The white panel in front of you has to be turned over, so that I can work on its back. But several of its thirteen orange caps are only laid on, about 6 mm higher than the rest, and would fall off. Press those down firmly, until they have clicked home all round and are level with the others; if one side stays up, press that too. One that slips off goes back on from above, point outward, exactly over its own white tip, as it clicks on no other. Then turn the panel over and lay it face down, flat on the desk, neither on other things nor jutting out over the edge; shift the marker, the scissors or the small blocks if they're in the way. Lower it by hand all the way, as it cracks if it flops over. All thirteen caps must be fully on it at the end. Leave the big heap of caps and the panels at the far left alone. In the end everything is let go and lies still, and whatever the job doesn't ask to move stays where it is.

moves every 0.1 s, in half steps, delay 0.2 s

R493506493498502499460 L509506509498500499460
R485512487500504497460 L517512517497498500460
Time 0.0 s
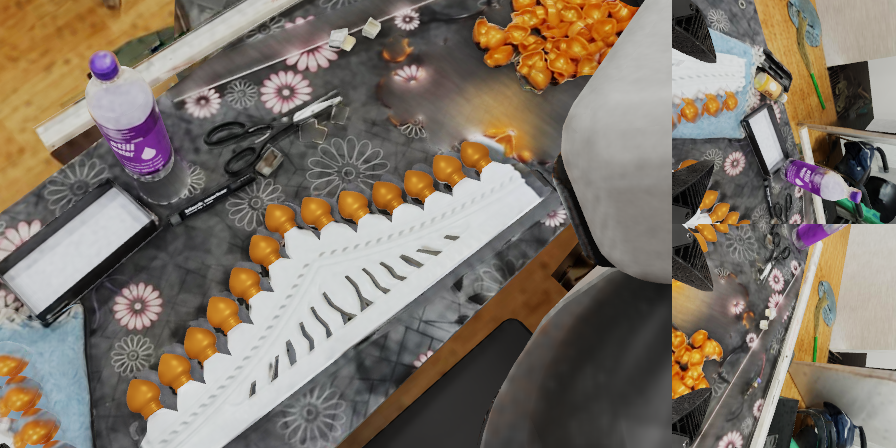C567 R580682412429560536546502589093e617672312 L412682269478560577596498530092e501668203

R466526468498508496460e510500455 L540526541494498498460
R452538454496512492460e513498440 L560538557492498497460
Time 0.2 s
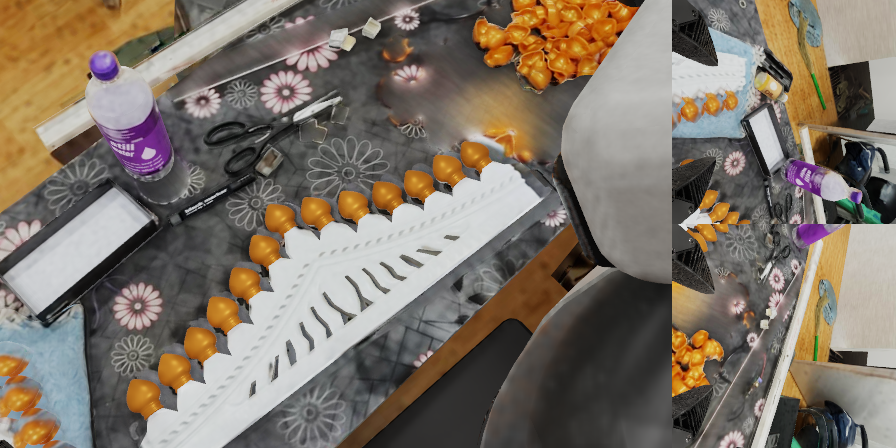C567 R578683411430561537548501588072e617672310 L413683271477561576595499530069e503668203

R433556428492514487460 L584552582491498496460e539504501
R417564417491518489460 L599562595486496495460e537504504
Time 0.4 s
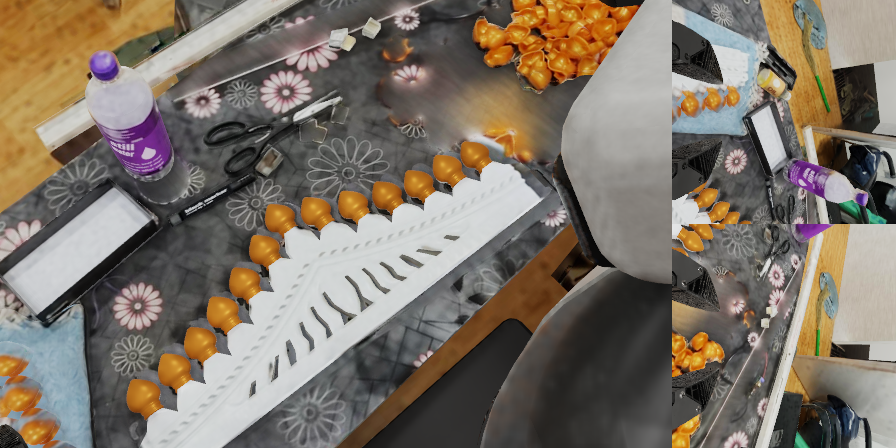C567 R575686407434563540553501585047e617672304 L417686276476564573595499532045e506669204

R404566407490518490467 L614568605485500494470
R402570403489518487481 L617566612487500494485
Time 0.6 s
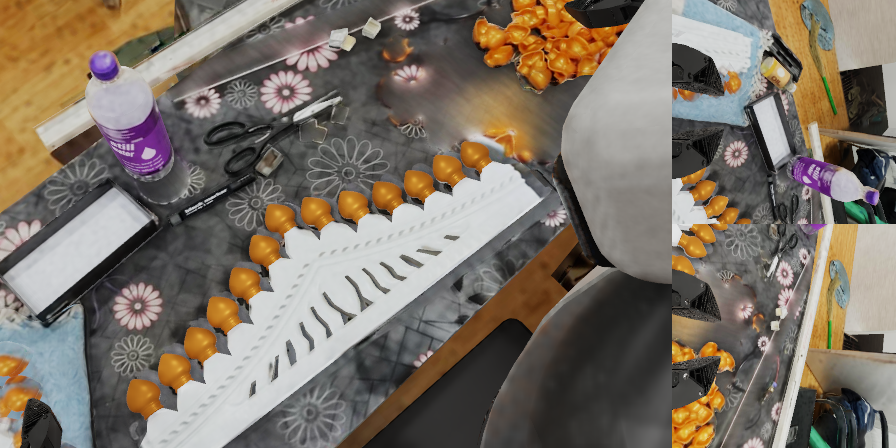C567 R567693400441567545560500580019e616672297 L426693284474568569593500536016e509670205

R400574402488518489495 L617568612489500492500
R402576403489516492500 L614568613489500492500
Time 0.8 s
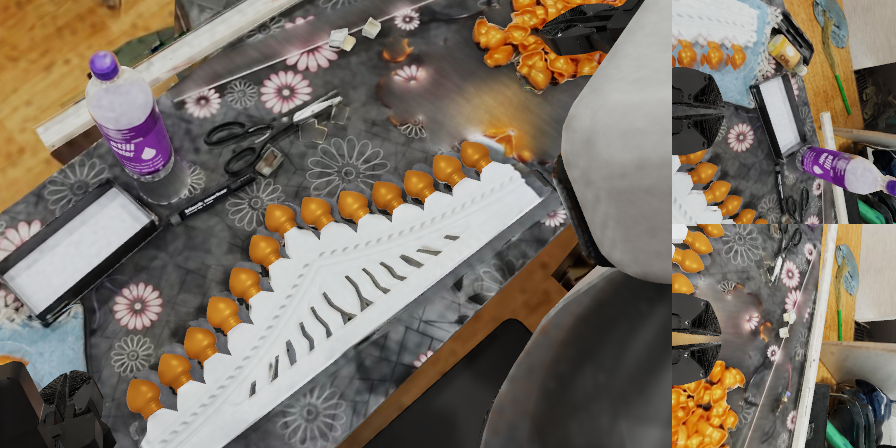C567 R559700392449572548568499574000e616671291 L436700294473572564593501538000e513671209

R419584418489514492500 L601580599490500493500
R433596428490514493500 L590590588492500494500
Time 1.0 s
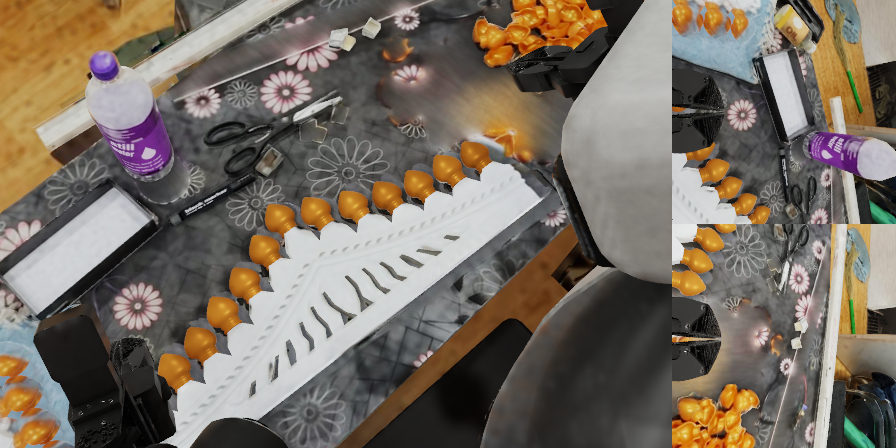C567 R550708384454575548572500569000e617670288 L446707304474576560592501540000e516673215

R451600441490512493500 L568594560492498494500e537502531
R468596455492508494500 L552588547493498495500e509500509
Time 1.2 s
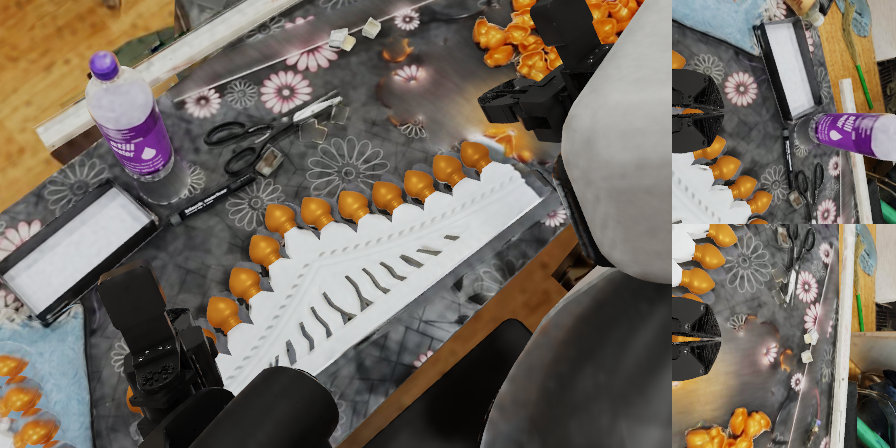C567 R543716378458577549576500565000e617670287 L454716312474578557592501540000e521673220

R481566474495504497500 L525562523
R491544479 L516542512
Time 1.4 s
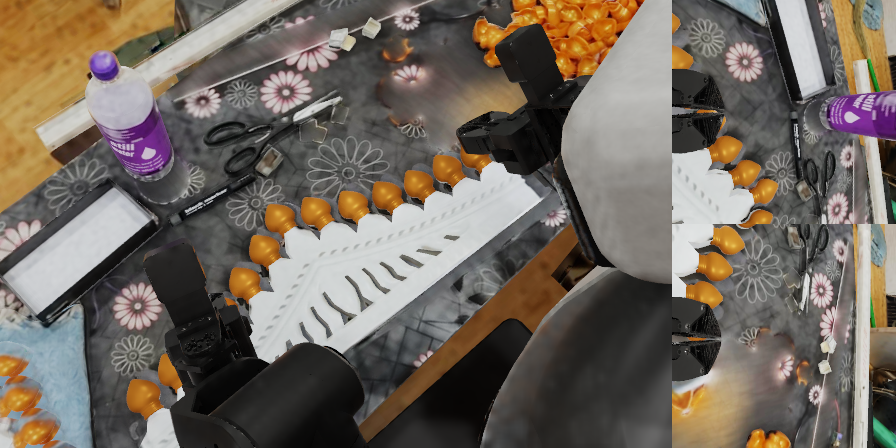C567 R539725374462578549578500562000e617669286 L460725318475579555591500541000e523673222

R496518492e510500510 L507520505
R499510492e509500511 L504510498
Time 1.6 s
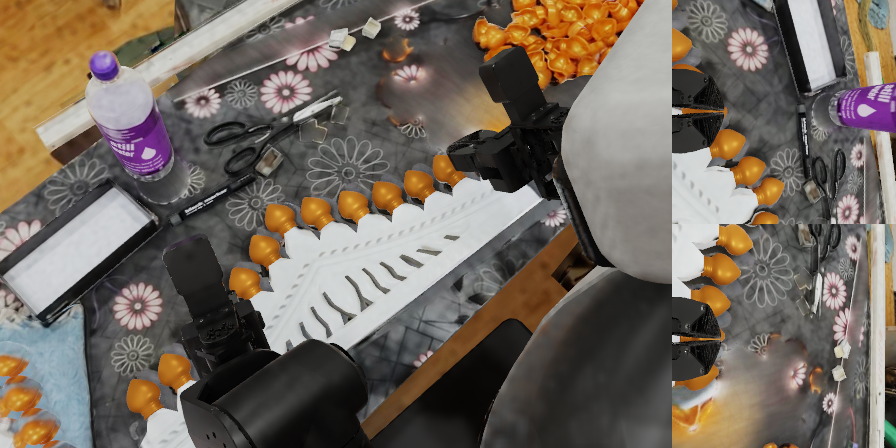C567 R538729372462579548579500562000e618669285 L461729319475579555591500541000e523673222

R502502501
hold
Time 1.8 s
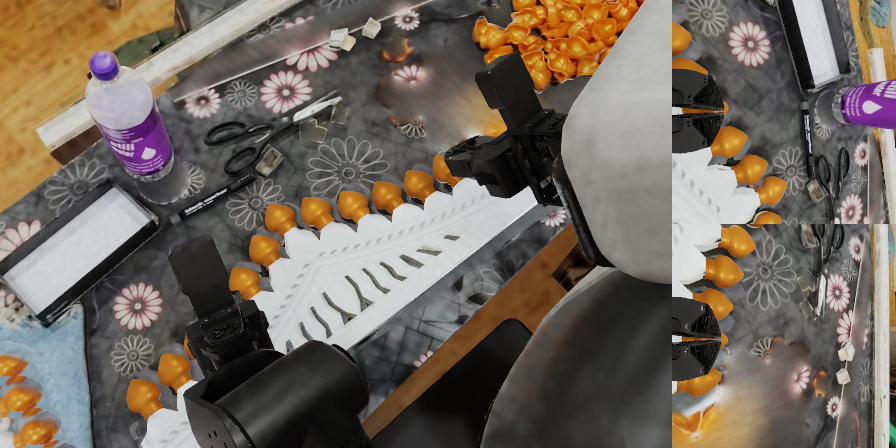C567 R538730372463579548579500562000e618669286 L462730319475580555591500541000e524673222

hold
R502510497 L502510497
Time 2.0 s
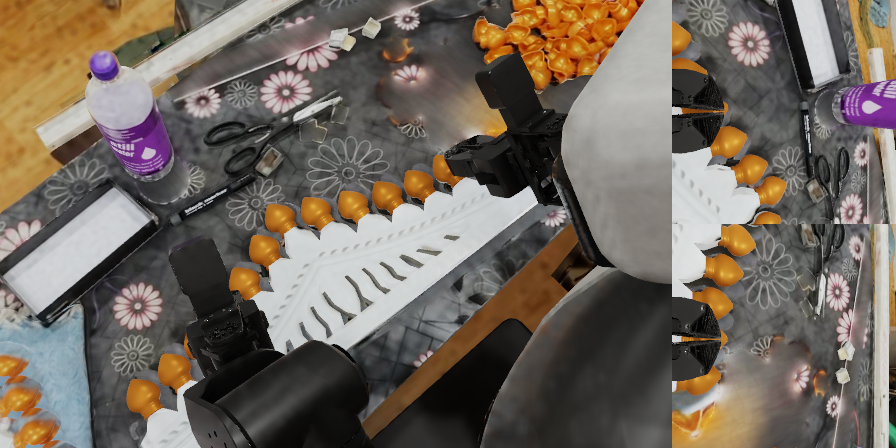C567 R538730372462579548579500562000e619669286 L462730319475580555591500541000e524673222

R503520495498502499500 L505518493
R505526493 L507524490
R503524492e526496516 L505526489e485498477
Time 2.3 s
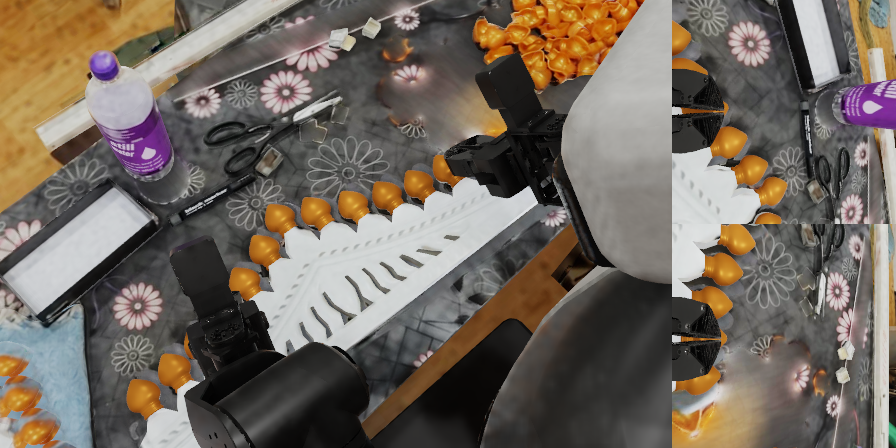C567 R538732371463580548579500561000e619669286 L462732319475580555591500541000e524673222

R505526493e533496523 L503528492e477500477
R508530496 L497528490
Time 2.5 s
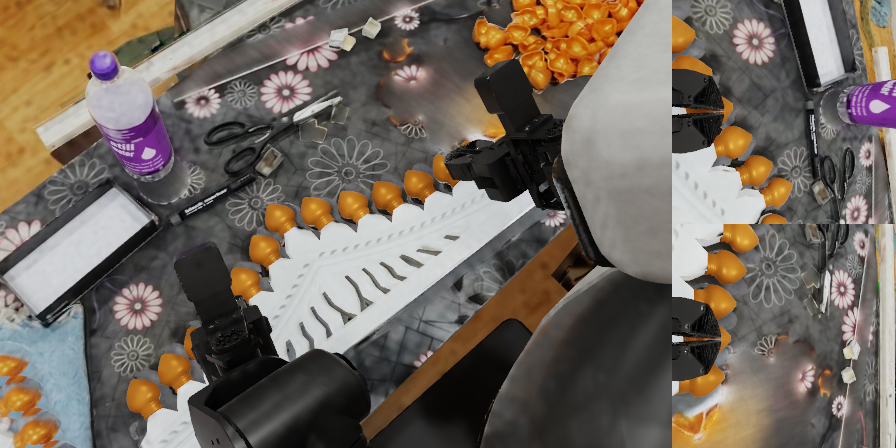C567 R538734371463580548580501561000e621669287 L464734319476579556591499541000e524673220

R508530489 L504528488
R513530482 L510528483
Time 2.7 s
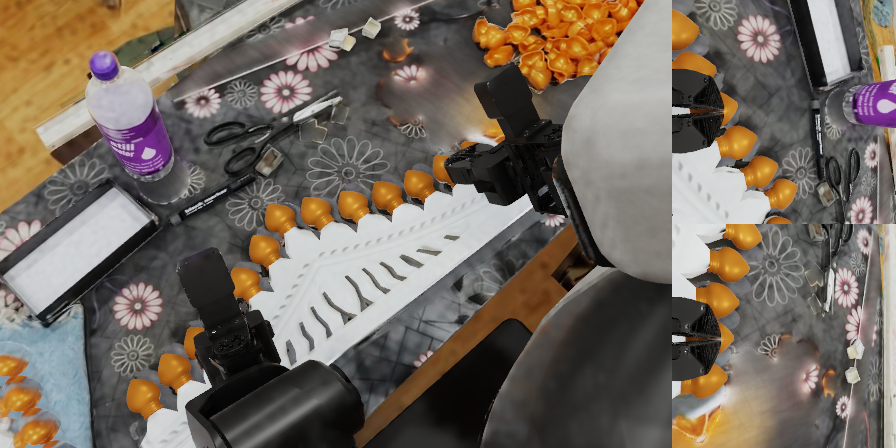C567 R539736371463580548579500561000e623668289 L463737318475579555591500541000e522673218

R513524482e529492511 L508522481e486496478
R510516485e523496516 L506514487e482498484
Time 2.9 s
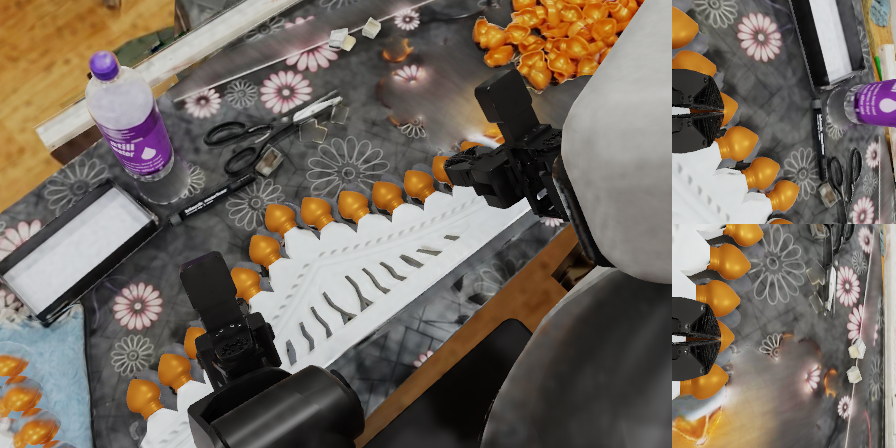C567 R539738371462579549580500561000e625668289 L463738318475579556591501541000e522672216

R501504496 L500502497495502497500
R492490504 L494488508
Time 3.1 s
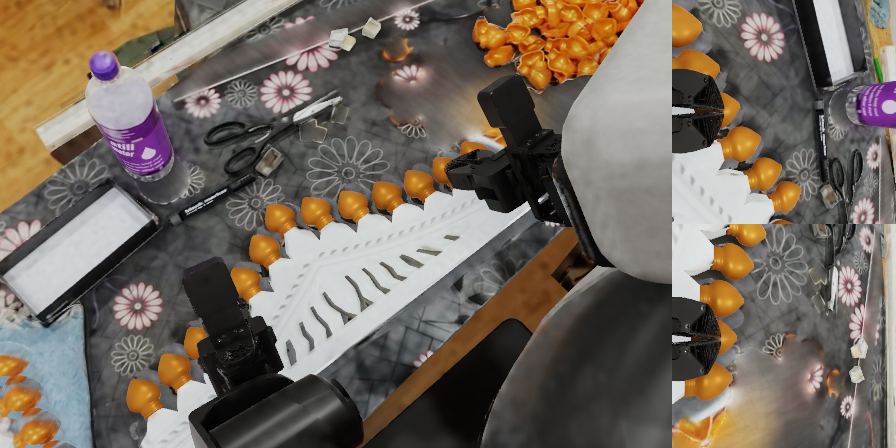C567 R539738371462578549579500561000e626668290 L463738318474578557591500541000e521672215

R493476503 L495474504
R496464502e514498522 L498464503e474500491
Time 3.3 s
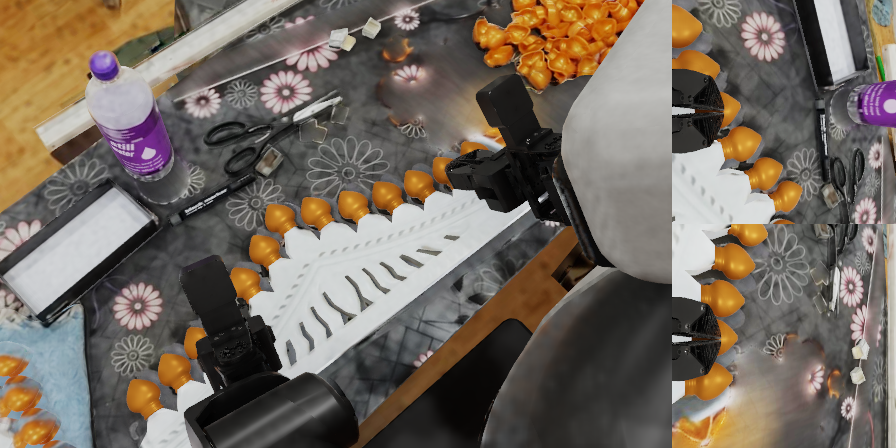C567 R539738370464580548579500561000e626668291 L463738317476580555591499541000e520673216

R461464489e493506524 L474466471e462494463
R426470477 L444470441
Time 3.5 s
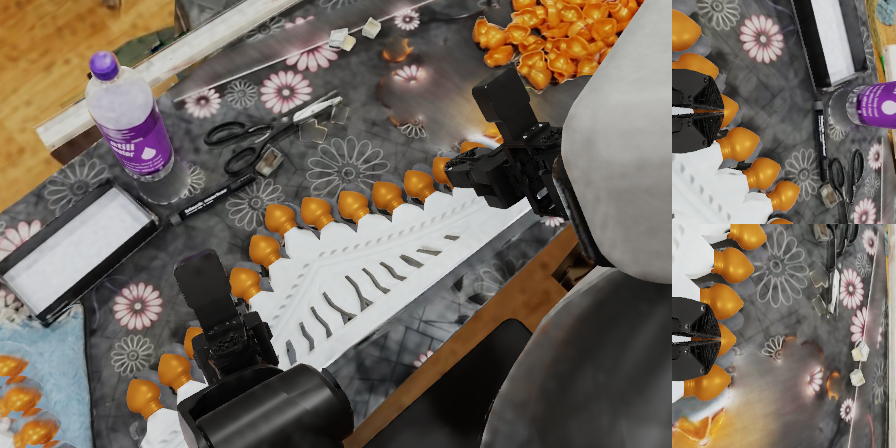C567 R538734370463580547580501561000e625669293 L463735318477580555591499541000e517673215

R382478458 L417484409
R374488457 L413494401
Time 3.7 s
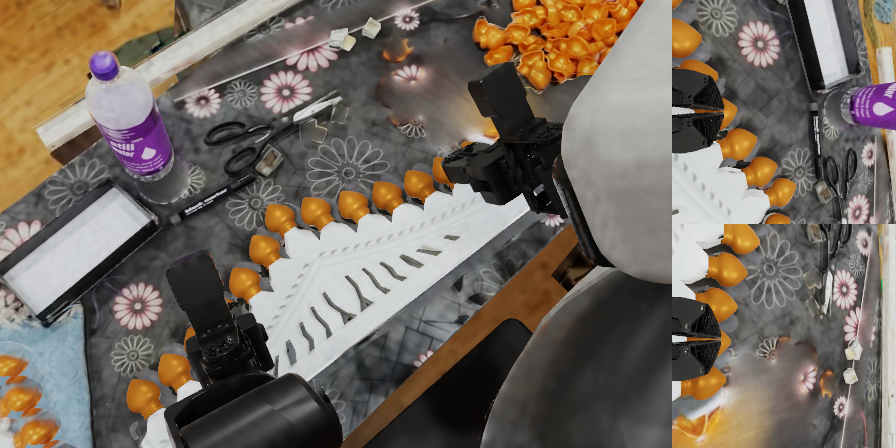C567 R532731368464580548580499560000e621670294 L458731313477580555592499540000e513672211

R369496453e412516516 L413504401
R369500453e427512544 L420510409
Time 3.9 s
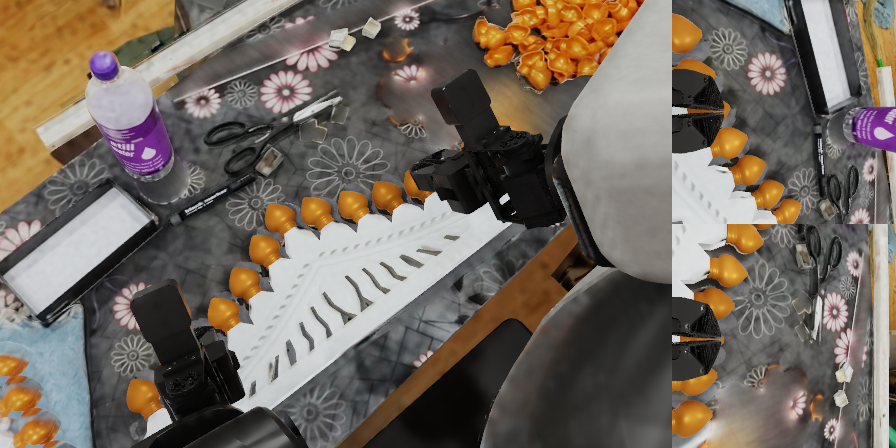C567 R520730364464580548580499560000e613672294 L450731303477580556592498540000e510670205

R381506460 L451522441
R389510463 L474530467
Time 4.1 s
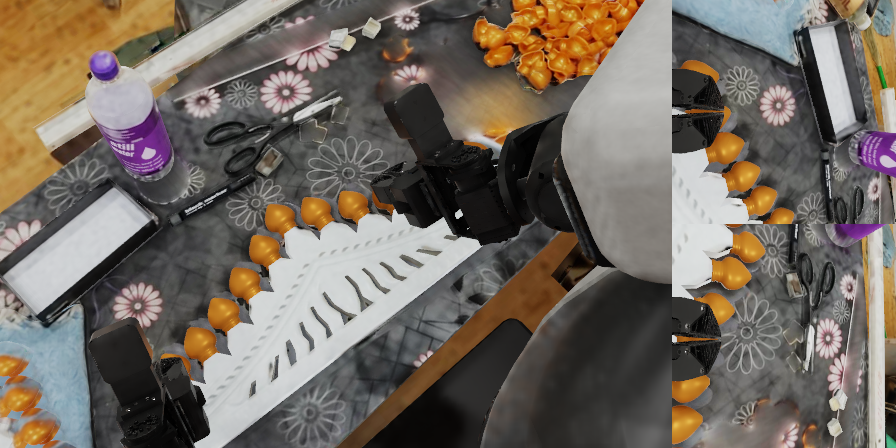C567 R507731360464580548580500560000e604673297 L443731295477580556592499540000e508667199

R430518475 L497530490
R466526488 L500530493
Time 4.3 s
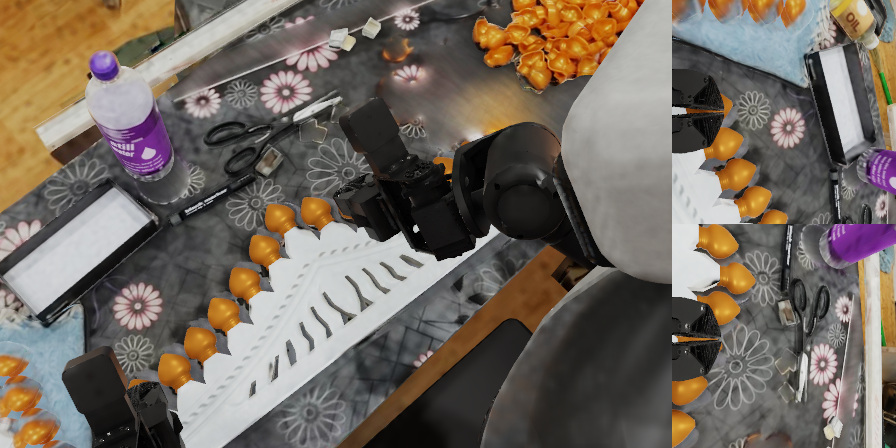C567 R497732356464580548580500560000e599674302 L440734292476580555591500541000e507666197

R493530495e507500535 L510528493
R500528497e514500539 L518528488
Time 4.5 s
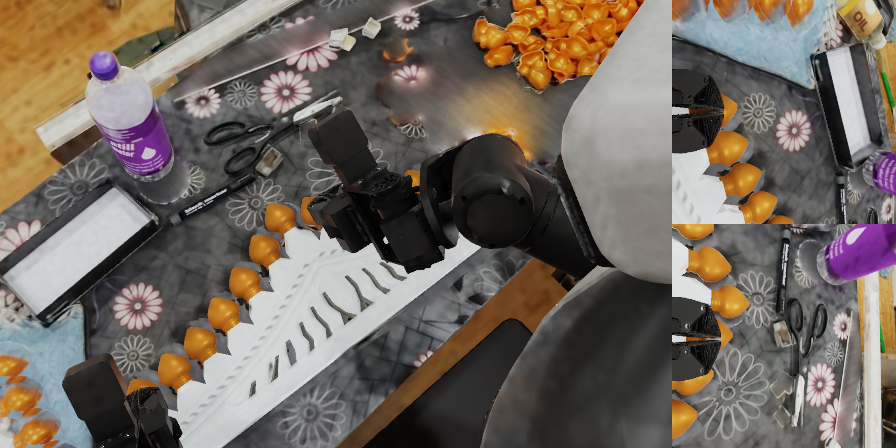C567 R493734355463580548580500561000e596674305 L439737291476580555591500541000e507666197

R510528497 L516524487e502492487
R514526490 L511516491e494494488
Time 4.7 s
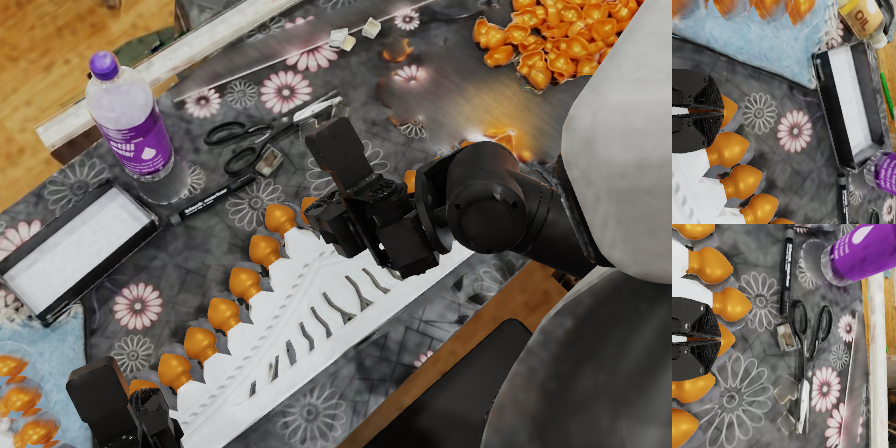C567 R493737355463580548580501560000e597674307 L440738291475579556591500541000e508666196

R514522490 L502502497
R511516491e515498535 L494488505
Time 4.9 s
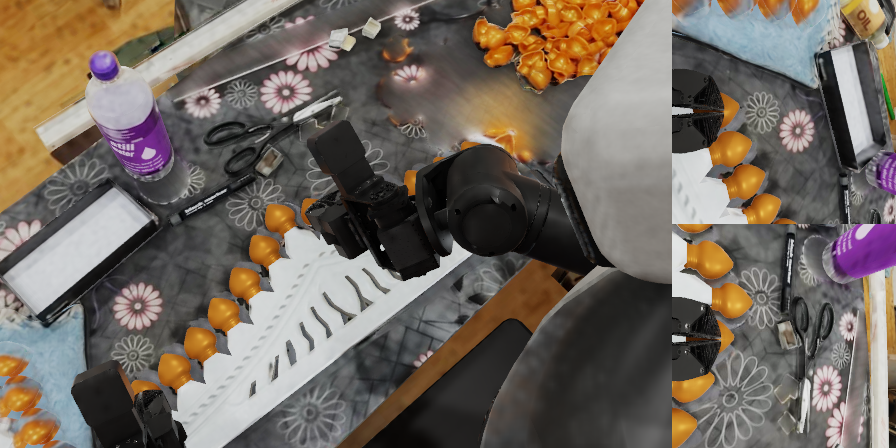C567 R493738355462579548580501561000e598674309 L440738291475579556591500541000e508665196

R500502497e505496545 L495474504498500499540
R489490502501496496500 L499462504502502501540
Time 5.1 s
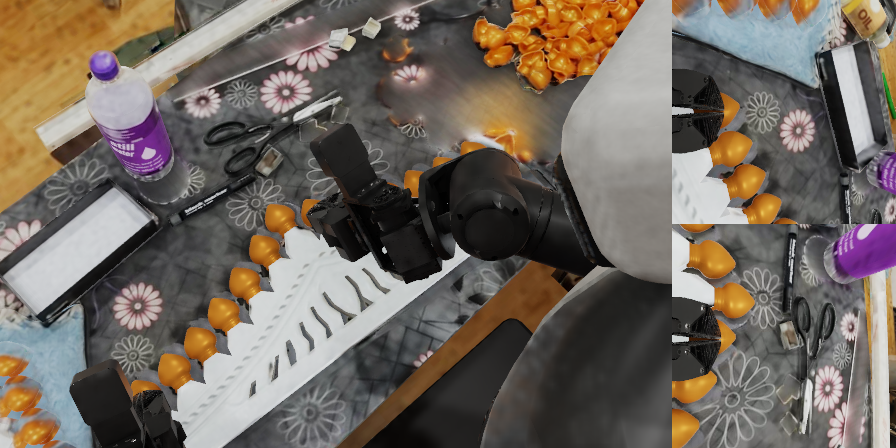C567 R493738355462579548580502560000e599674311 L440738290476580555591499541000e506665196

R492476501500498497540 L486432500503504502539
R496464499500500500540 L471406496505506503520
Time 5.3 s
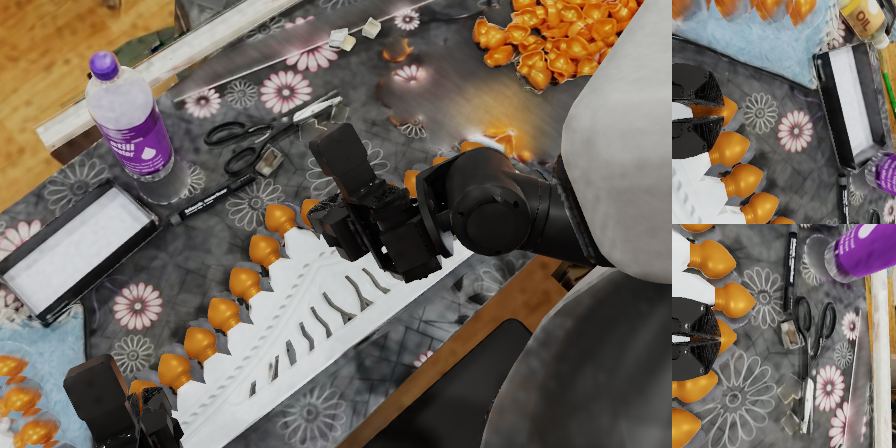C567 R493738355463580548579500561000e599673314 L439734291476580555591500541027e505665196

R473474503485500490540e447490541 L439386496510510507508
R452492502467500477522e390476559 L423384497513512506500
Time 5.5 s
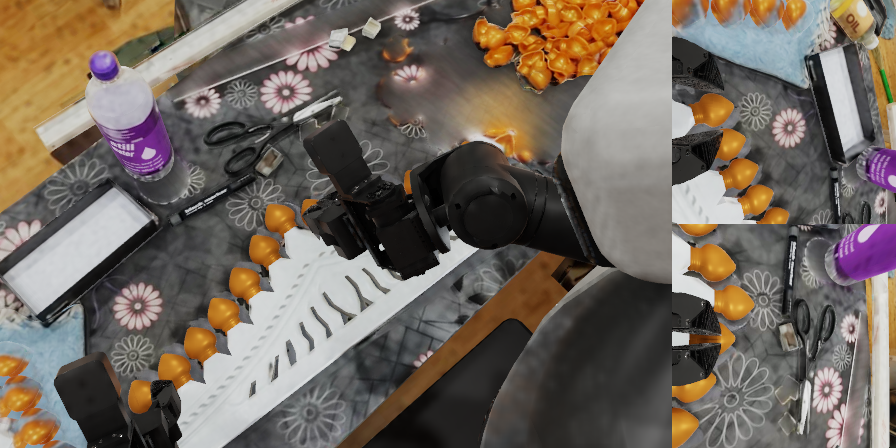C567 R492734355464580548579500561025e597673316 L438726290477579557592499539044e503664194

R432492520465502473509 L414396490511512508500
R431500517464502472500 L417406493511512508500
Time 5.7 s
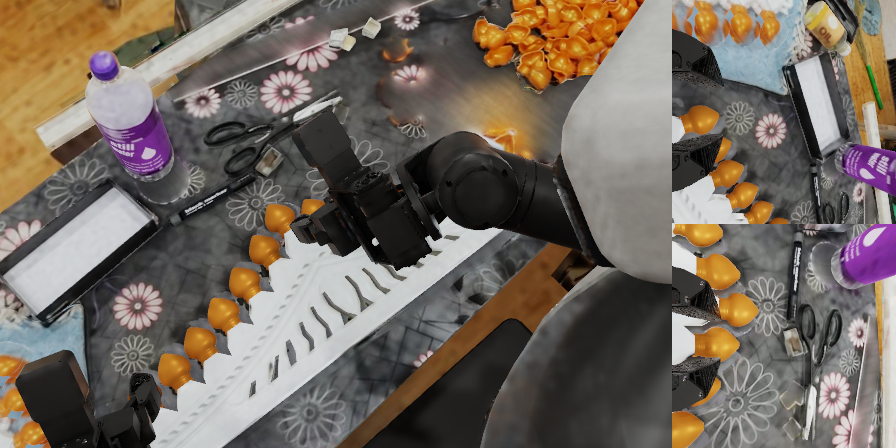C567 R489735353471588537579500562044e588671320 L431714290479576561594498534046e497661192

R451500514475500480500 L440436492508508506500
R472496522490500486500 L459460495507504505500
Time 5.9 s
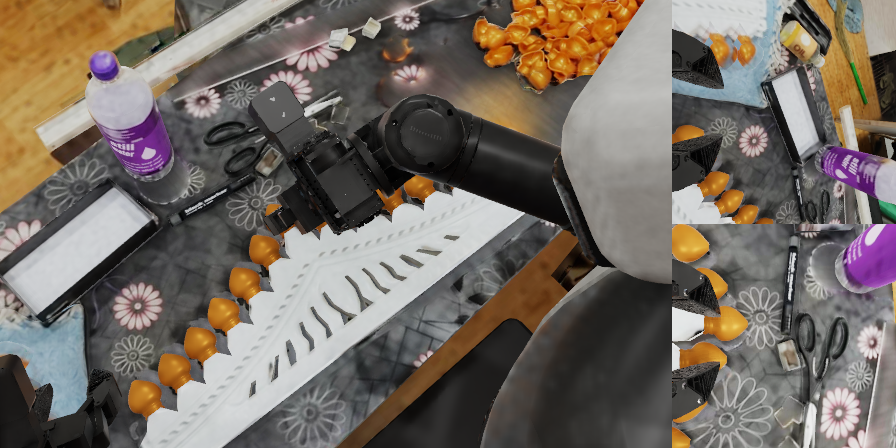C567 R482736352481596522579502561046e575665328 L424705290481573566596499529046e491659191

R488502506496500492500 L484484498
R495500507 L492494497
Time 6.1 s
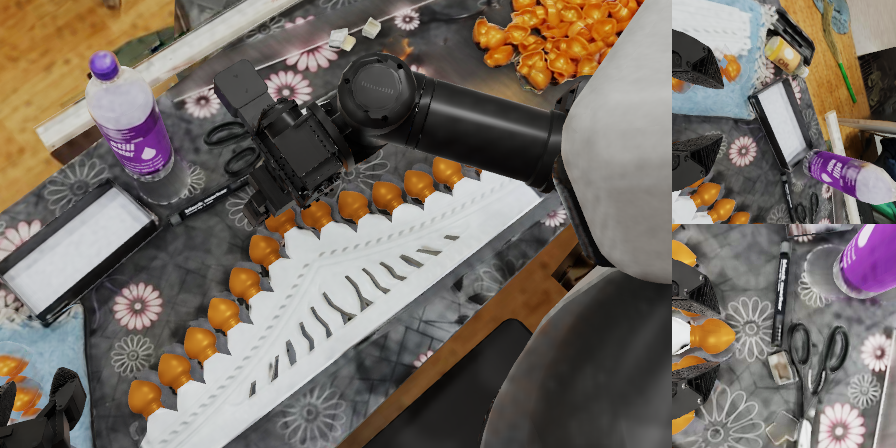C567 R479735354485597518579501561046e568660335 L420701289481571568596500527046e489657190

hold
hold
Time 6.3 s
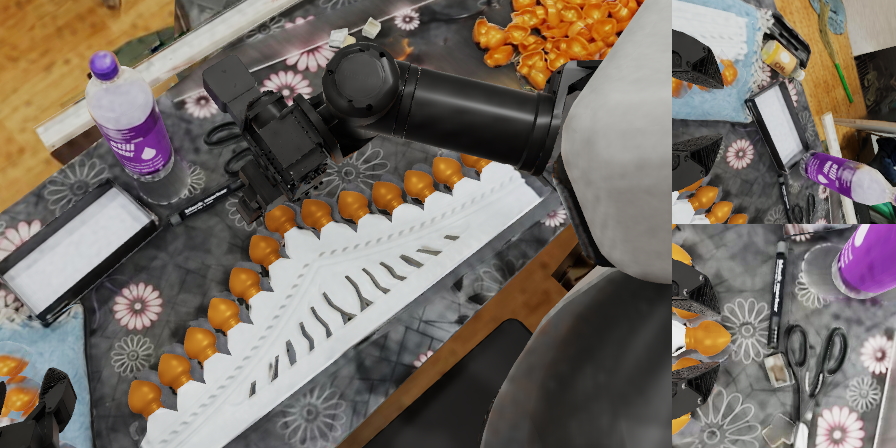C567 R478735355487597518579500561046e566658336 L419700289481571568596500527046e488657190

hold
hold
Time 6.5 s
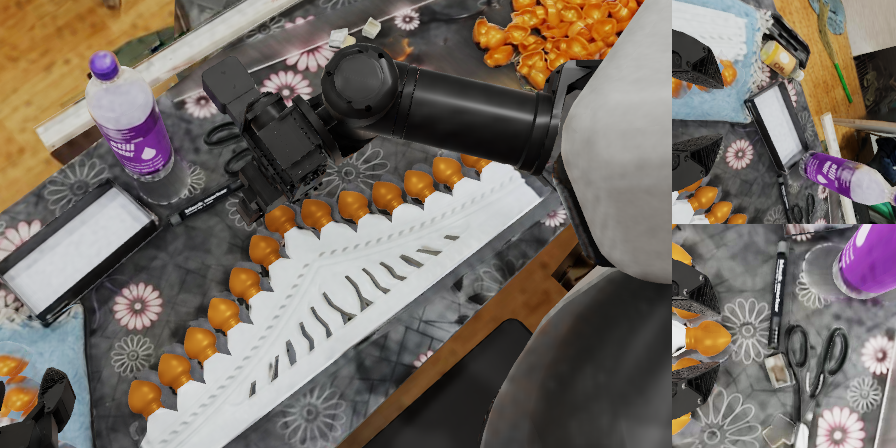C567 R478735355487597518579499561046e566658336 L419700289481571568596500527046e488657190

R500502500
R500506500
R500508497
R500508497e507492522
R500508497e508488527
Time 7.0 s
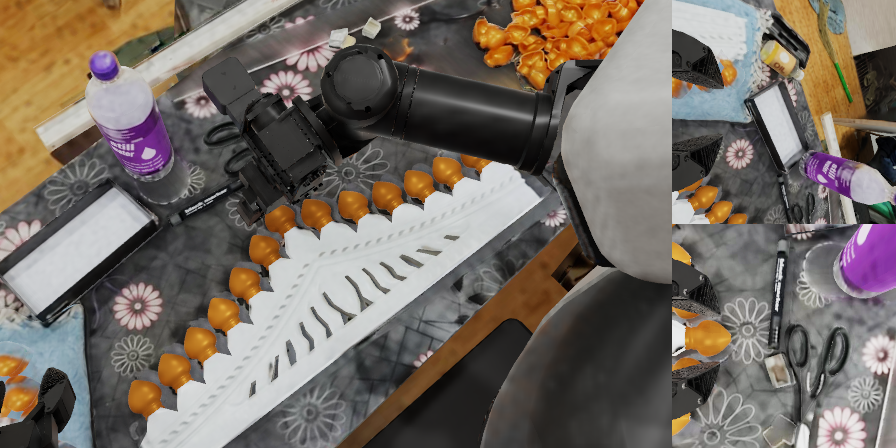C567 R478736355487597518580499561046e566658337 L419700289481571568596500527046e488657190

R504510505
R502508501
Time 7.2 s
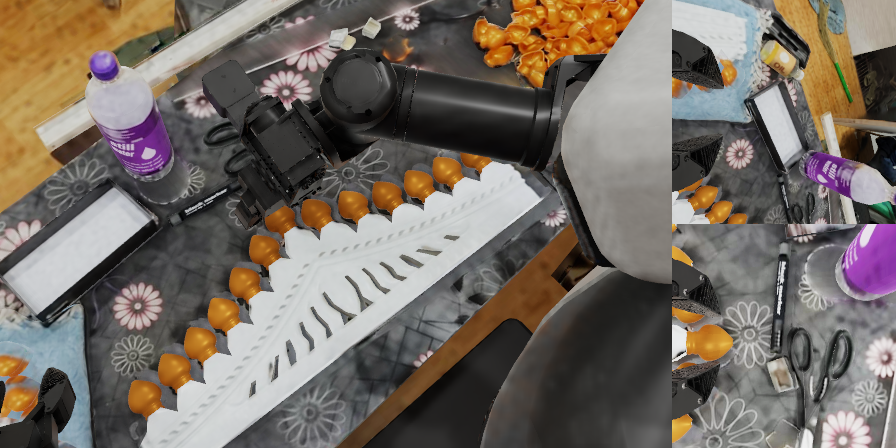C567 R478737354487597518580500560046e567657339 L419700289481571568596500527046e488657190

R502508501
R500508503e502490518
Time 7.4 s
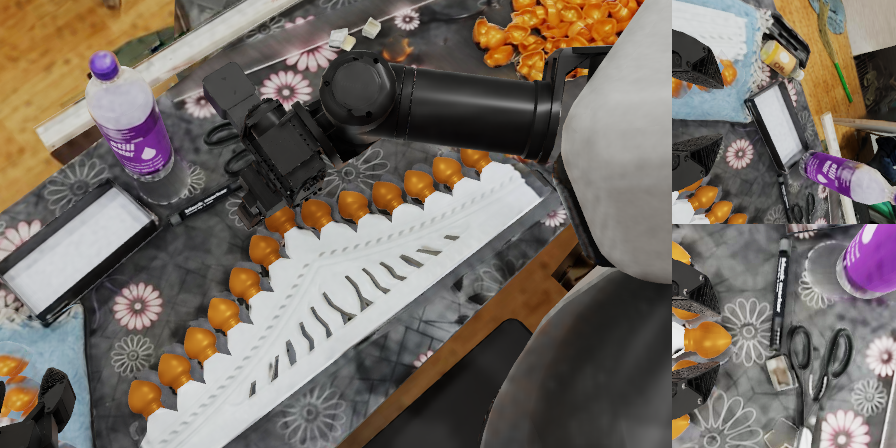C567 R478738354487597518579499561046e567657340 L419700289481571568596500527046e488657190

R500510503e502488521
R501510506
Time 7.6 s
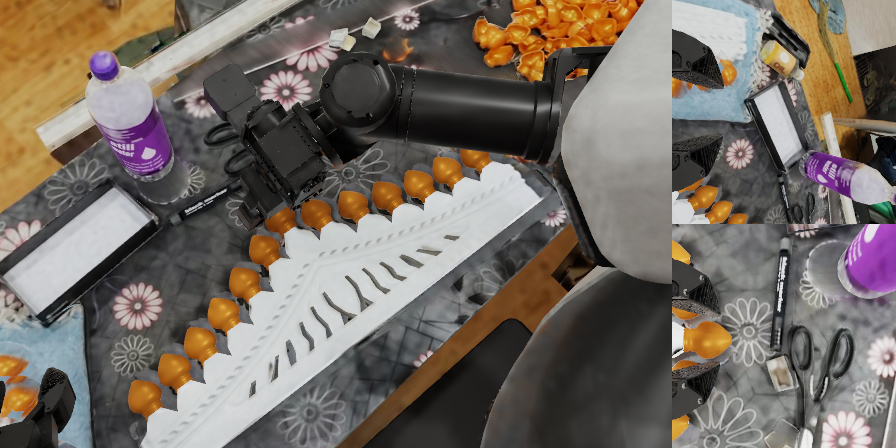C567 R478738354486598517580500560046e567656341 L419700289481571568596500527046e488657190

R500510500
R500508500
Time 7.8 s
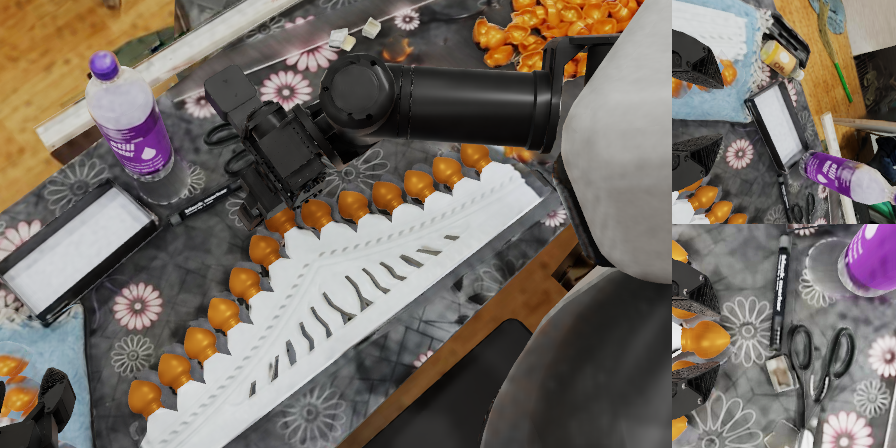C567 R478739354487597518580499561046e567655342 L419700289481571568596500527046e488657190

R500506500e501492513
R498508499e500490517
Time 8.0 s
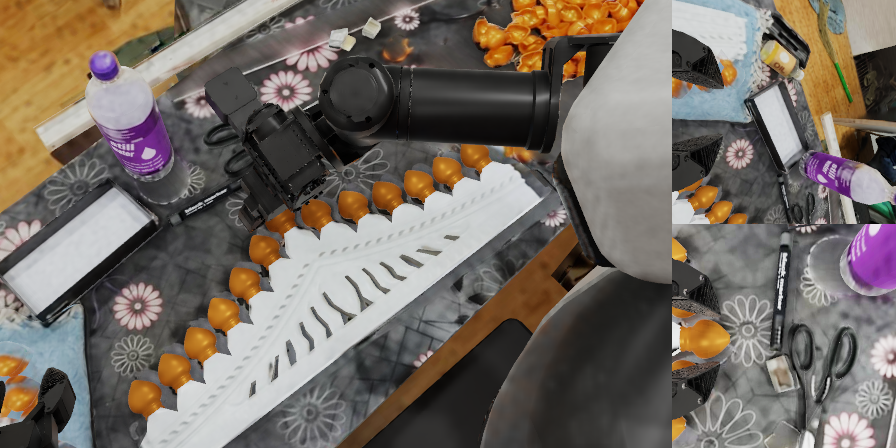C567 R478740354487597518580499561046e567655342 L419700289481571568596500527046e488657190

R501508506
R500508503
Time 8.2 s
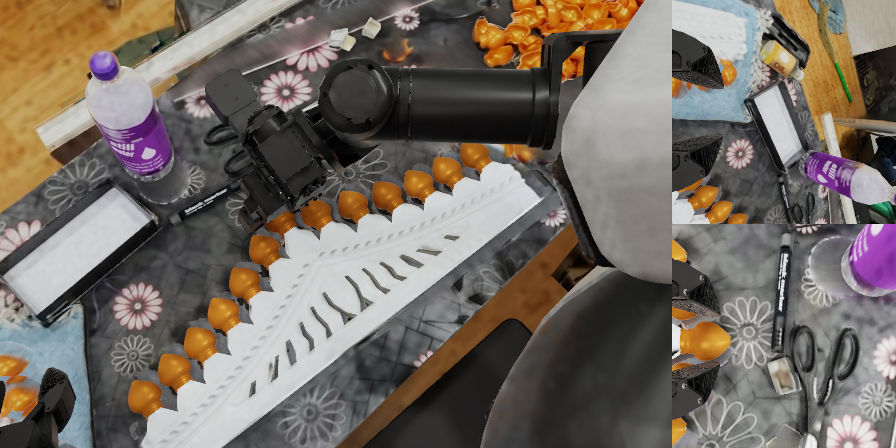C567 R478741354487597518580500560046e566654343 L419700289481571568596500527046e488657190

R500508503
R500510500
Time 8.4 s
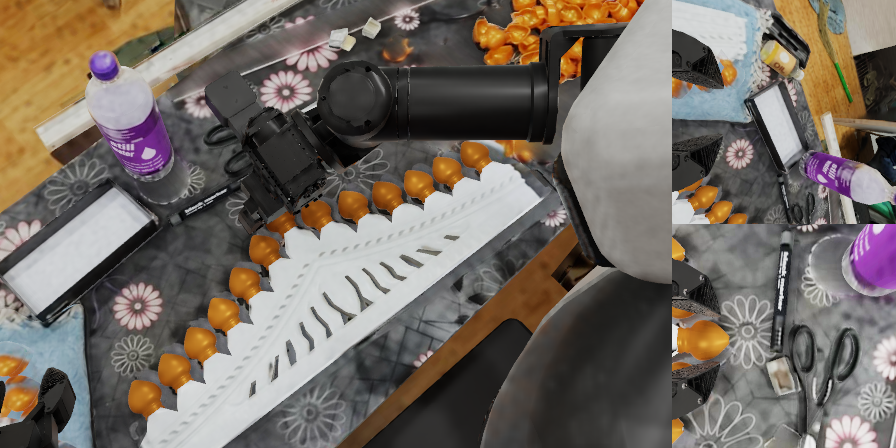C567 R478742354487597518580499561046e566654344 L419700289481571568596500527046e488657190

R498508499
R498508499e499490512
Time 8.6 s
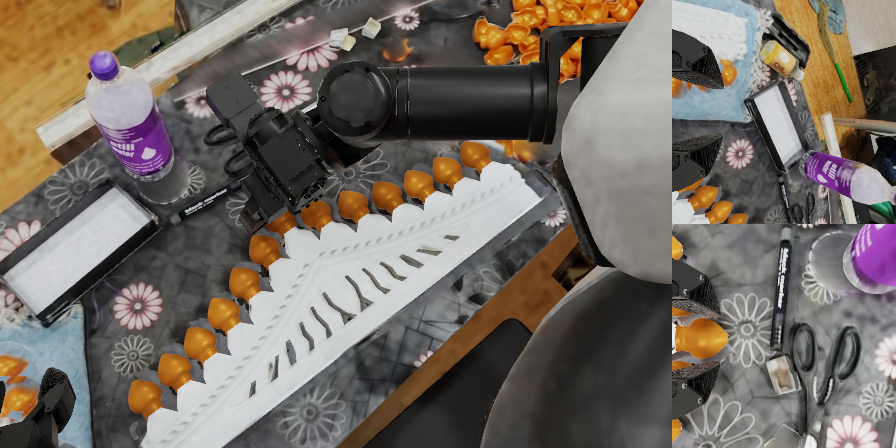C567 R478743355487597518580499561046e566654344 L419700289481571568596500527046e488657190

R500508500e500490514
R503508507
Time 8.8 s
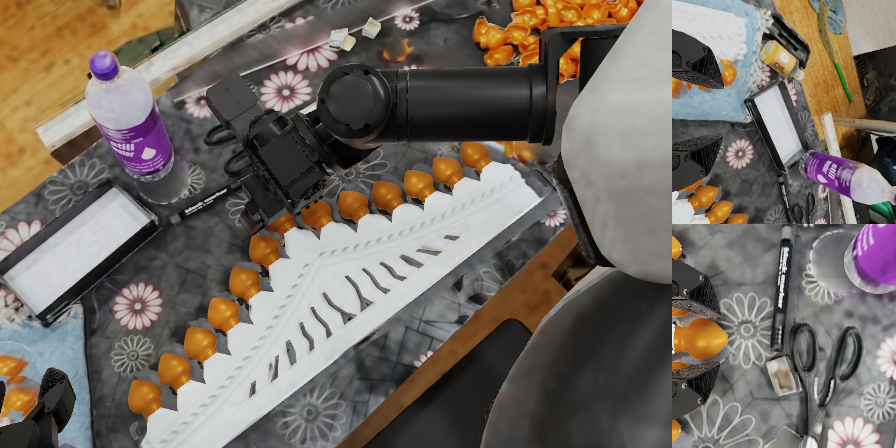C567 R478743354487598517580500560046e566653344 L419700289481571568596500527046e488657190

R502510501
R500510500
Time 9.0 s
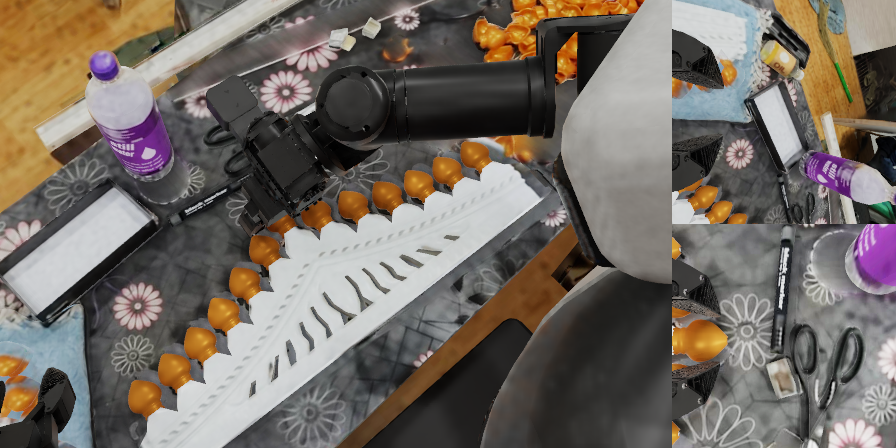C567 R478744354487597518579500561046e565652345 L419700289481571568596500527046e488657190

R504506498
R500500500
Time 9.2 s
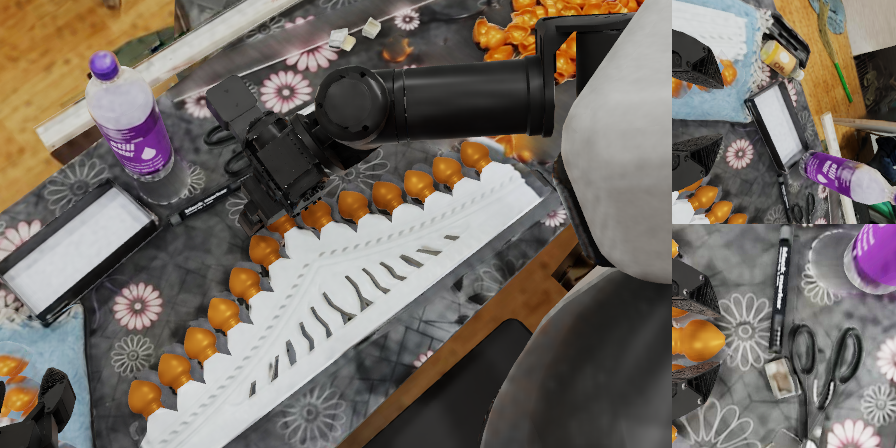C567 R477744355486597518580500561047e565652345 L419700289481571568596500527046e488657190

hold
hold
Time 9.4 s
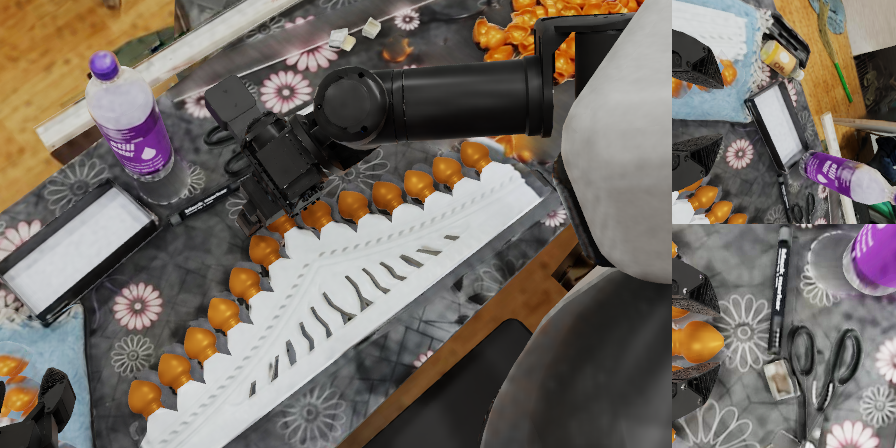C567 R477744355486597518580500561047e565652345 L419700289481571568596500527046e488657190

hold
hold
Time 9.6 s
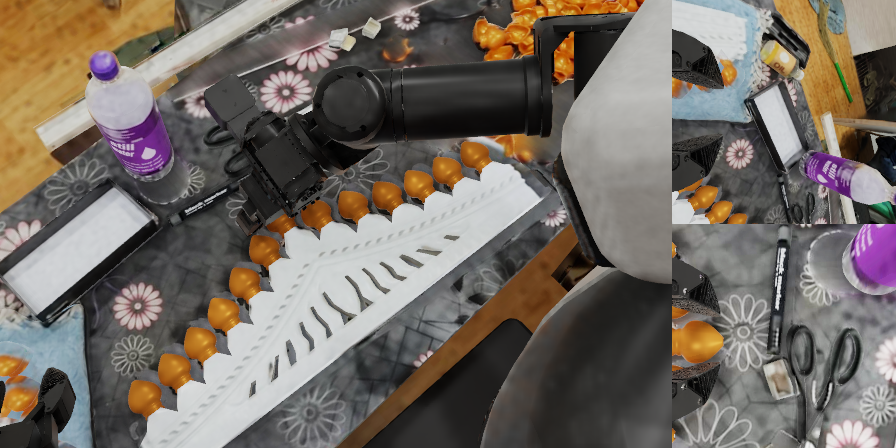C567 R477744355487597518580500560047e565652345 L419700289481571568596500527046e488657190

R504498498
R510494497499498502500
R508496496499498502460
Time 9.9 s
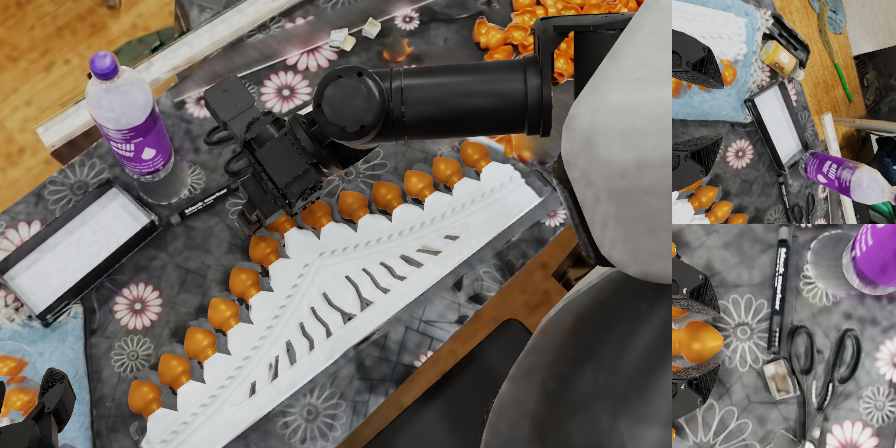C567 R477744355487597518580499561047e565652345 L419700289481571568596500527046e488657190

R504500498500500500460
R498498496499500502463
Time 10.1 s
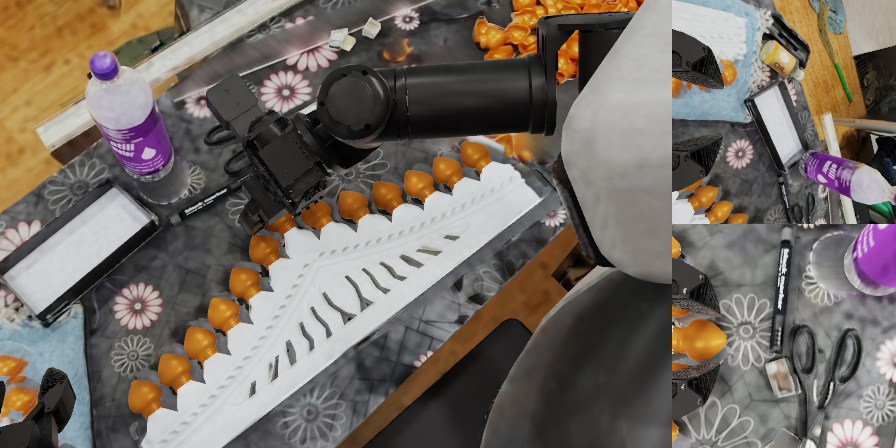C567 R479744355486597518579500561038e566652346 L419700289481571568596500527046e488657190

R498498499499500502469e500494507
R498498499500500500469
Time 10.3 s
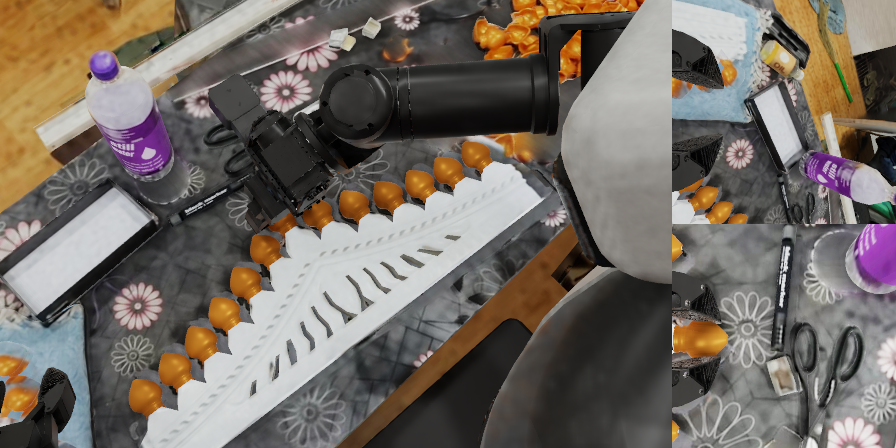C567 R479743354486597518579500561032e567652346 L419700289481571568596500527046e488657190

R497498500502500501469
hold
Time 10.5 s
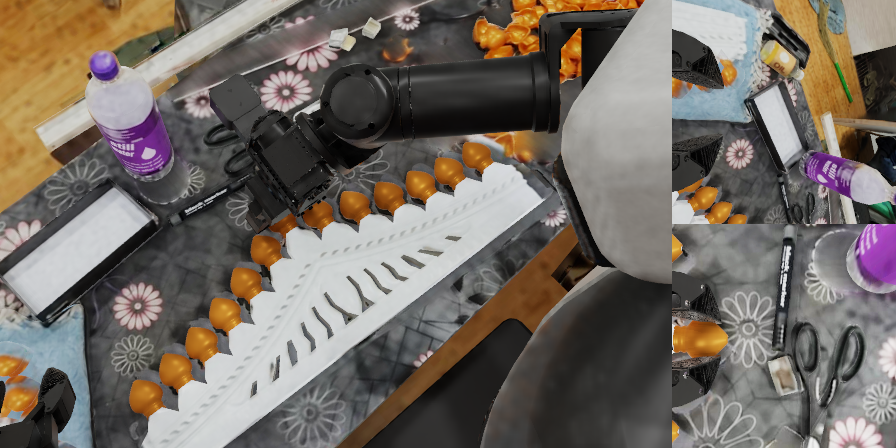C567 R479743354486597518579500561032e567652347 L419700289481571568596500527046e488657190

hold
hold
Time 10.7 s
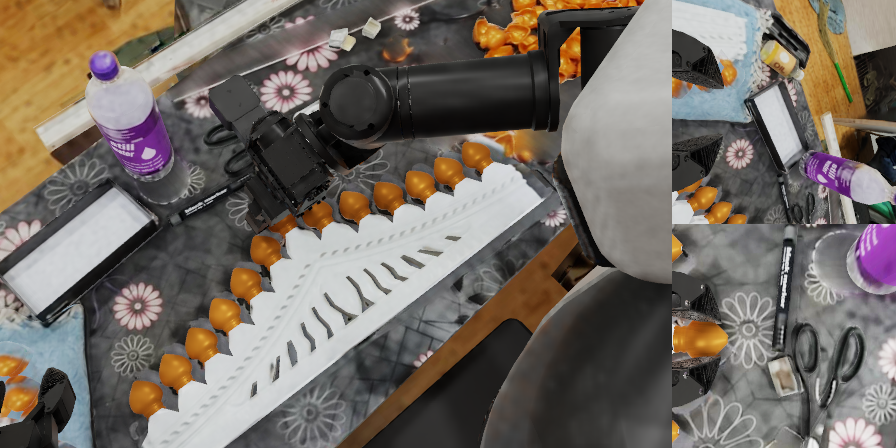C567 R479743354486597518579500561032e567652347 L419700289481571568596500527046e488657190

hold
R497494500503500502490
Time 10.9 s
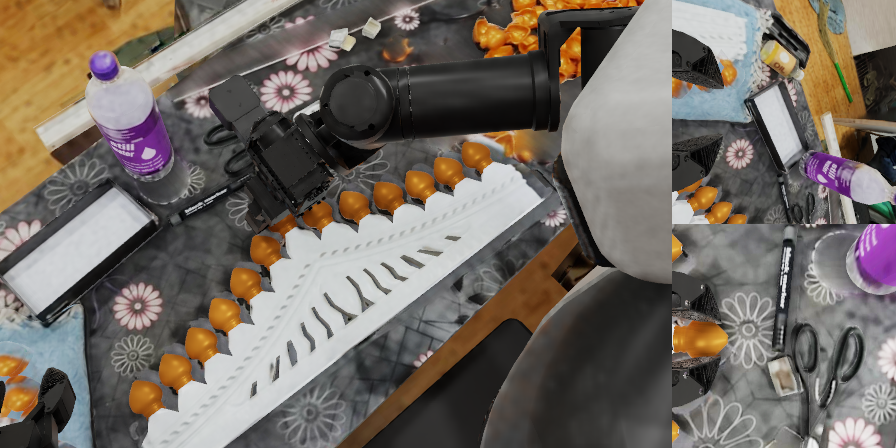C567 R479743354486597518579500561032e567652347 L419700289481571568596500527046e488657190

R497488500505500503490
R498472499510498510490
R501460498517498514490
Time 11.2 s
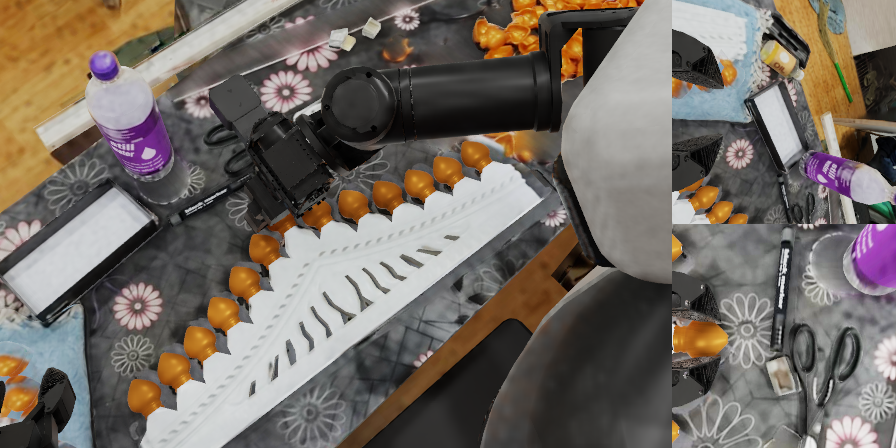C567 R478742354485597520579500561032e568653347 L419700289481571568596500527046e488657190

R501444496523496519490
R500434490528494522490
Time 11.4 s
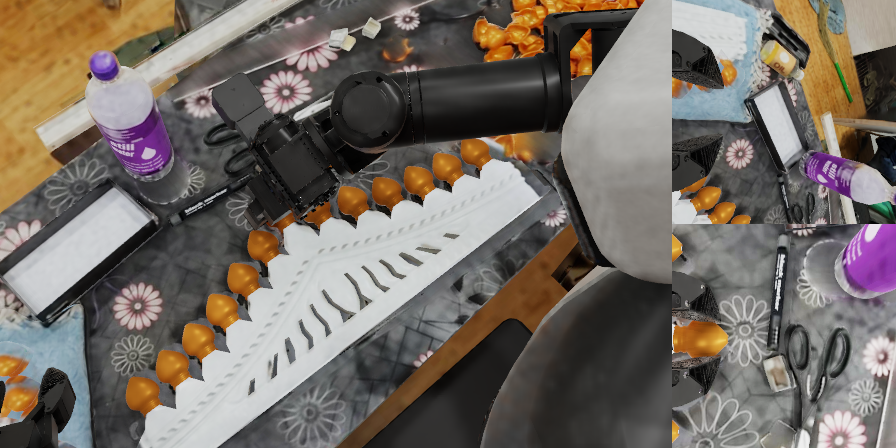C567 R478738355480594526579500561032e572654348 L419700289481571568596500527046e488657190

R500428490530492526490
R502428487530490526490
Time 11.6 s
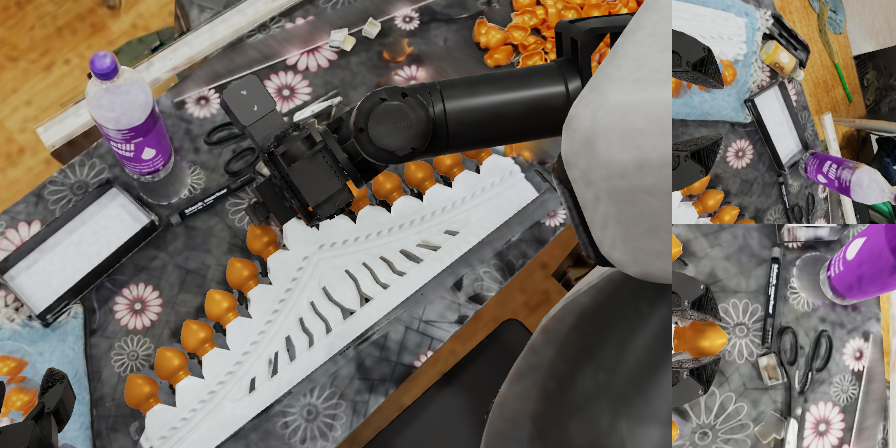C567 R478731356472589536578500562032e578656349 L419700289481571568596500527046e488657190

R502428487532490528490
R500430486531488529490
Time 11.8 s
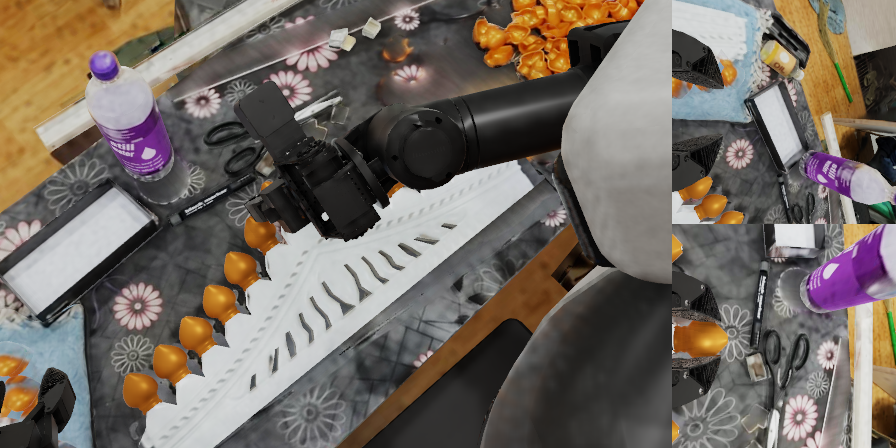C567 R478723355462581545576500565032e584658349 L419700289481571568596500527046e488657190

R500434486531486529490
R502436487531486532490
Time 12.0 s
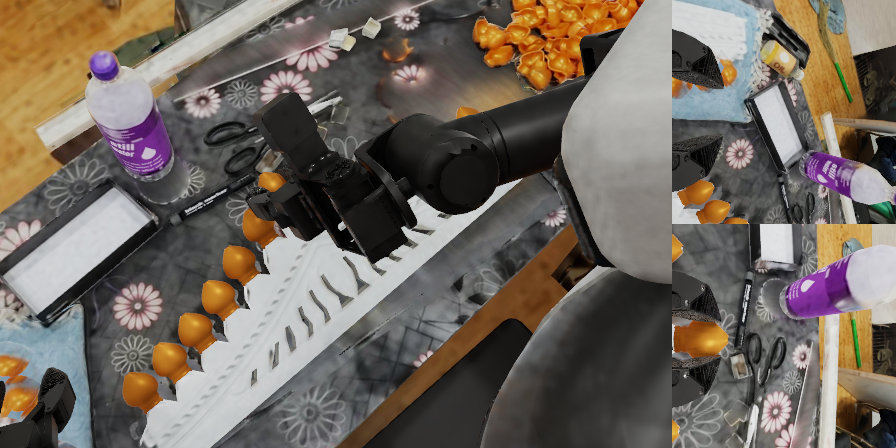C567 R477715355452570553574500567032e589658350 L419700289481571568596500527046e488657190

R502442484532486535490
R502446484533486533490e550516481
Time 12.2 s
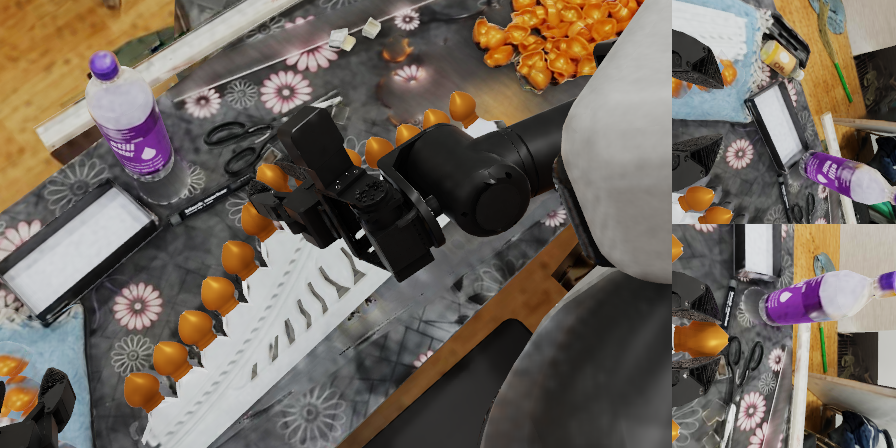C567 R477708354442556558571500571032e594659350 L419700289481571568596500527046e488657190

R503450485530488534490e545518475
R505454489529490535490
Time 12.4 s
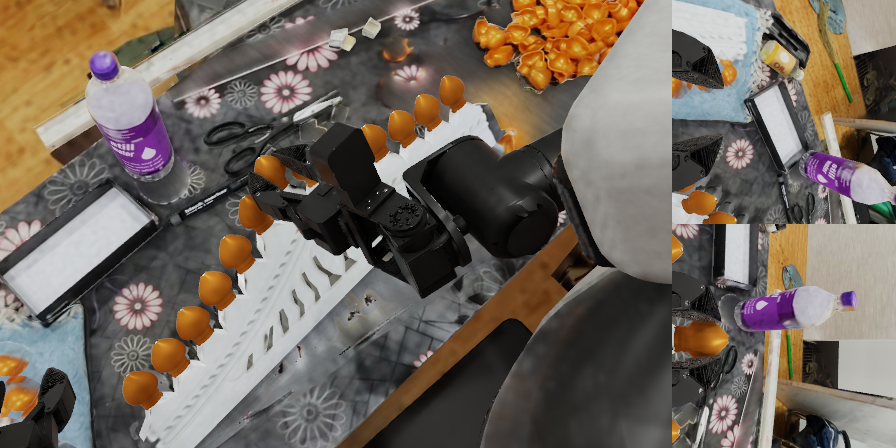C567 R477701353432540561567500575032e599660349 L419700289481571568596500527046e488657190

R505462493534492539490
R505470493535494540490
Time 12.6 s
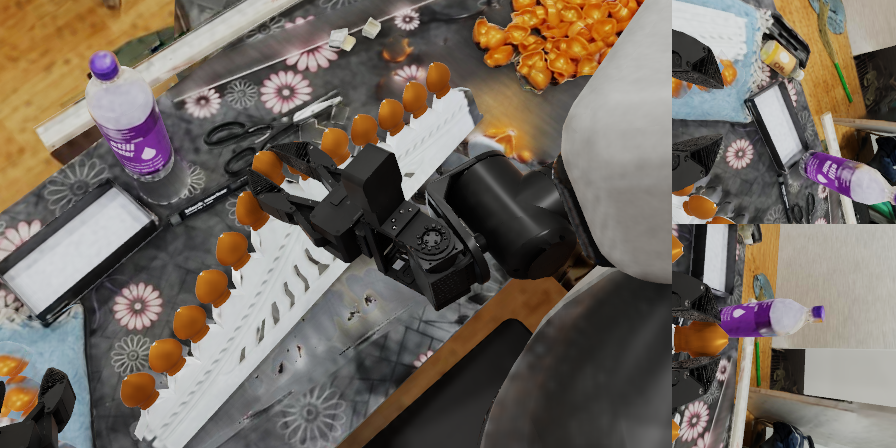C567 R477695352425523562564501577032e602662347 L419700289481571568596500527046e488657190

R502488494530496534490
R500496497527498531490e477528447
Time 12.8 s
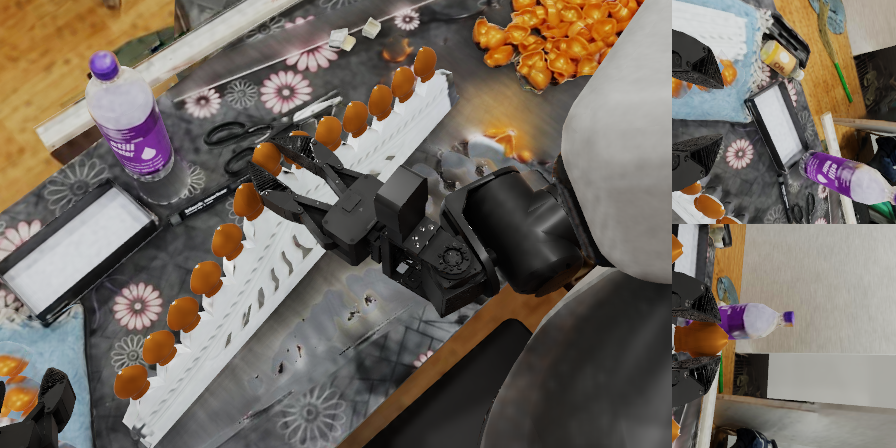C567 R477690352422502562562501578032e602663344 L419700289481571568596500527046e488657190

R500502500520500524490e473524451
R502510504514502515490
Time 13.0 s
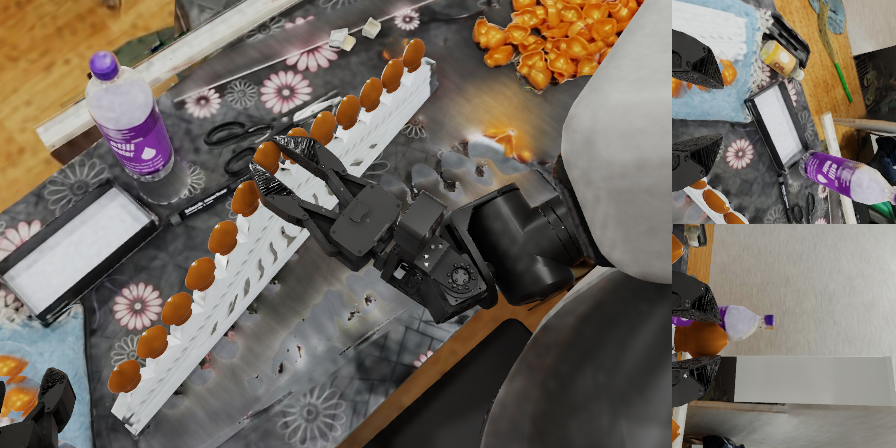C567 R477689351421486560561500579032e600666339 L419700289481571568596500527046e488657190

R499508504509502509490
R498512503
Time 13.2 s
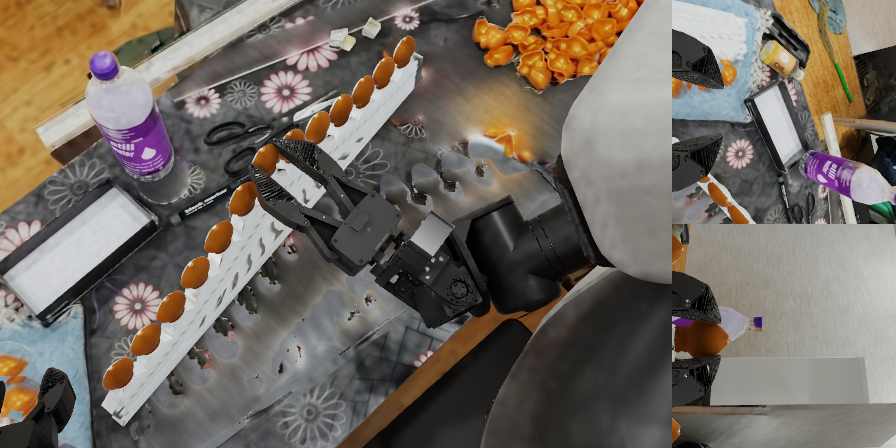C567 R478690351423479560561500579032e598668336 L419700289481571568596500527046e488657190

R498506503
R500504503
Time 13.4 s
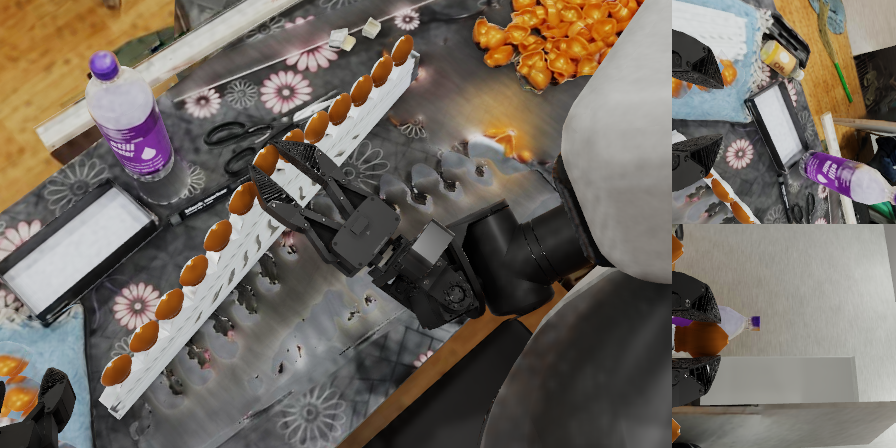C567 R477691351423477560561500579032e596668334 L419700289481571568596500527046e488657190

R500504503
R500504503
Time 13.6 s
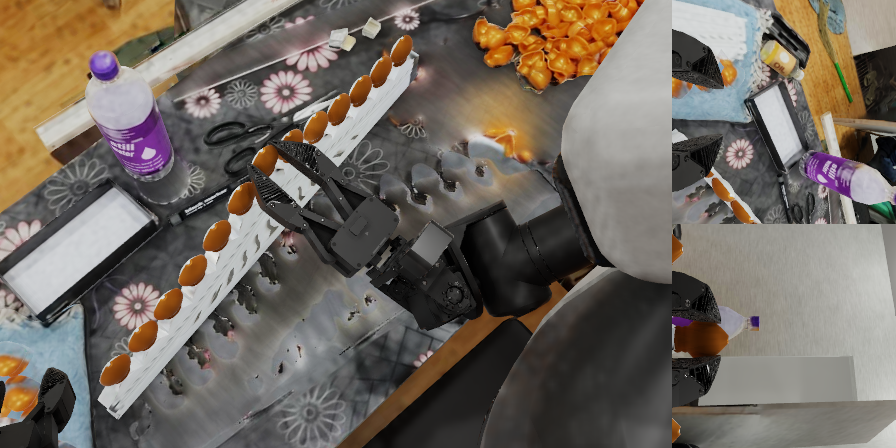C567 R477691351423477560561500579032e596668334 L419700289481571568596500527046e488657190

R500504503
R500504503
R500504503
R500504503
R502502501498500499515
R502502501498500499514
R502500501500500500513
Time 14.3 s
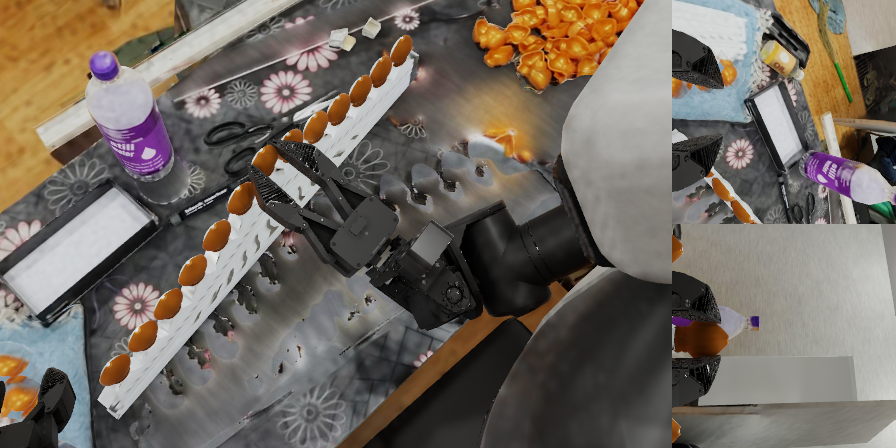C567 R477691351423477560561500579032e596668334 L419700289481571568596500527046e488657190

R500496497500500500506
R496494499496500495500
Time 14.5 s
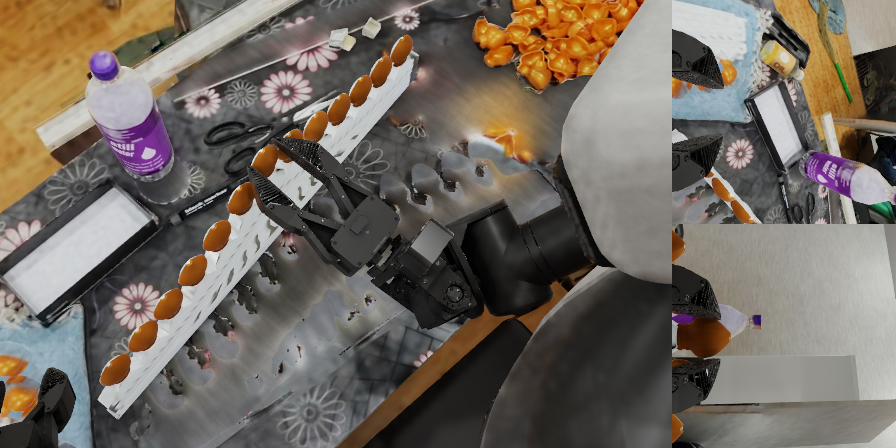C567 R477691352423477560562500579043e596668334 L419700289481571568596500527046e488657190

R494492501491500489500
R492486501481498479500
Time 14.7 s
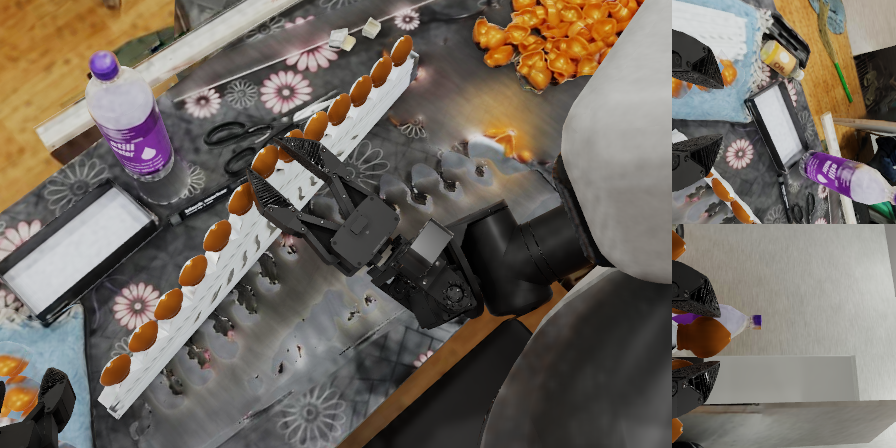C567 R477692352423480561562500578045e597668335 L419700289481571568596500527046e488657190

R489482502474498471500
R490476500481498479500
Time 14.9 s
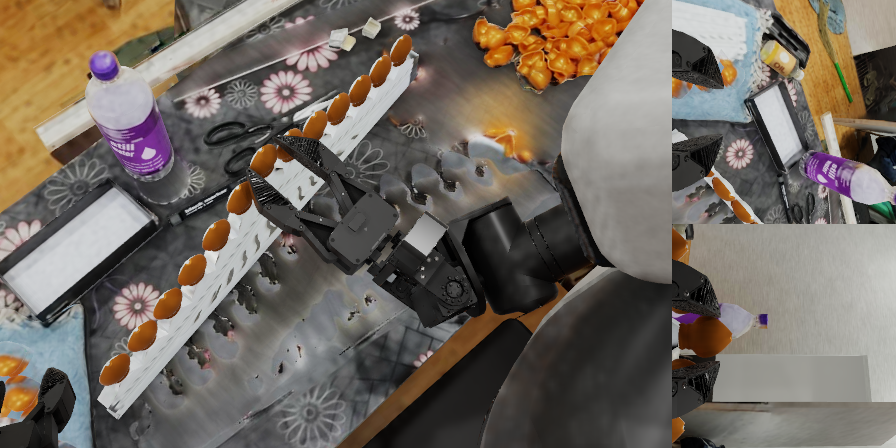C567 R477692352422491562562499578045e600666338 L419700289481571568596500527046e488657190

R490472497488496489500
R496484499493498495460
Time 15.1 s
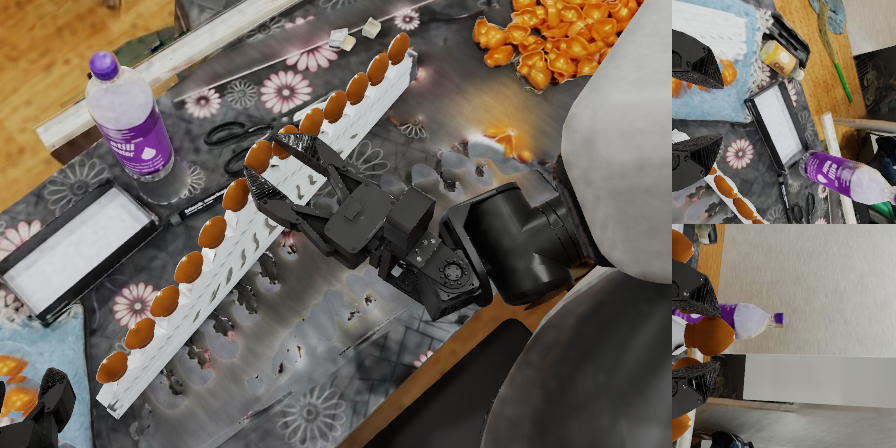C567 R476691352422503562562500579045e603664342 L419700289481571568596500527046e488657190

R497486500499500502460e507502497
R498494499500500500464e505504493
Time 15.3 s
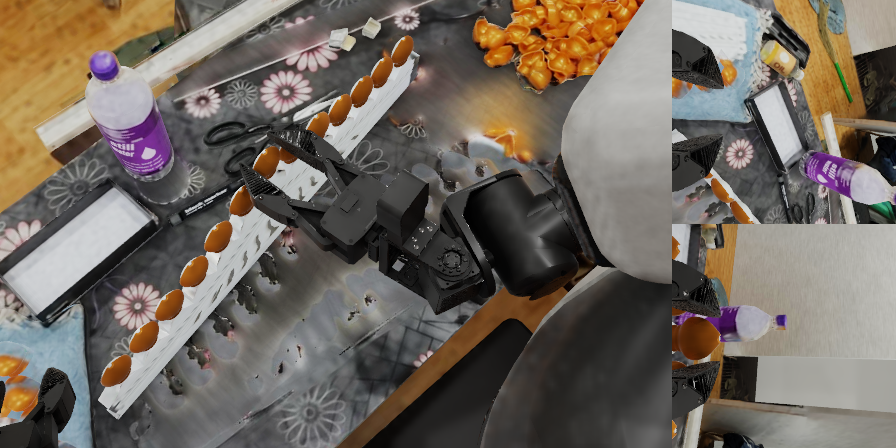C567 R475690353421507561561500579037e604664343 L419700289481571568596500527046e488657190

R498496499500500500470
R498494499500500500470
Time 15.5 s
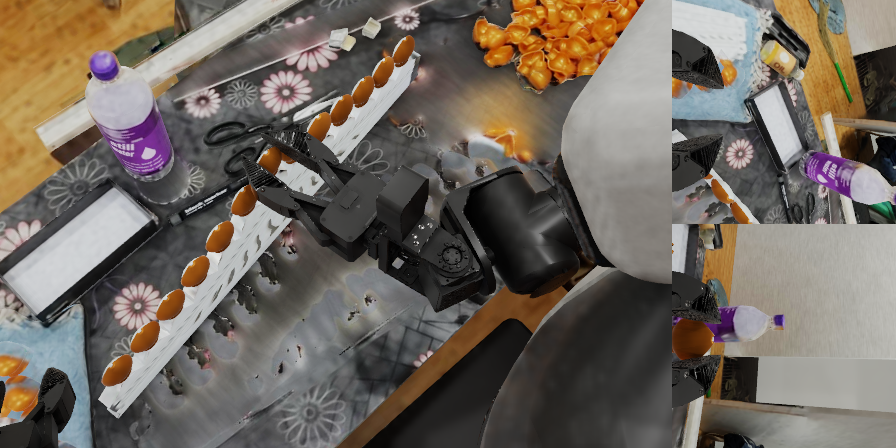C567 R475690353421507561562500579032e604664343 L419700289481571568596500527046e488657190

R498494499502500501469
R500494497
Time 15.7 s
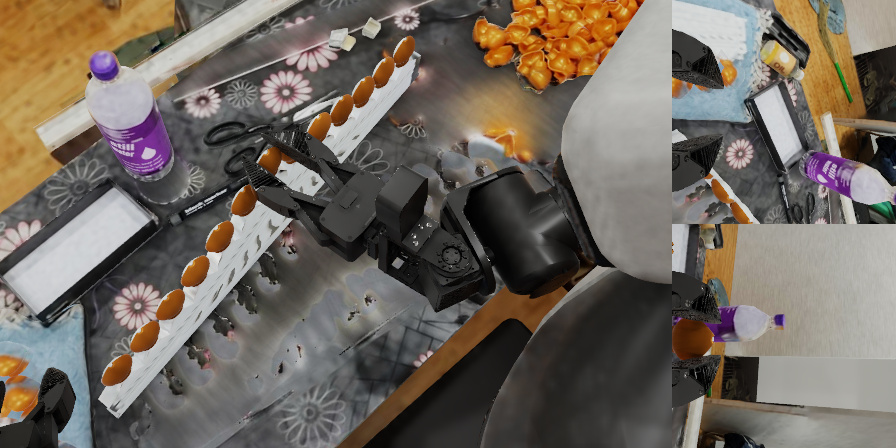C567 R475690353421507561562500579032e605664343 L419700289481571568596500527046e488657190

R500496497
R498496499
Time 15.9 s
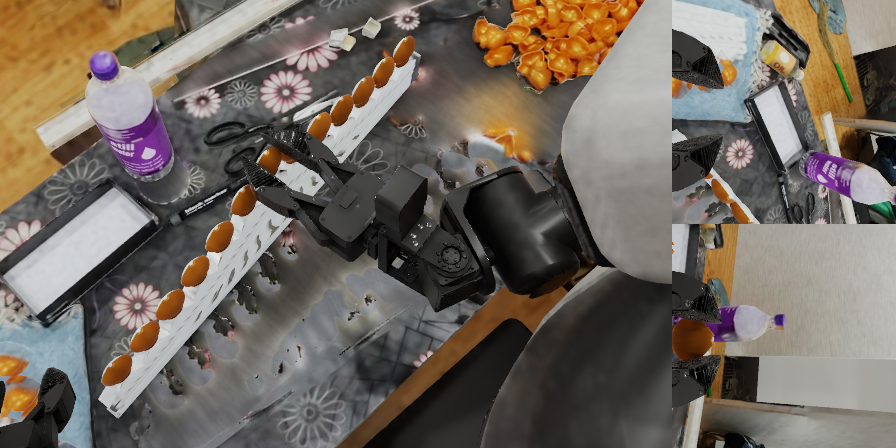C567 R475690353421507561562500579032e605664343 L419700289481571568596500527046e488657190

R498496499
R500496497
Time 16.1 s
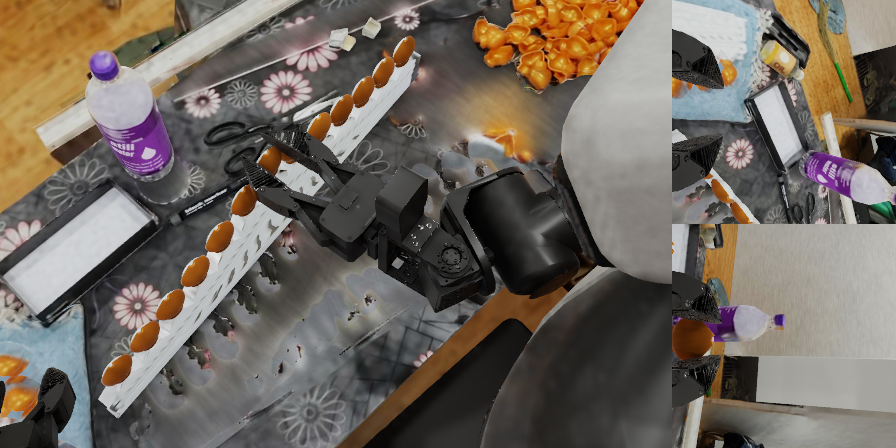C567 R475690353421507561562500579032e605664343 L419700289481571568596500527046e488657190

R500496497
R498494499
R498494499
R500496497
R500496497
R500494497
R500496497
R498496499
R498494499
R500494497
R500496497
R498496499
R500494497
R500494497
R498496499
R498496499
R505494493502498504490
R510494490504498505490
R521496481507500510490
R530496472511500515490
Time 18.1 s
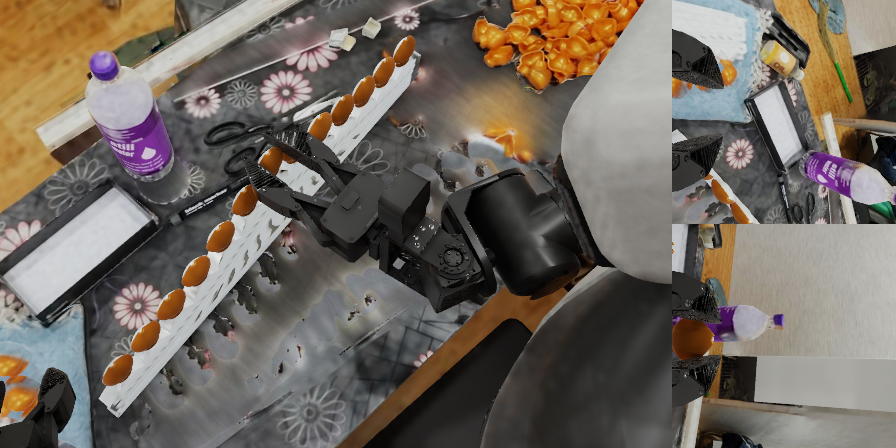C567 R476690352421505561561500579032e605664342 L419700289481571568596500527046e488657190

R545502458515498520490
R555506451515498523490
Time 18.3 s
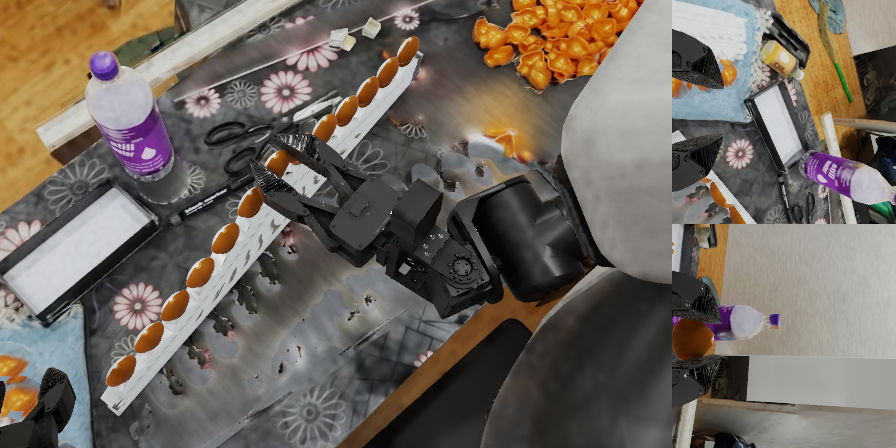C567 R480689350421498562562500579032e606665340 L419700289481571568596500527046e488657190

R562520444514500518490e521522446
R565526443511500515490e520520441
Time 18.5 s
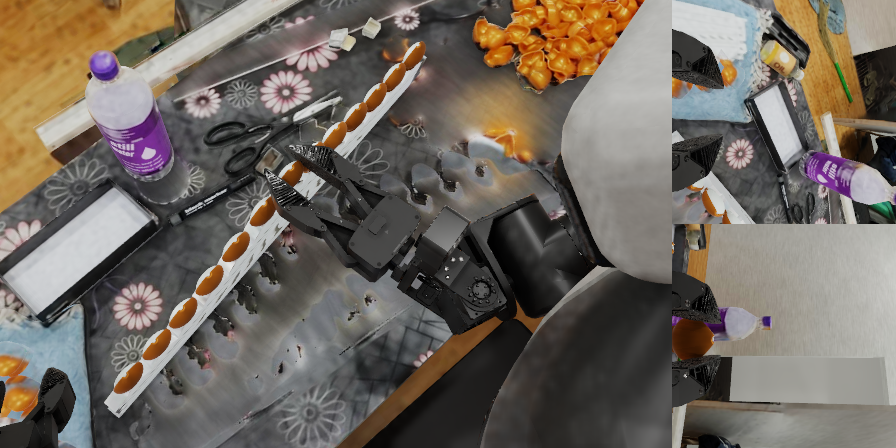C567 R485689346422487561561500579032e608667336 L419700289481571568596500527046e488657190

R568540445506500509490
R569552448
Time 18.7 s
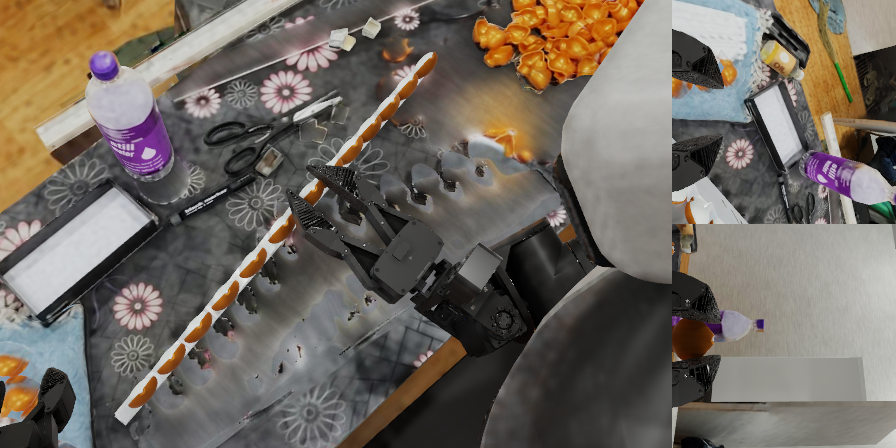C567 R492691339423479560561500579032e610669331 L419700289481571568596500527046e488657190

R566566449496500492490
R565576450492500487490e537508445
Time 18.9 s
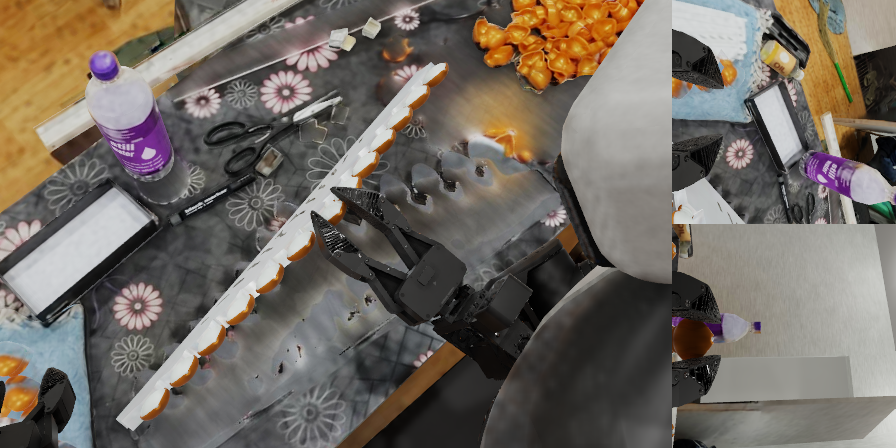C567 R498694334423476559561501579032e612670327 L419700289481571568596500527046e488657190

R556576456489500485490e541504443
R551576463486502482490
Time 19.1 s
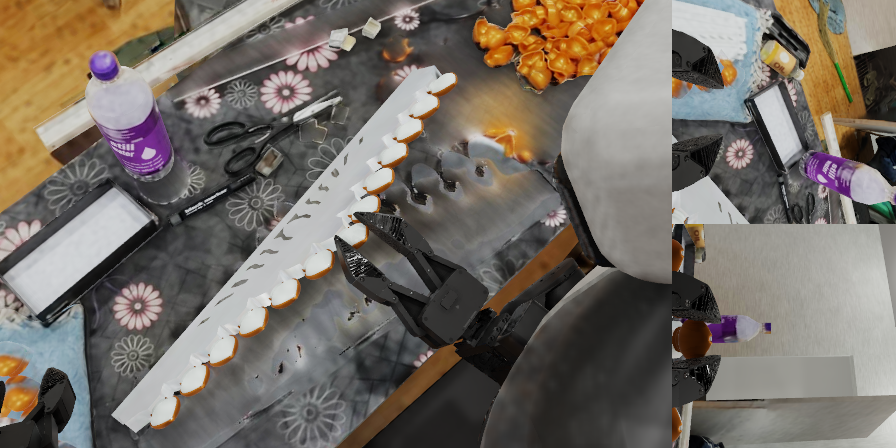C567 R505701329422480559561500580032e615670323 L419700289481571568596500527046e488657190

R542572468485502480490
R536572469483500478490
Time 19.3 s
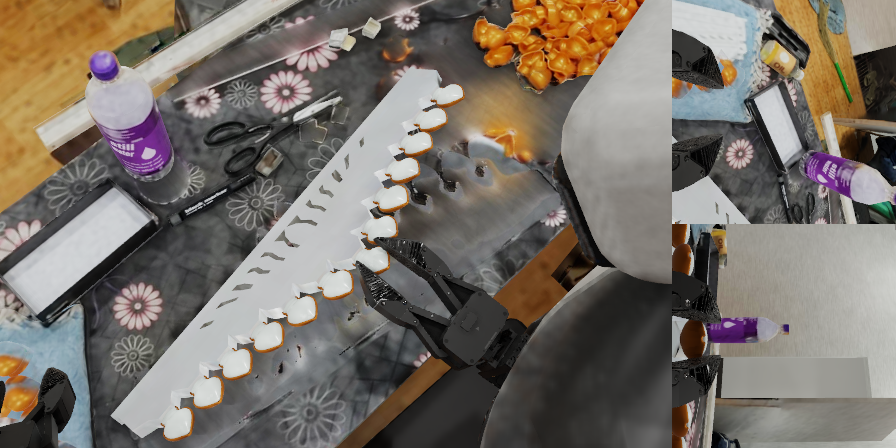C567 R510709326421488561561500579032e618671318 L419700289481571568596500527046e488657190

R530566475483500478490
R525560479484500481490e526496477
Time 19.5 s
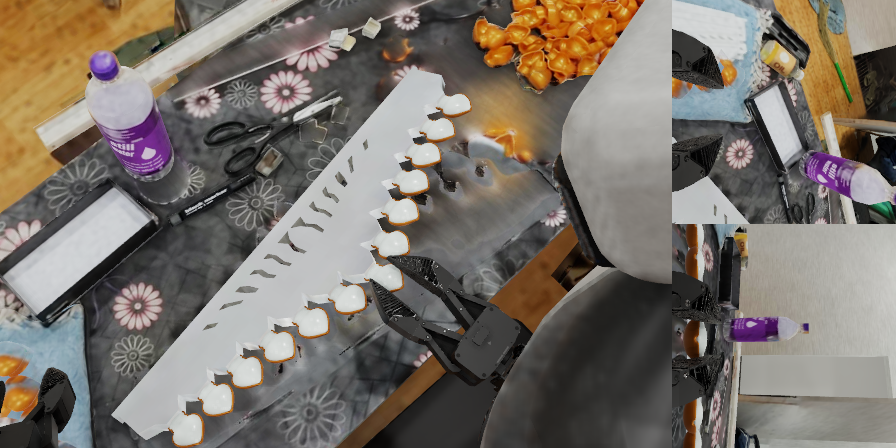C567 R513717323421498561561500579032e621670316 L419700289481571568596500527046e488657190

R517550483486500485490e521496478
R514544488488500486490
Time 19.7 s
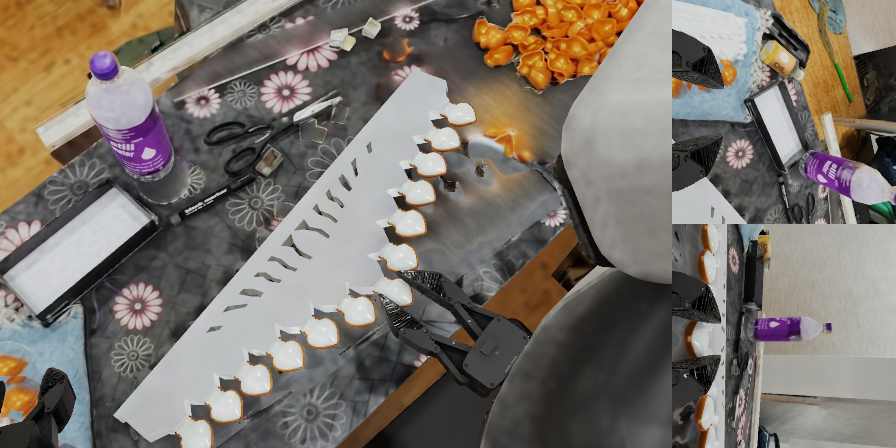C567 R516724321421507561561500579032e623670314 L419700289481571568596500527046e488657190

R509536491491500489490
R506528492494500491490
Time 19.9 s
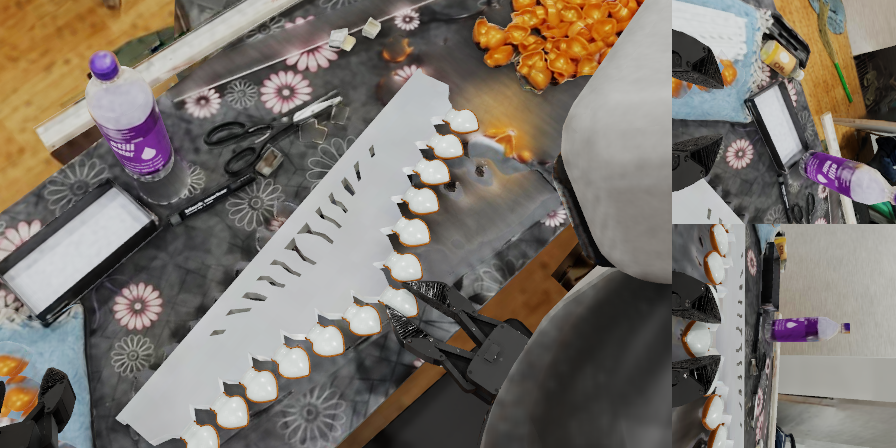C567 R518729320422514561561500579032e624670313 L419700289481571568596500527046e488657190

R505526493495500494490
R505524493495500494490
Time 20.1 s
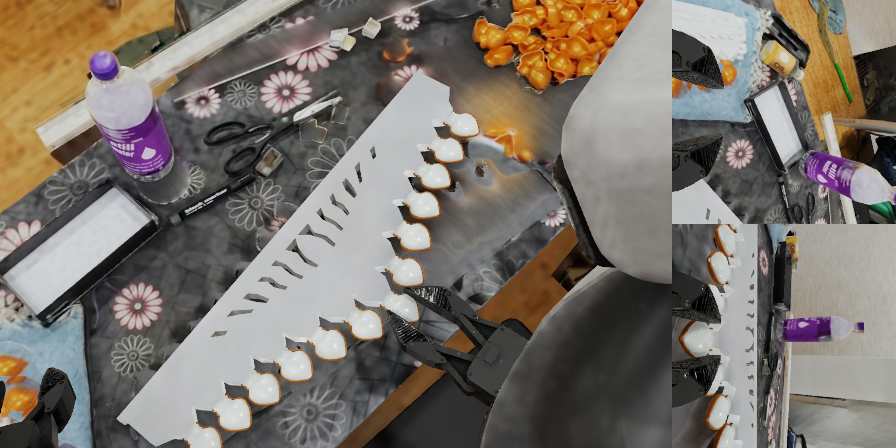C567 R518732319422518560561500579032e624670312 L419700289481571568596500527046e488657190

R503520495495500494490
R502518494495500494490
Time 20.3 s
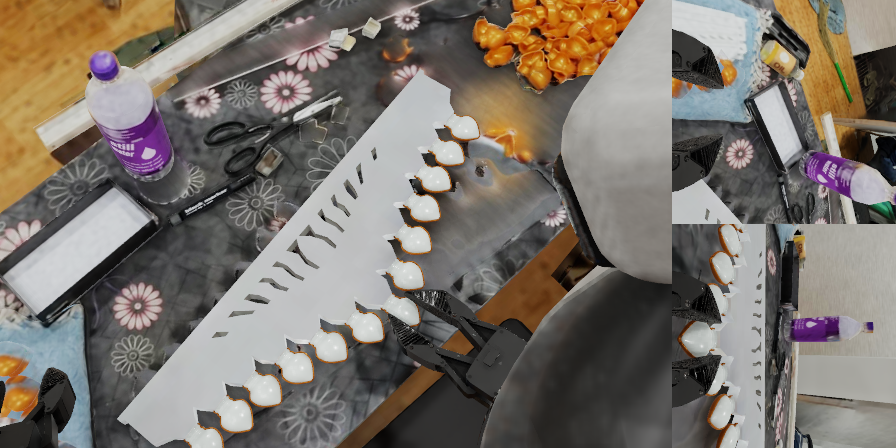C567 R519734319423521560562500579032e624670312 L419700289481571568596500527046e488657190

R501512496
R501510496498498496490
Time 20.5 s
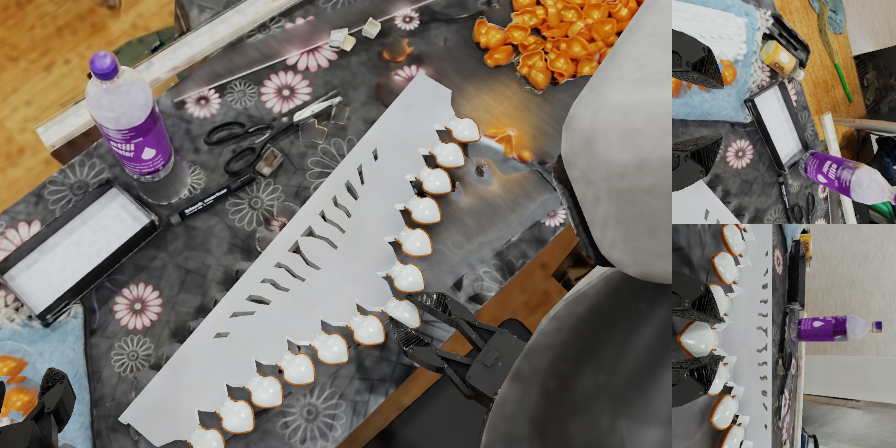C567 R519736319423524560562500579032e624670312 L419700289481571568596500527046e488657190

R501508496
R500504497e506500492
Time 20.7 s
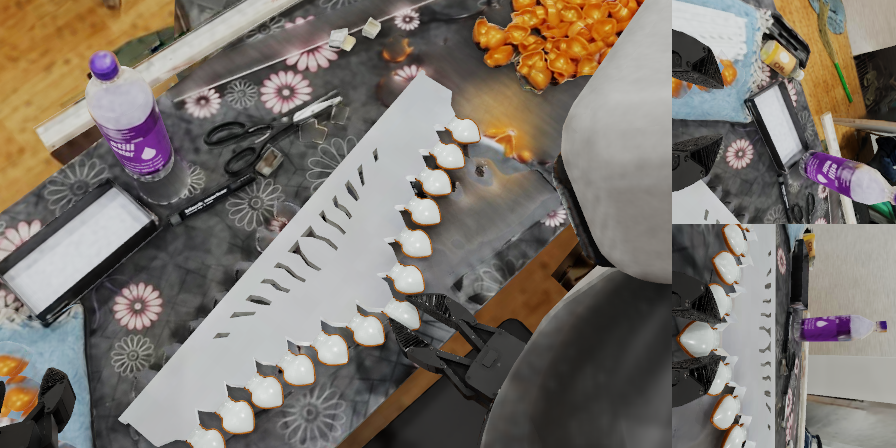C567 R519737319424525560562500579032e624670312 L419700289481571568596500527046e488657190

Re504500491
hold
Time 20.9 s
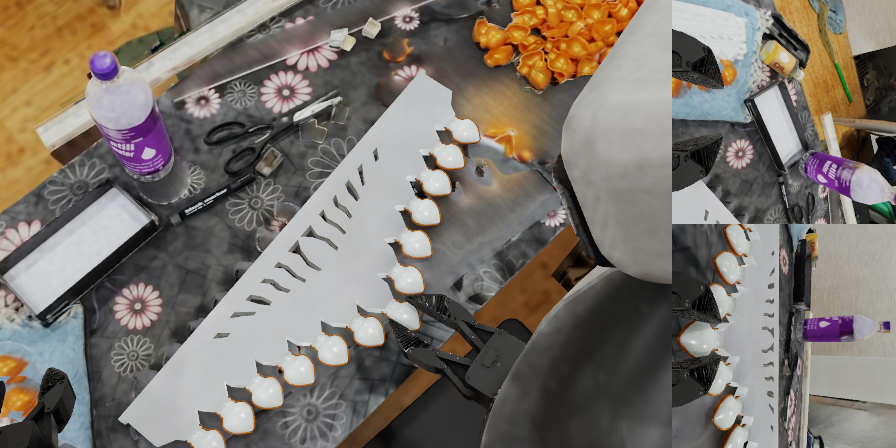C567 R519737319423525559561500579032e625670311 L419700289481571568596500527046e488657190

R501500496
R501500496
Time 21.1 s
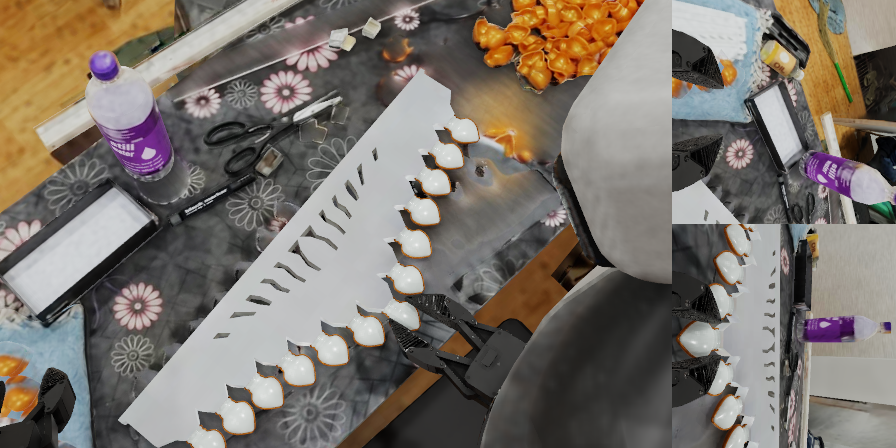C567 R519737319423525559561500579032e625669311 L419700289481571568596500527046e488657190

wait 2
R498500499500500500515
R498498499500500500515
R498498499500500500514
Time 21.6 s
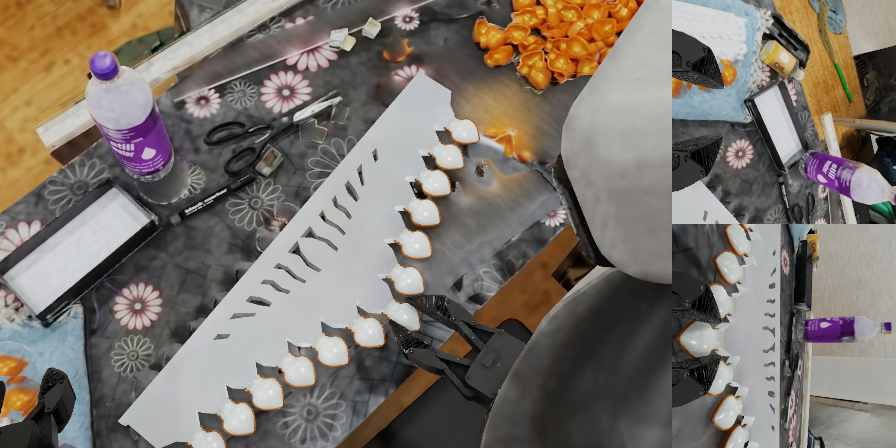C567 R519738319424526559561500579032e625669311 L419700289481571568596500527046e488657190

R497494500499500502507
R508486496
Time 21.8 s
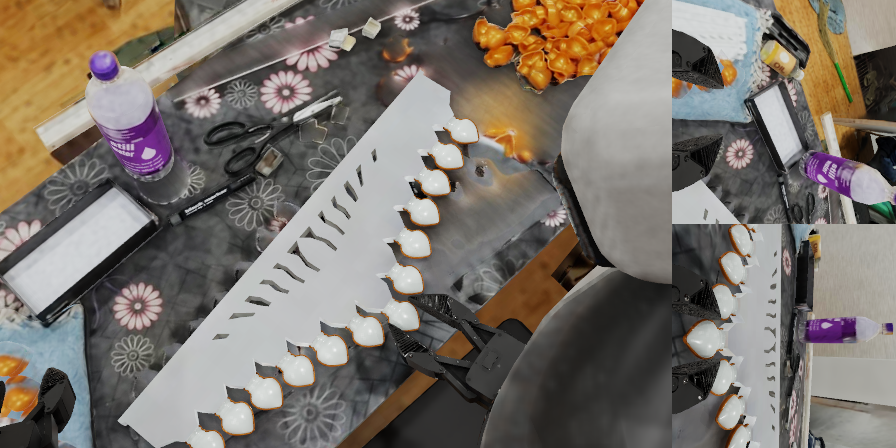C567 R519738318424526559561500579044e625669311 L419700289481571568596500527046e488657190

R517478490
R519456484504500505500
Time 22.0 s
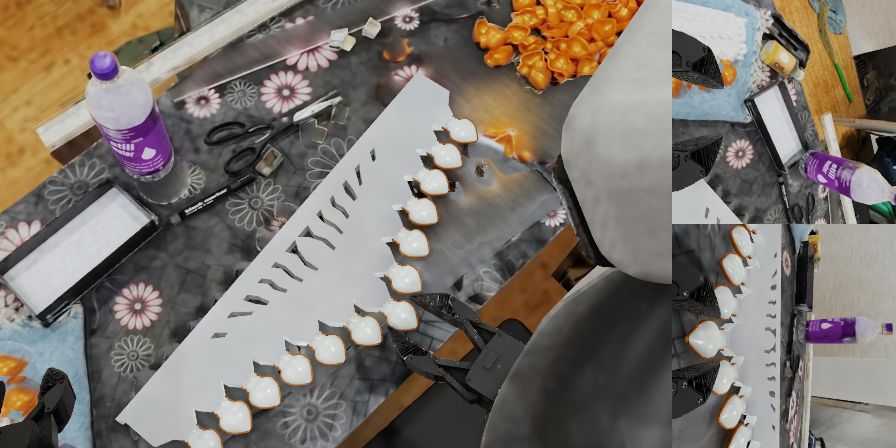C567 R520737318423526559561500579046e626669311 L419700289481571568596500527046e488657190

R516436484506500509500
R513444489505500511524
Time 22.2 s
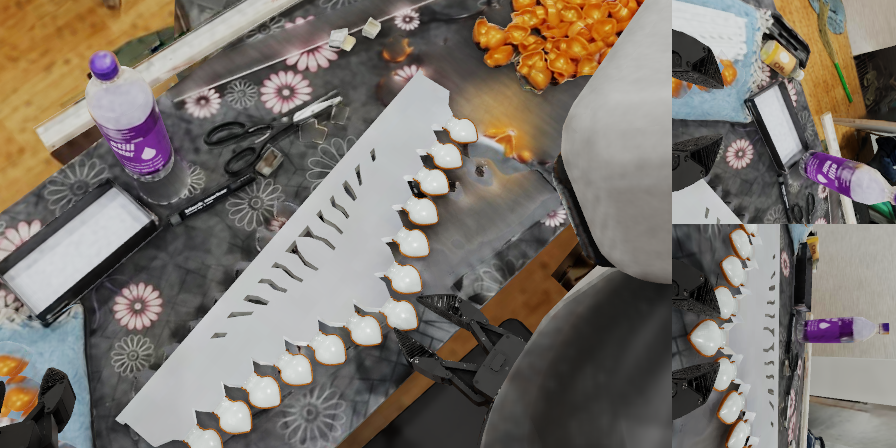C567 R522733316423525559561499579046e629668312 L419700289481571568596500527046e488657190

R508458496504502508524e519492494
R503476500502502504519e511496491
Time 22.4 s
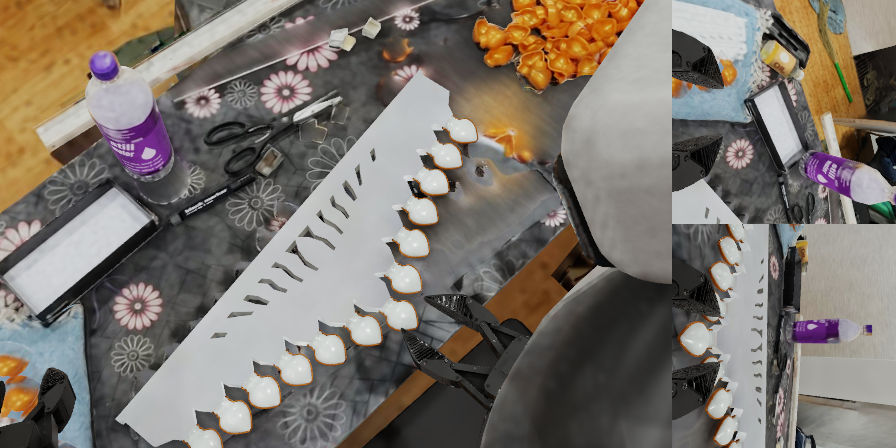C567 R523727315422521559561500579051e631667312 L419700289481571568596500527046e488657190

R499490504500502503508
R498496506
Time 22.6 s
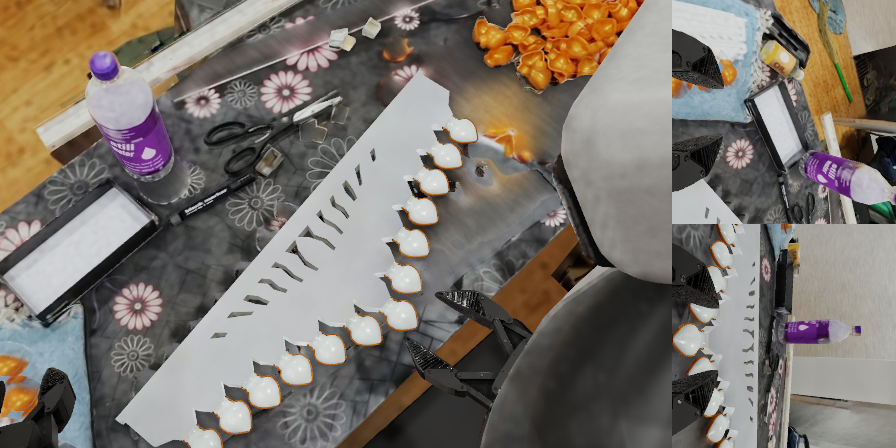C567 R524725314422519560561500579068e633666311 L419700289481571568596500527046e488657190

R498496503
R496496502
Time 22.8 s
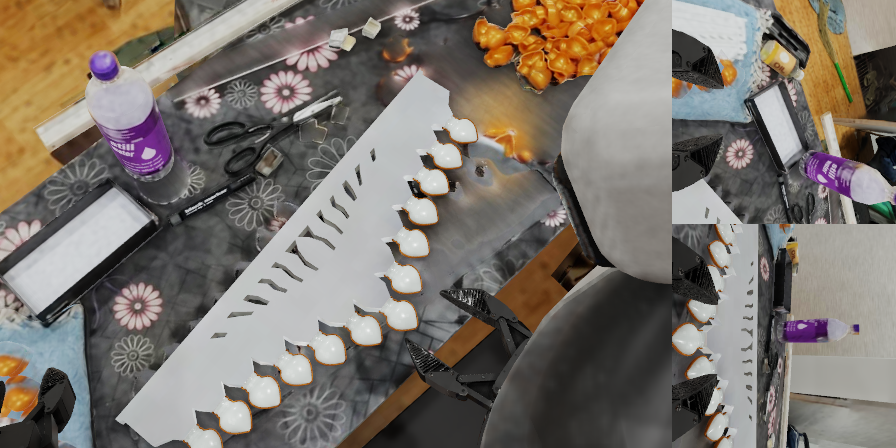C567 R524725314422519560561500579070e633666311 L419700289481571568596500527046e488657190

R497496505
R497496505
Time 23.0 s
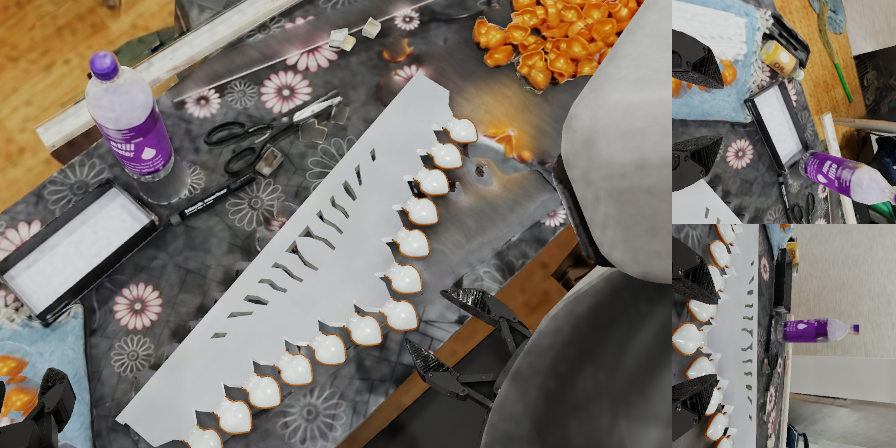C567 R524725314422519560561500579070e633666311 L419700289481571568596500527046e488657190

R497494505
R497494505
R497496505
R498496503
R498496503
R497496505
R497496505
R497496505
R497496505
R498496503
R498496503
R498498503
hold
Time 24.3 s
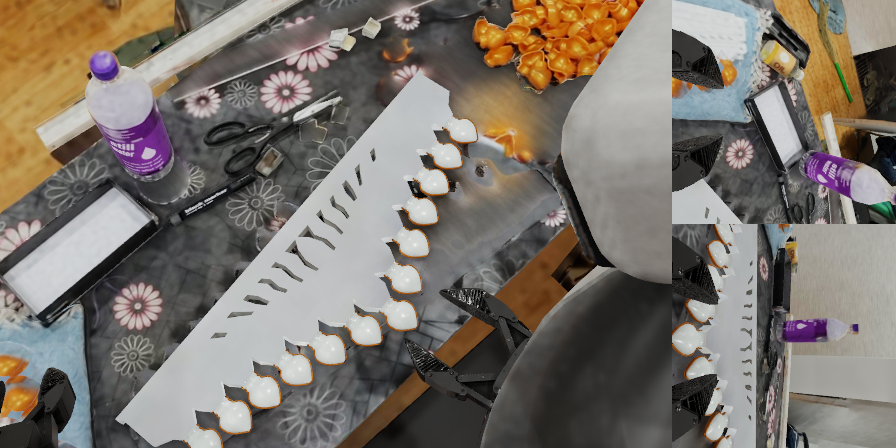C567 R524725314422519560561500579070e633666311 L419700289481571568596500527046e488657190

hold
hold
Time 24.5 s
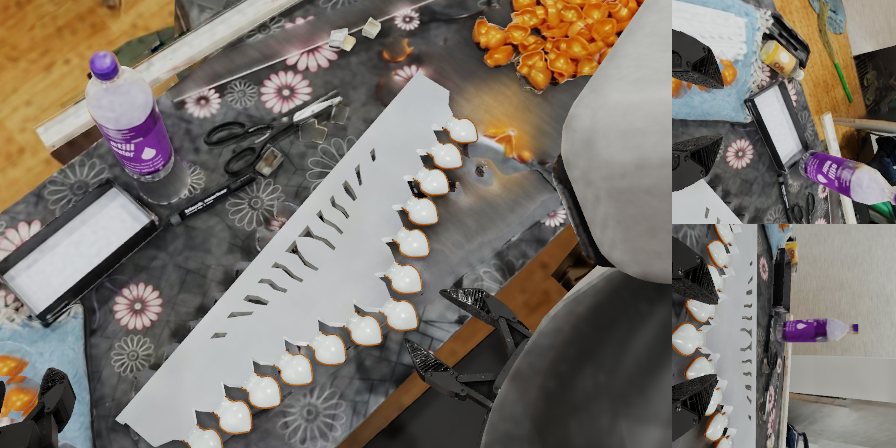C567 R524725314422519560561500579070e633666311 L419700289481571568596500527046e488657190

hold
hold
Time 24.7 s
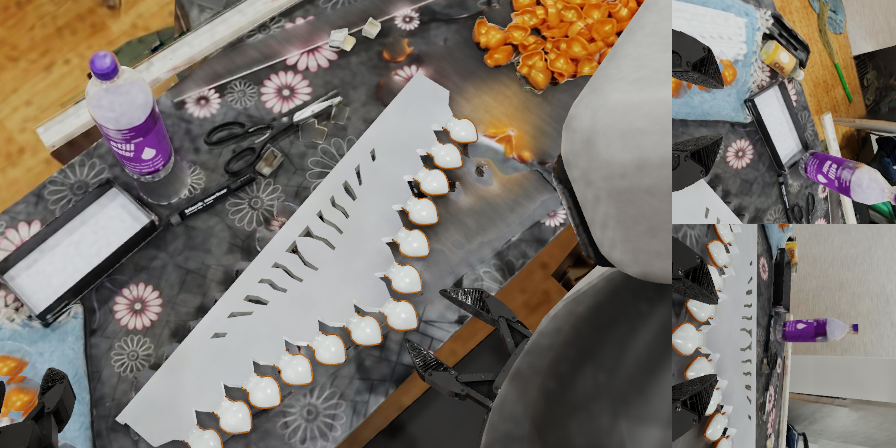C567 R524725315422519560561500579070e633666311 L419700289481571568596500527046e488657190

hold
hold
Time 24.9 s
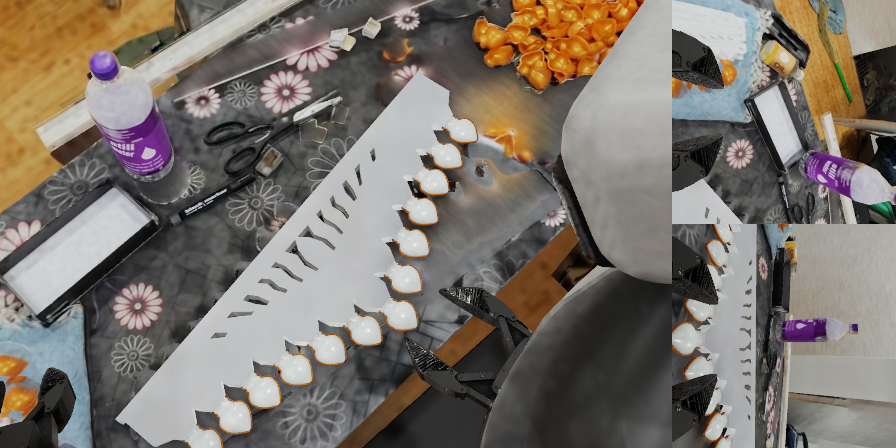C567 R524725315422519560561500579070e633666311 L419700289481571568596500527046e488657190

hold
hold
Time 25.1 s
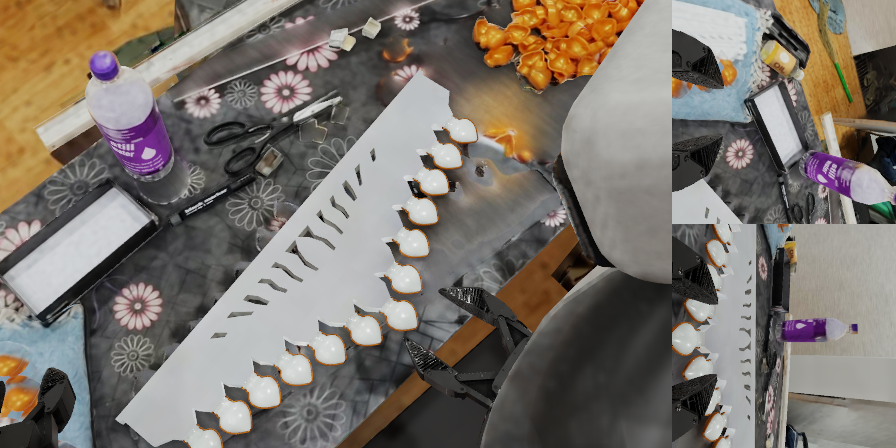C567 R524725315422519560561500579070e633666311 L419700289481571568596500527046e488657190

hold
hold
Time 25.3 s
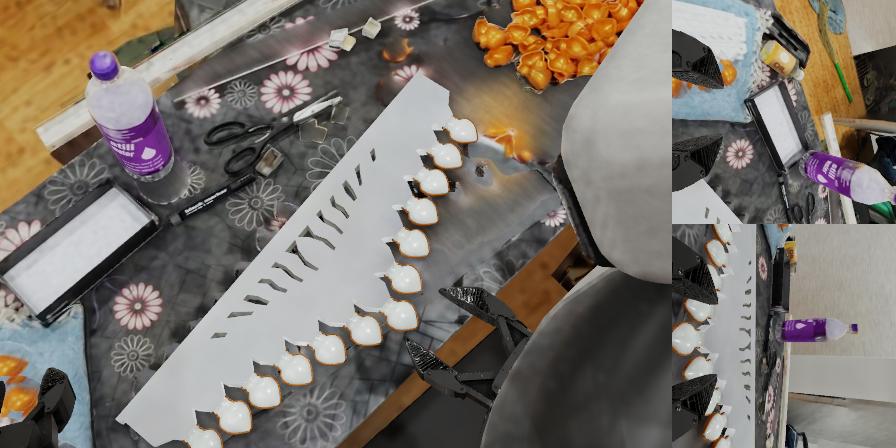C567 R524725315422519560561500579070e633666311 L419700289481571568596500527046e488657190

done
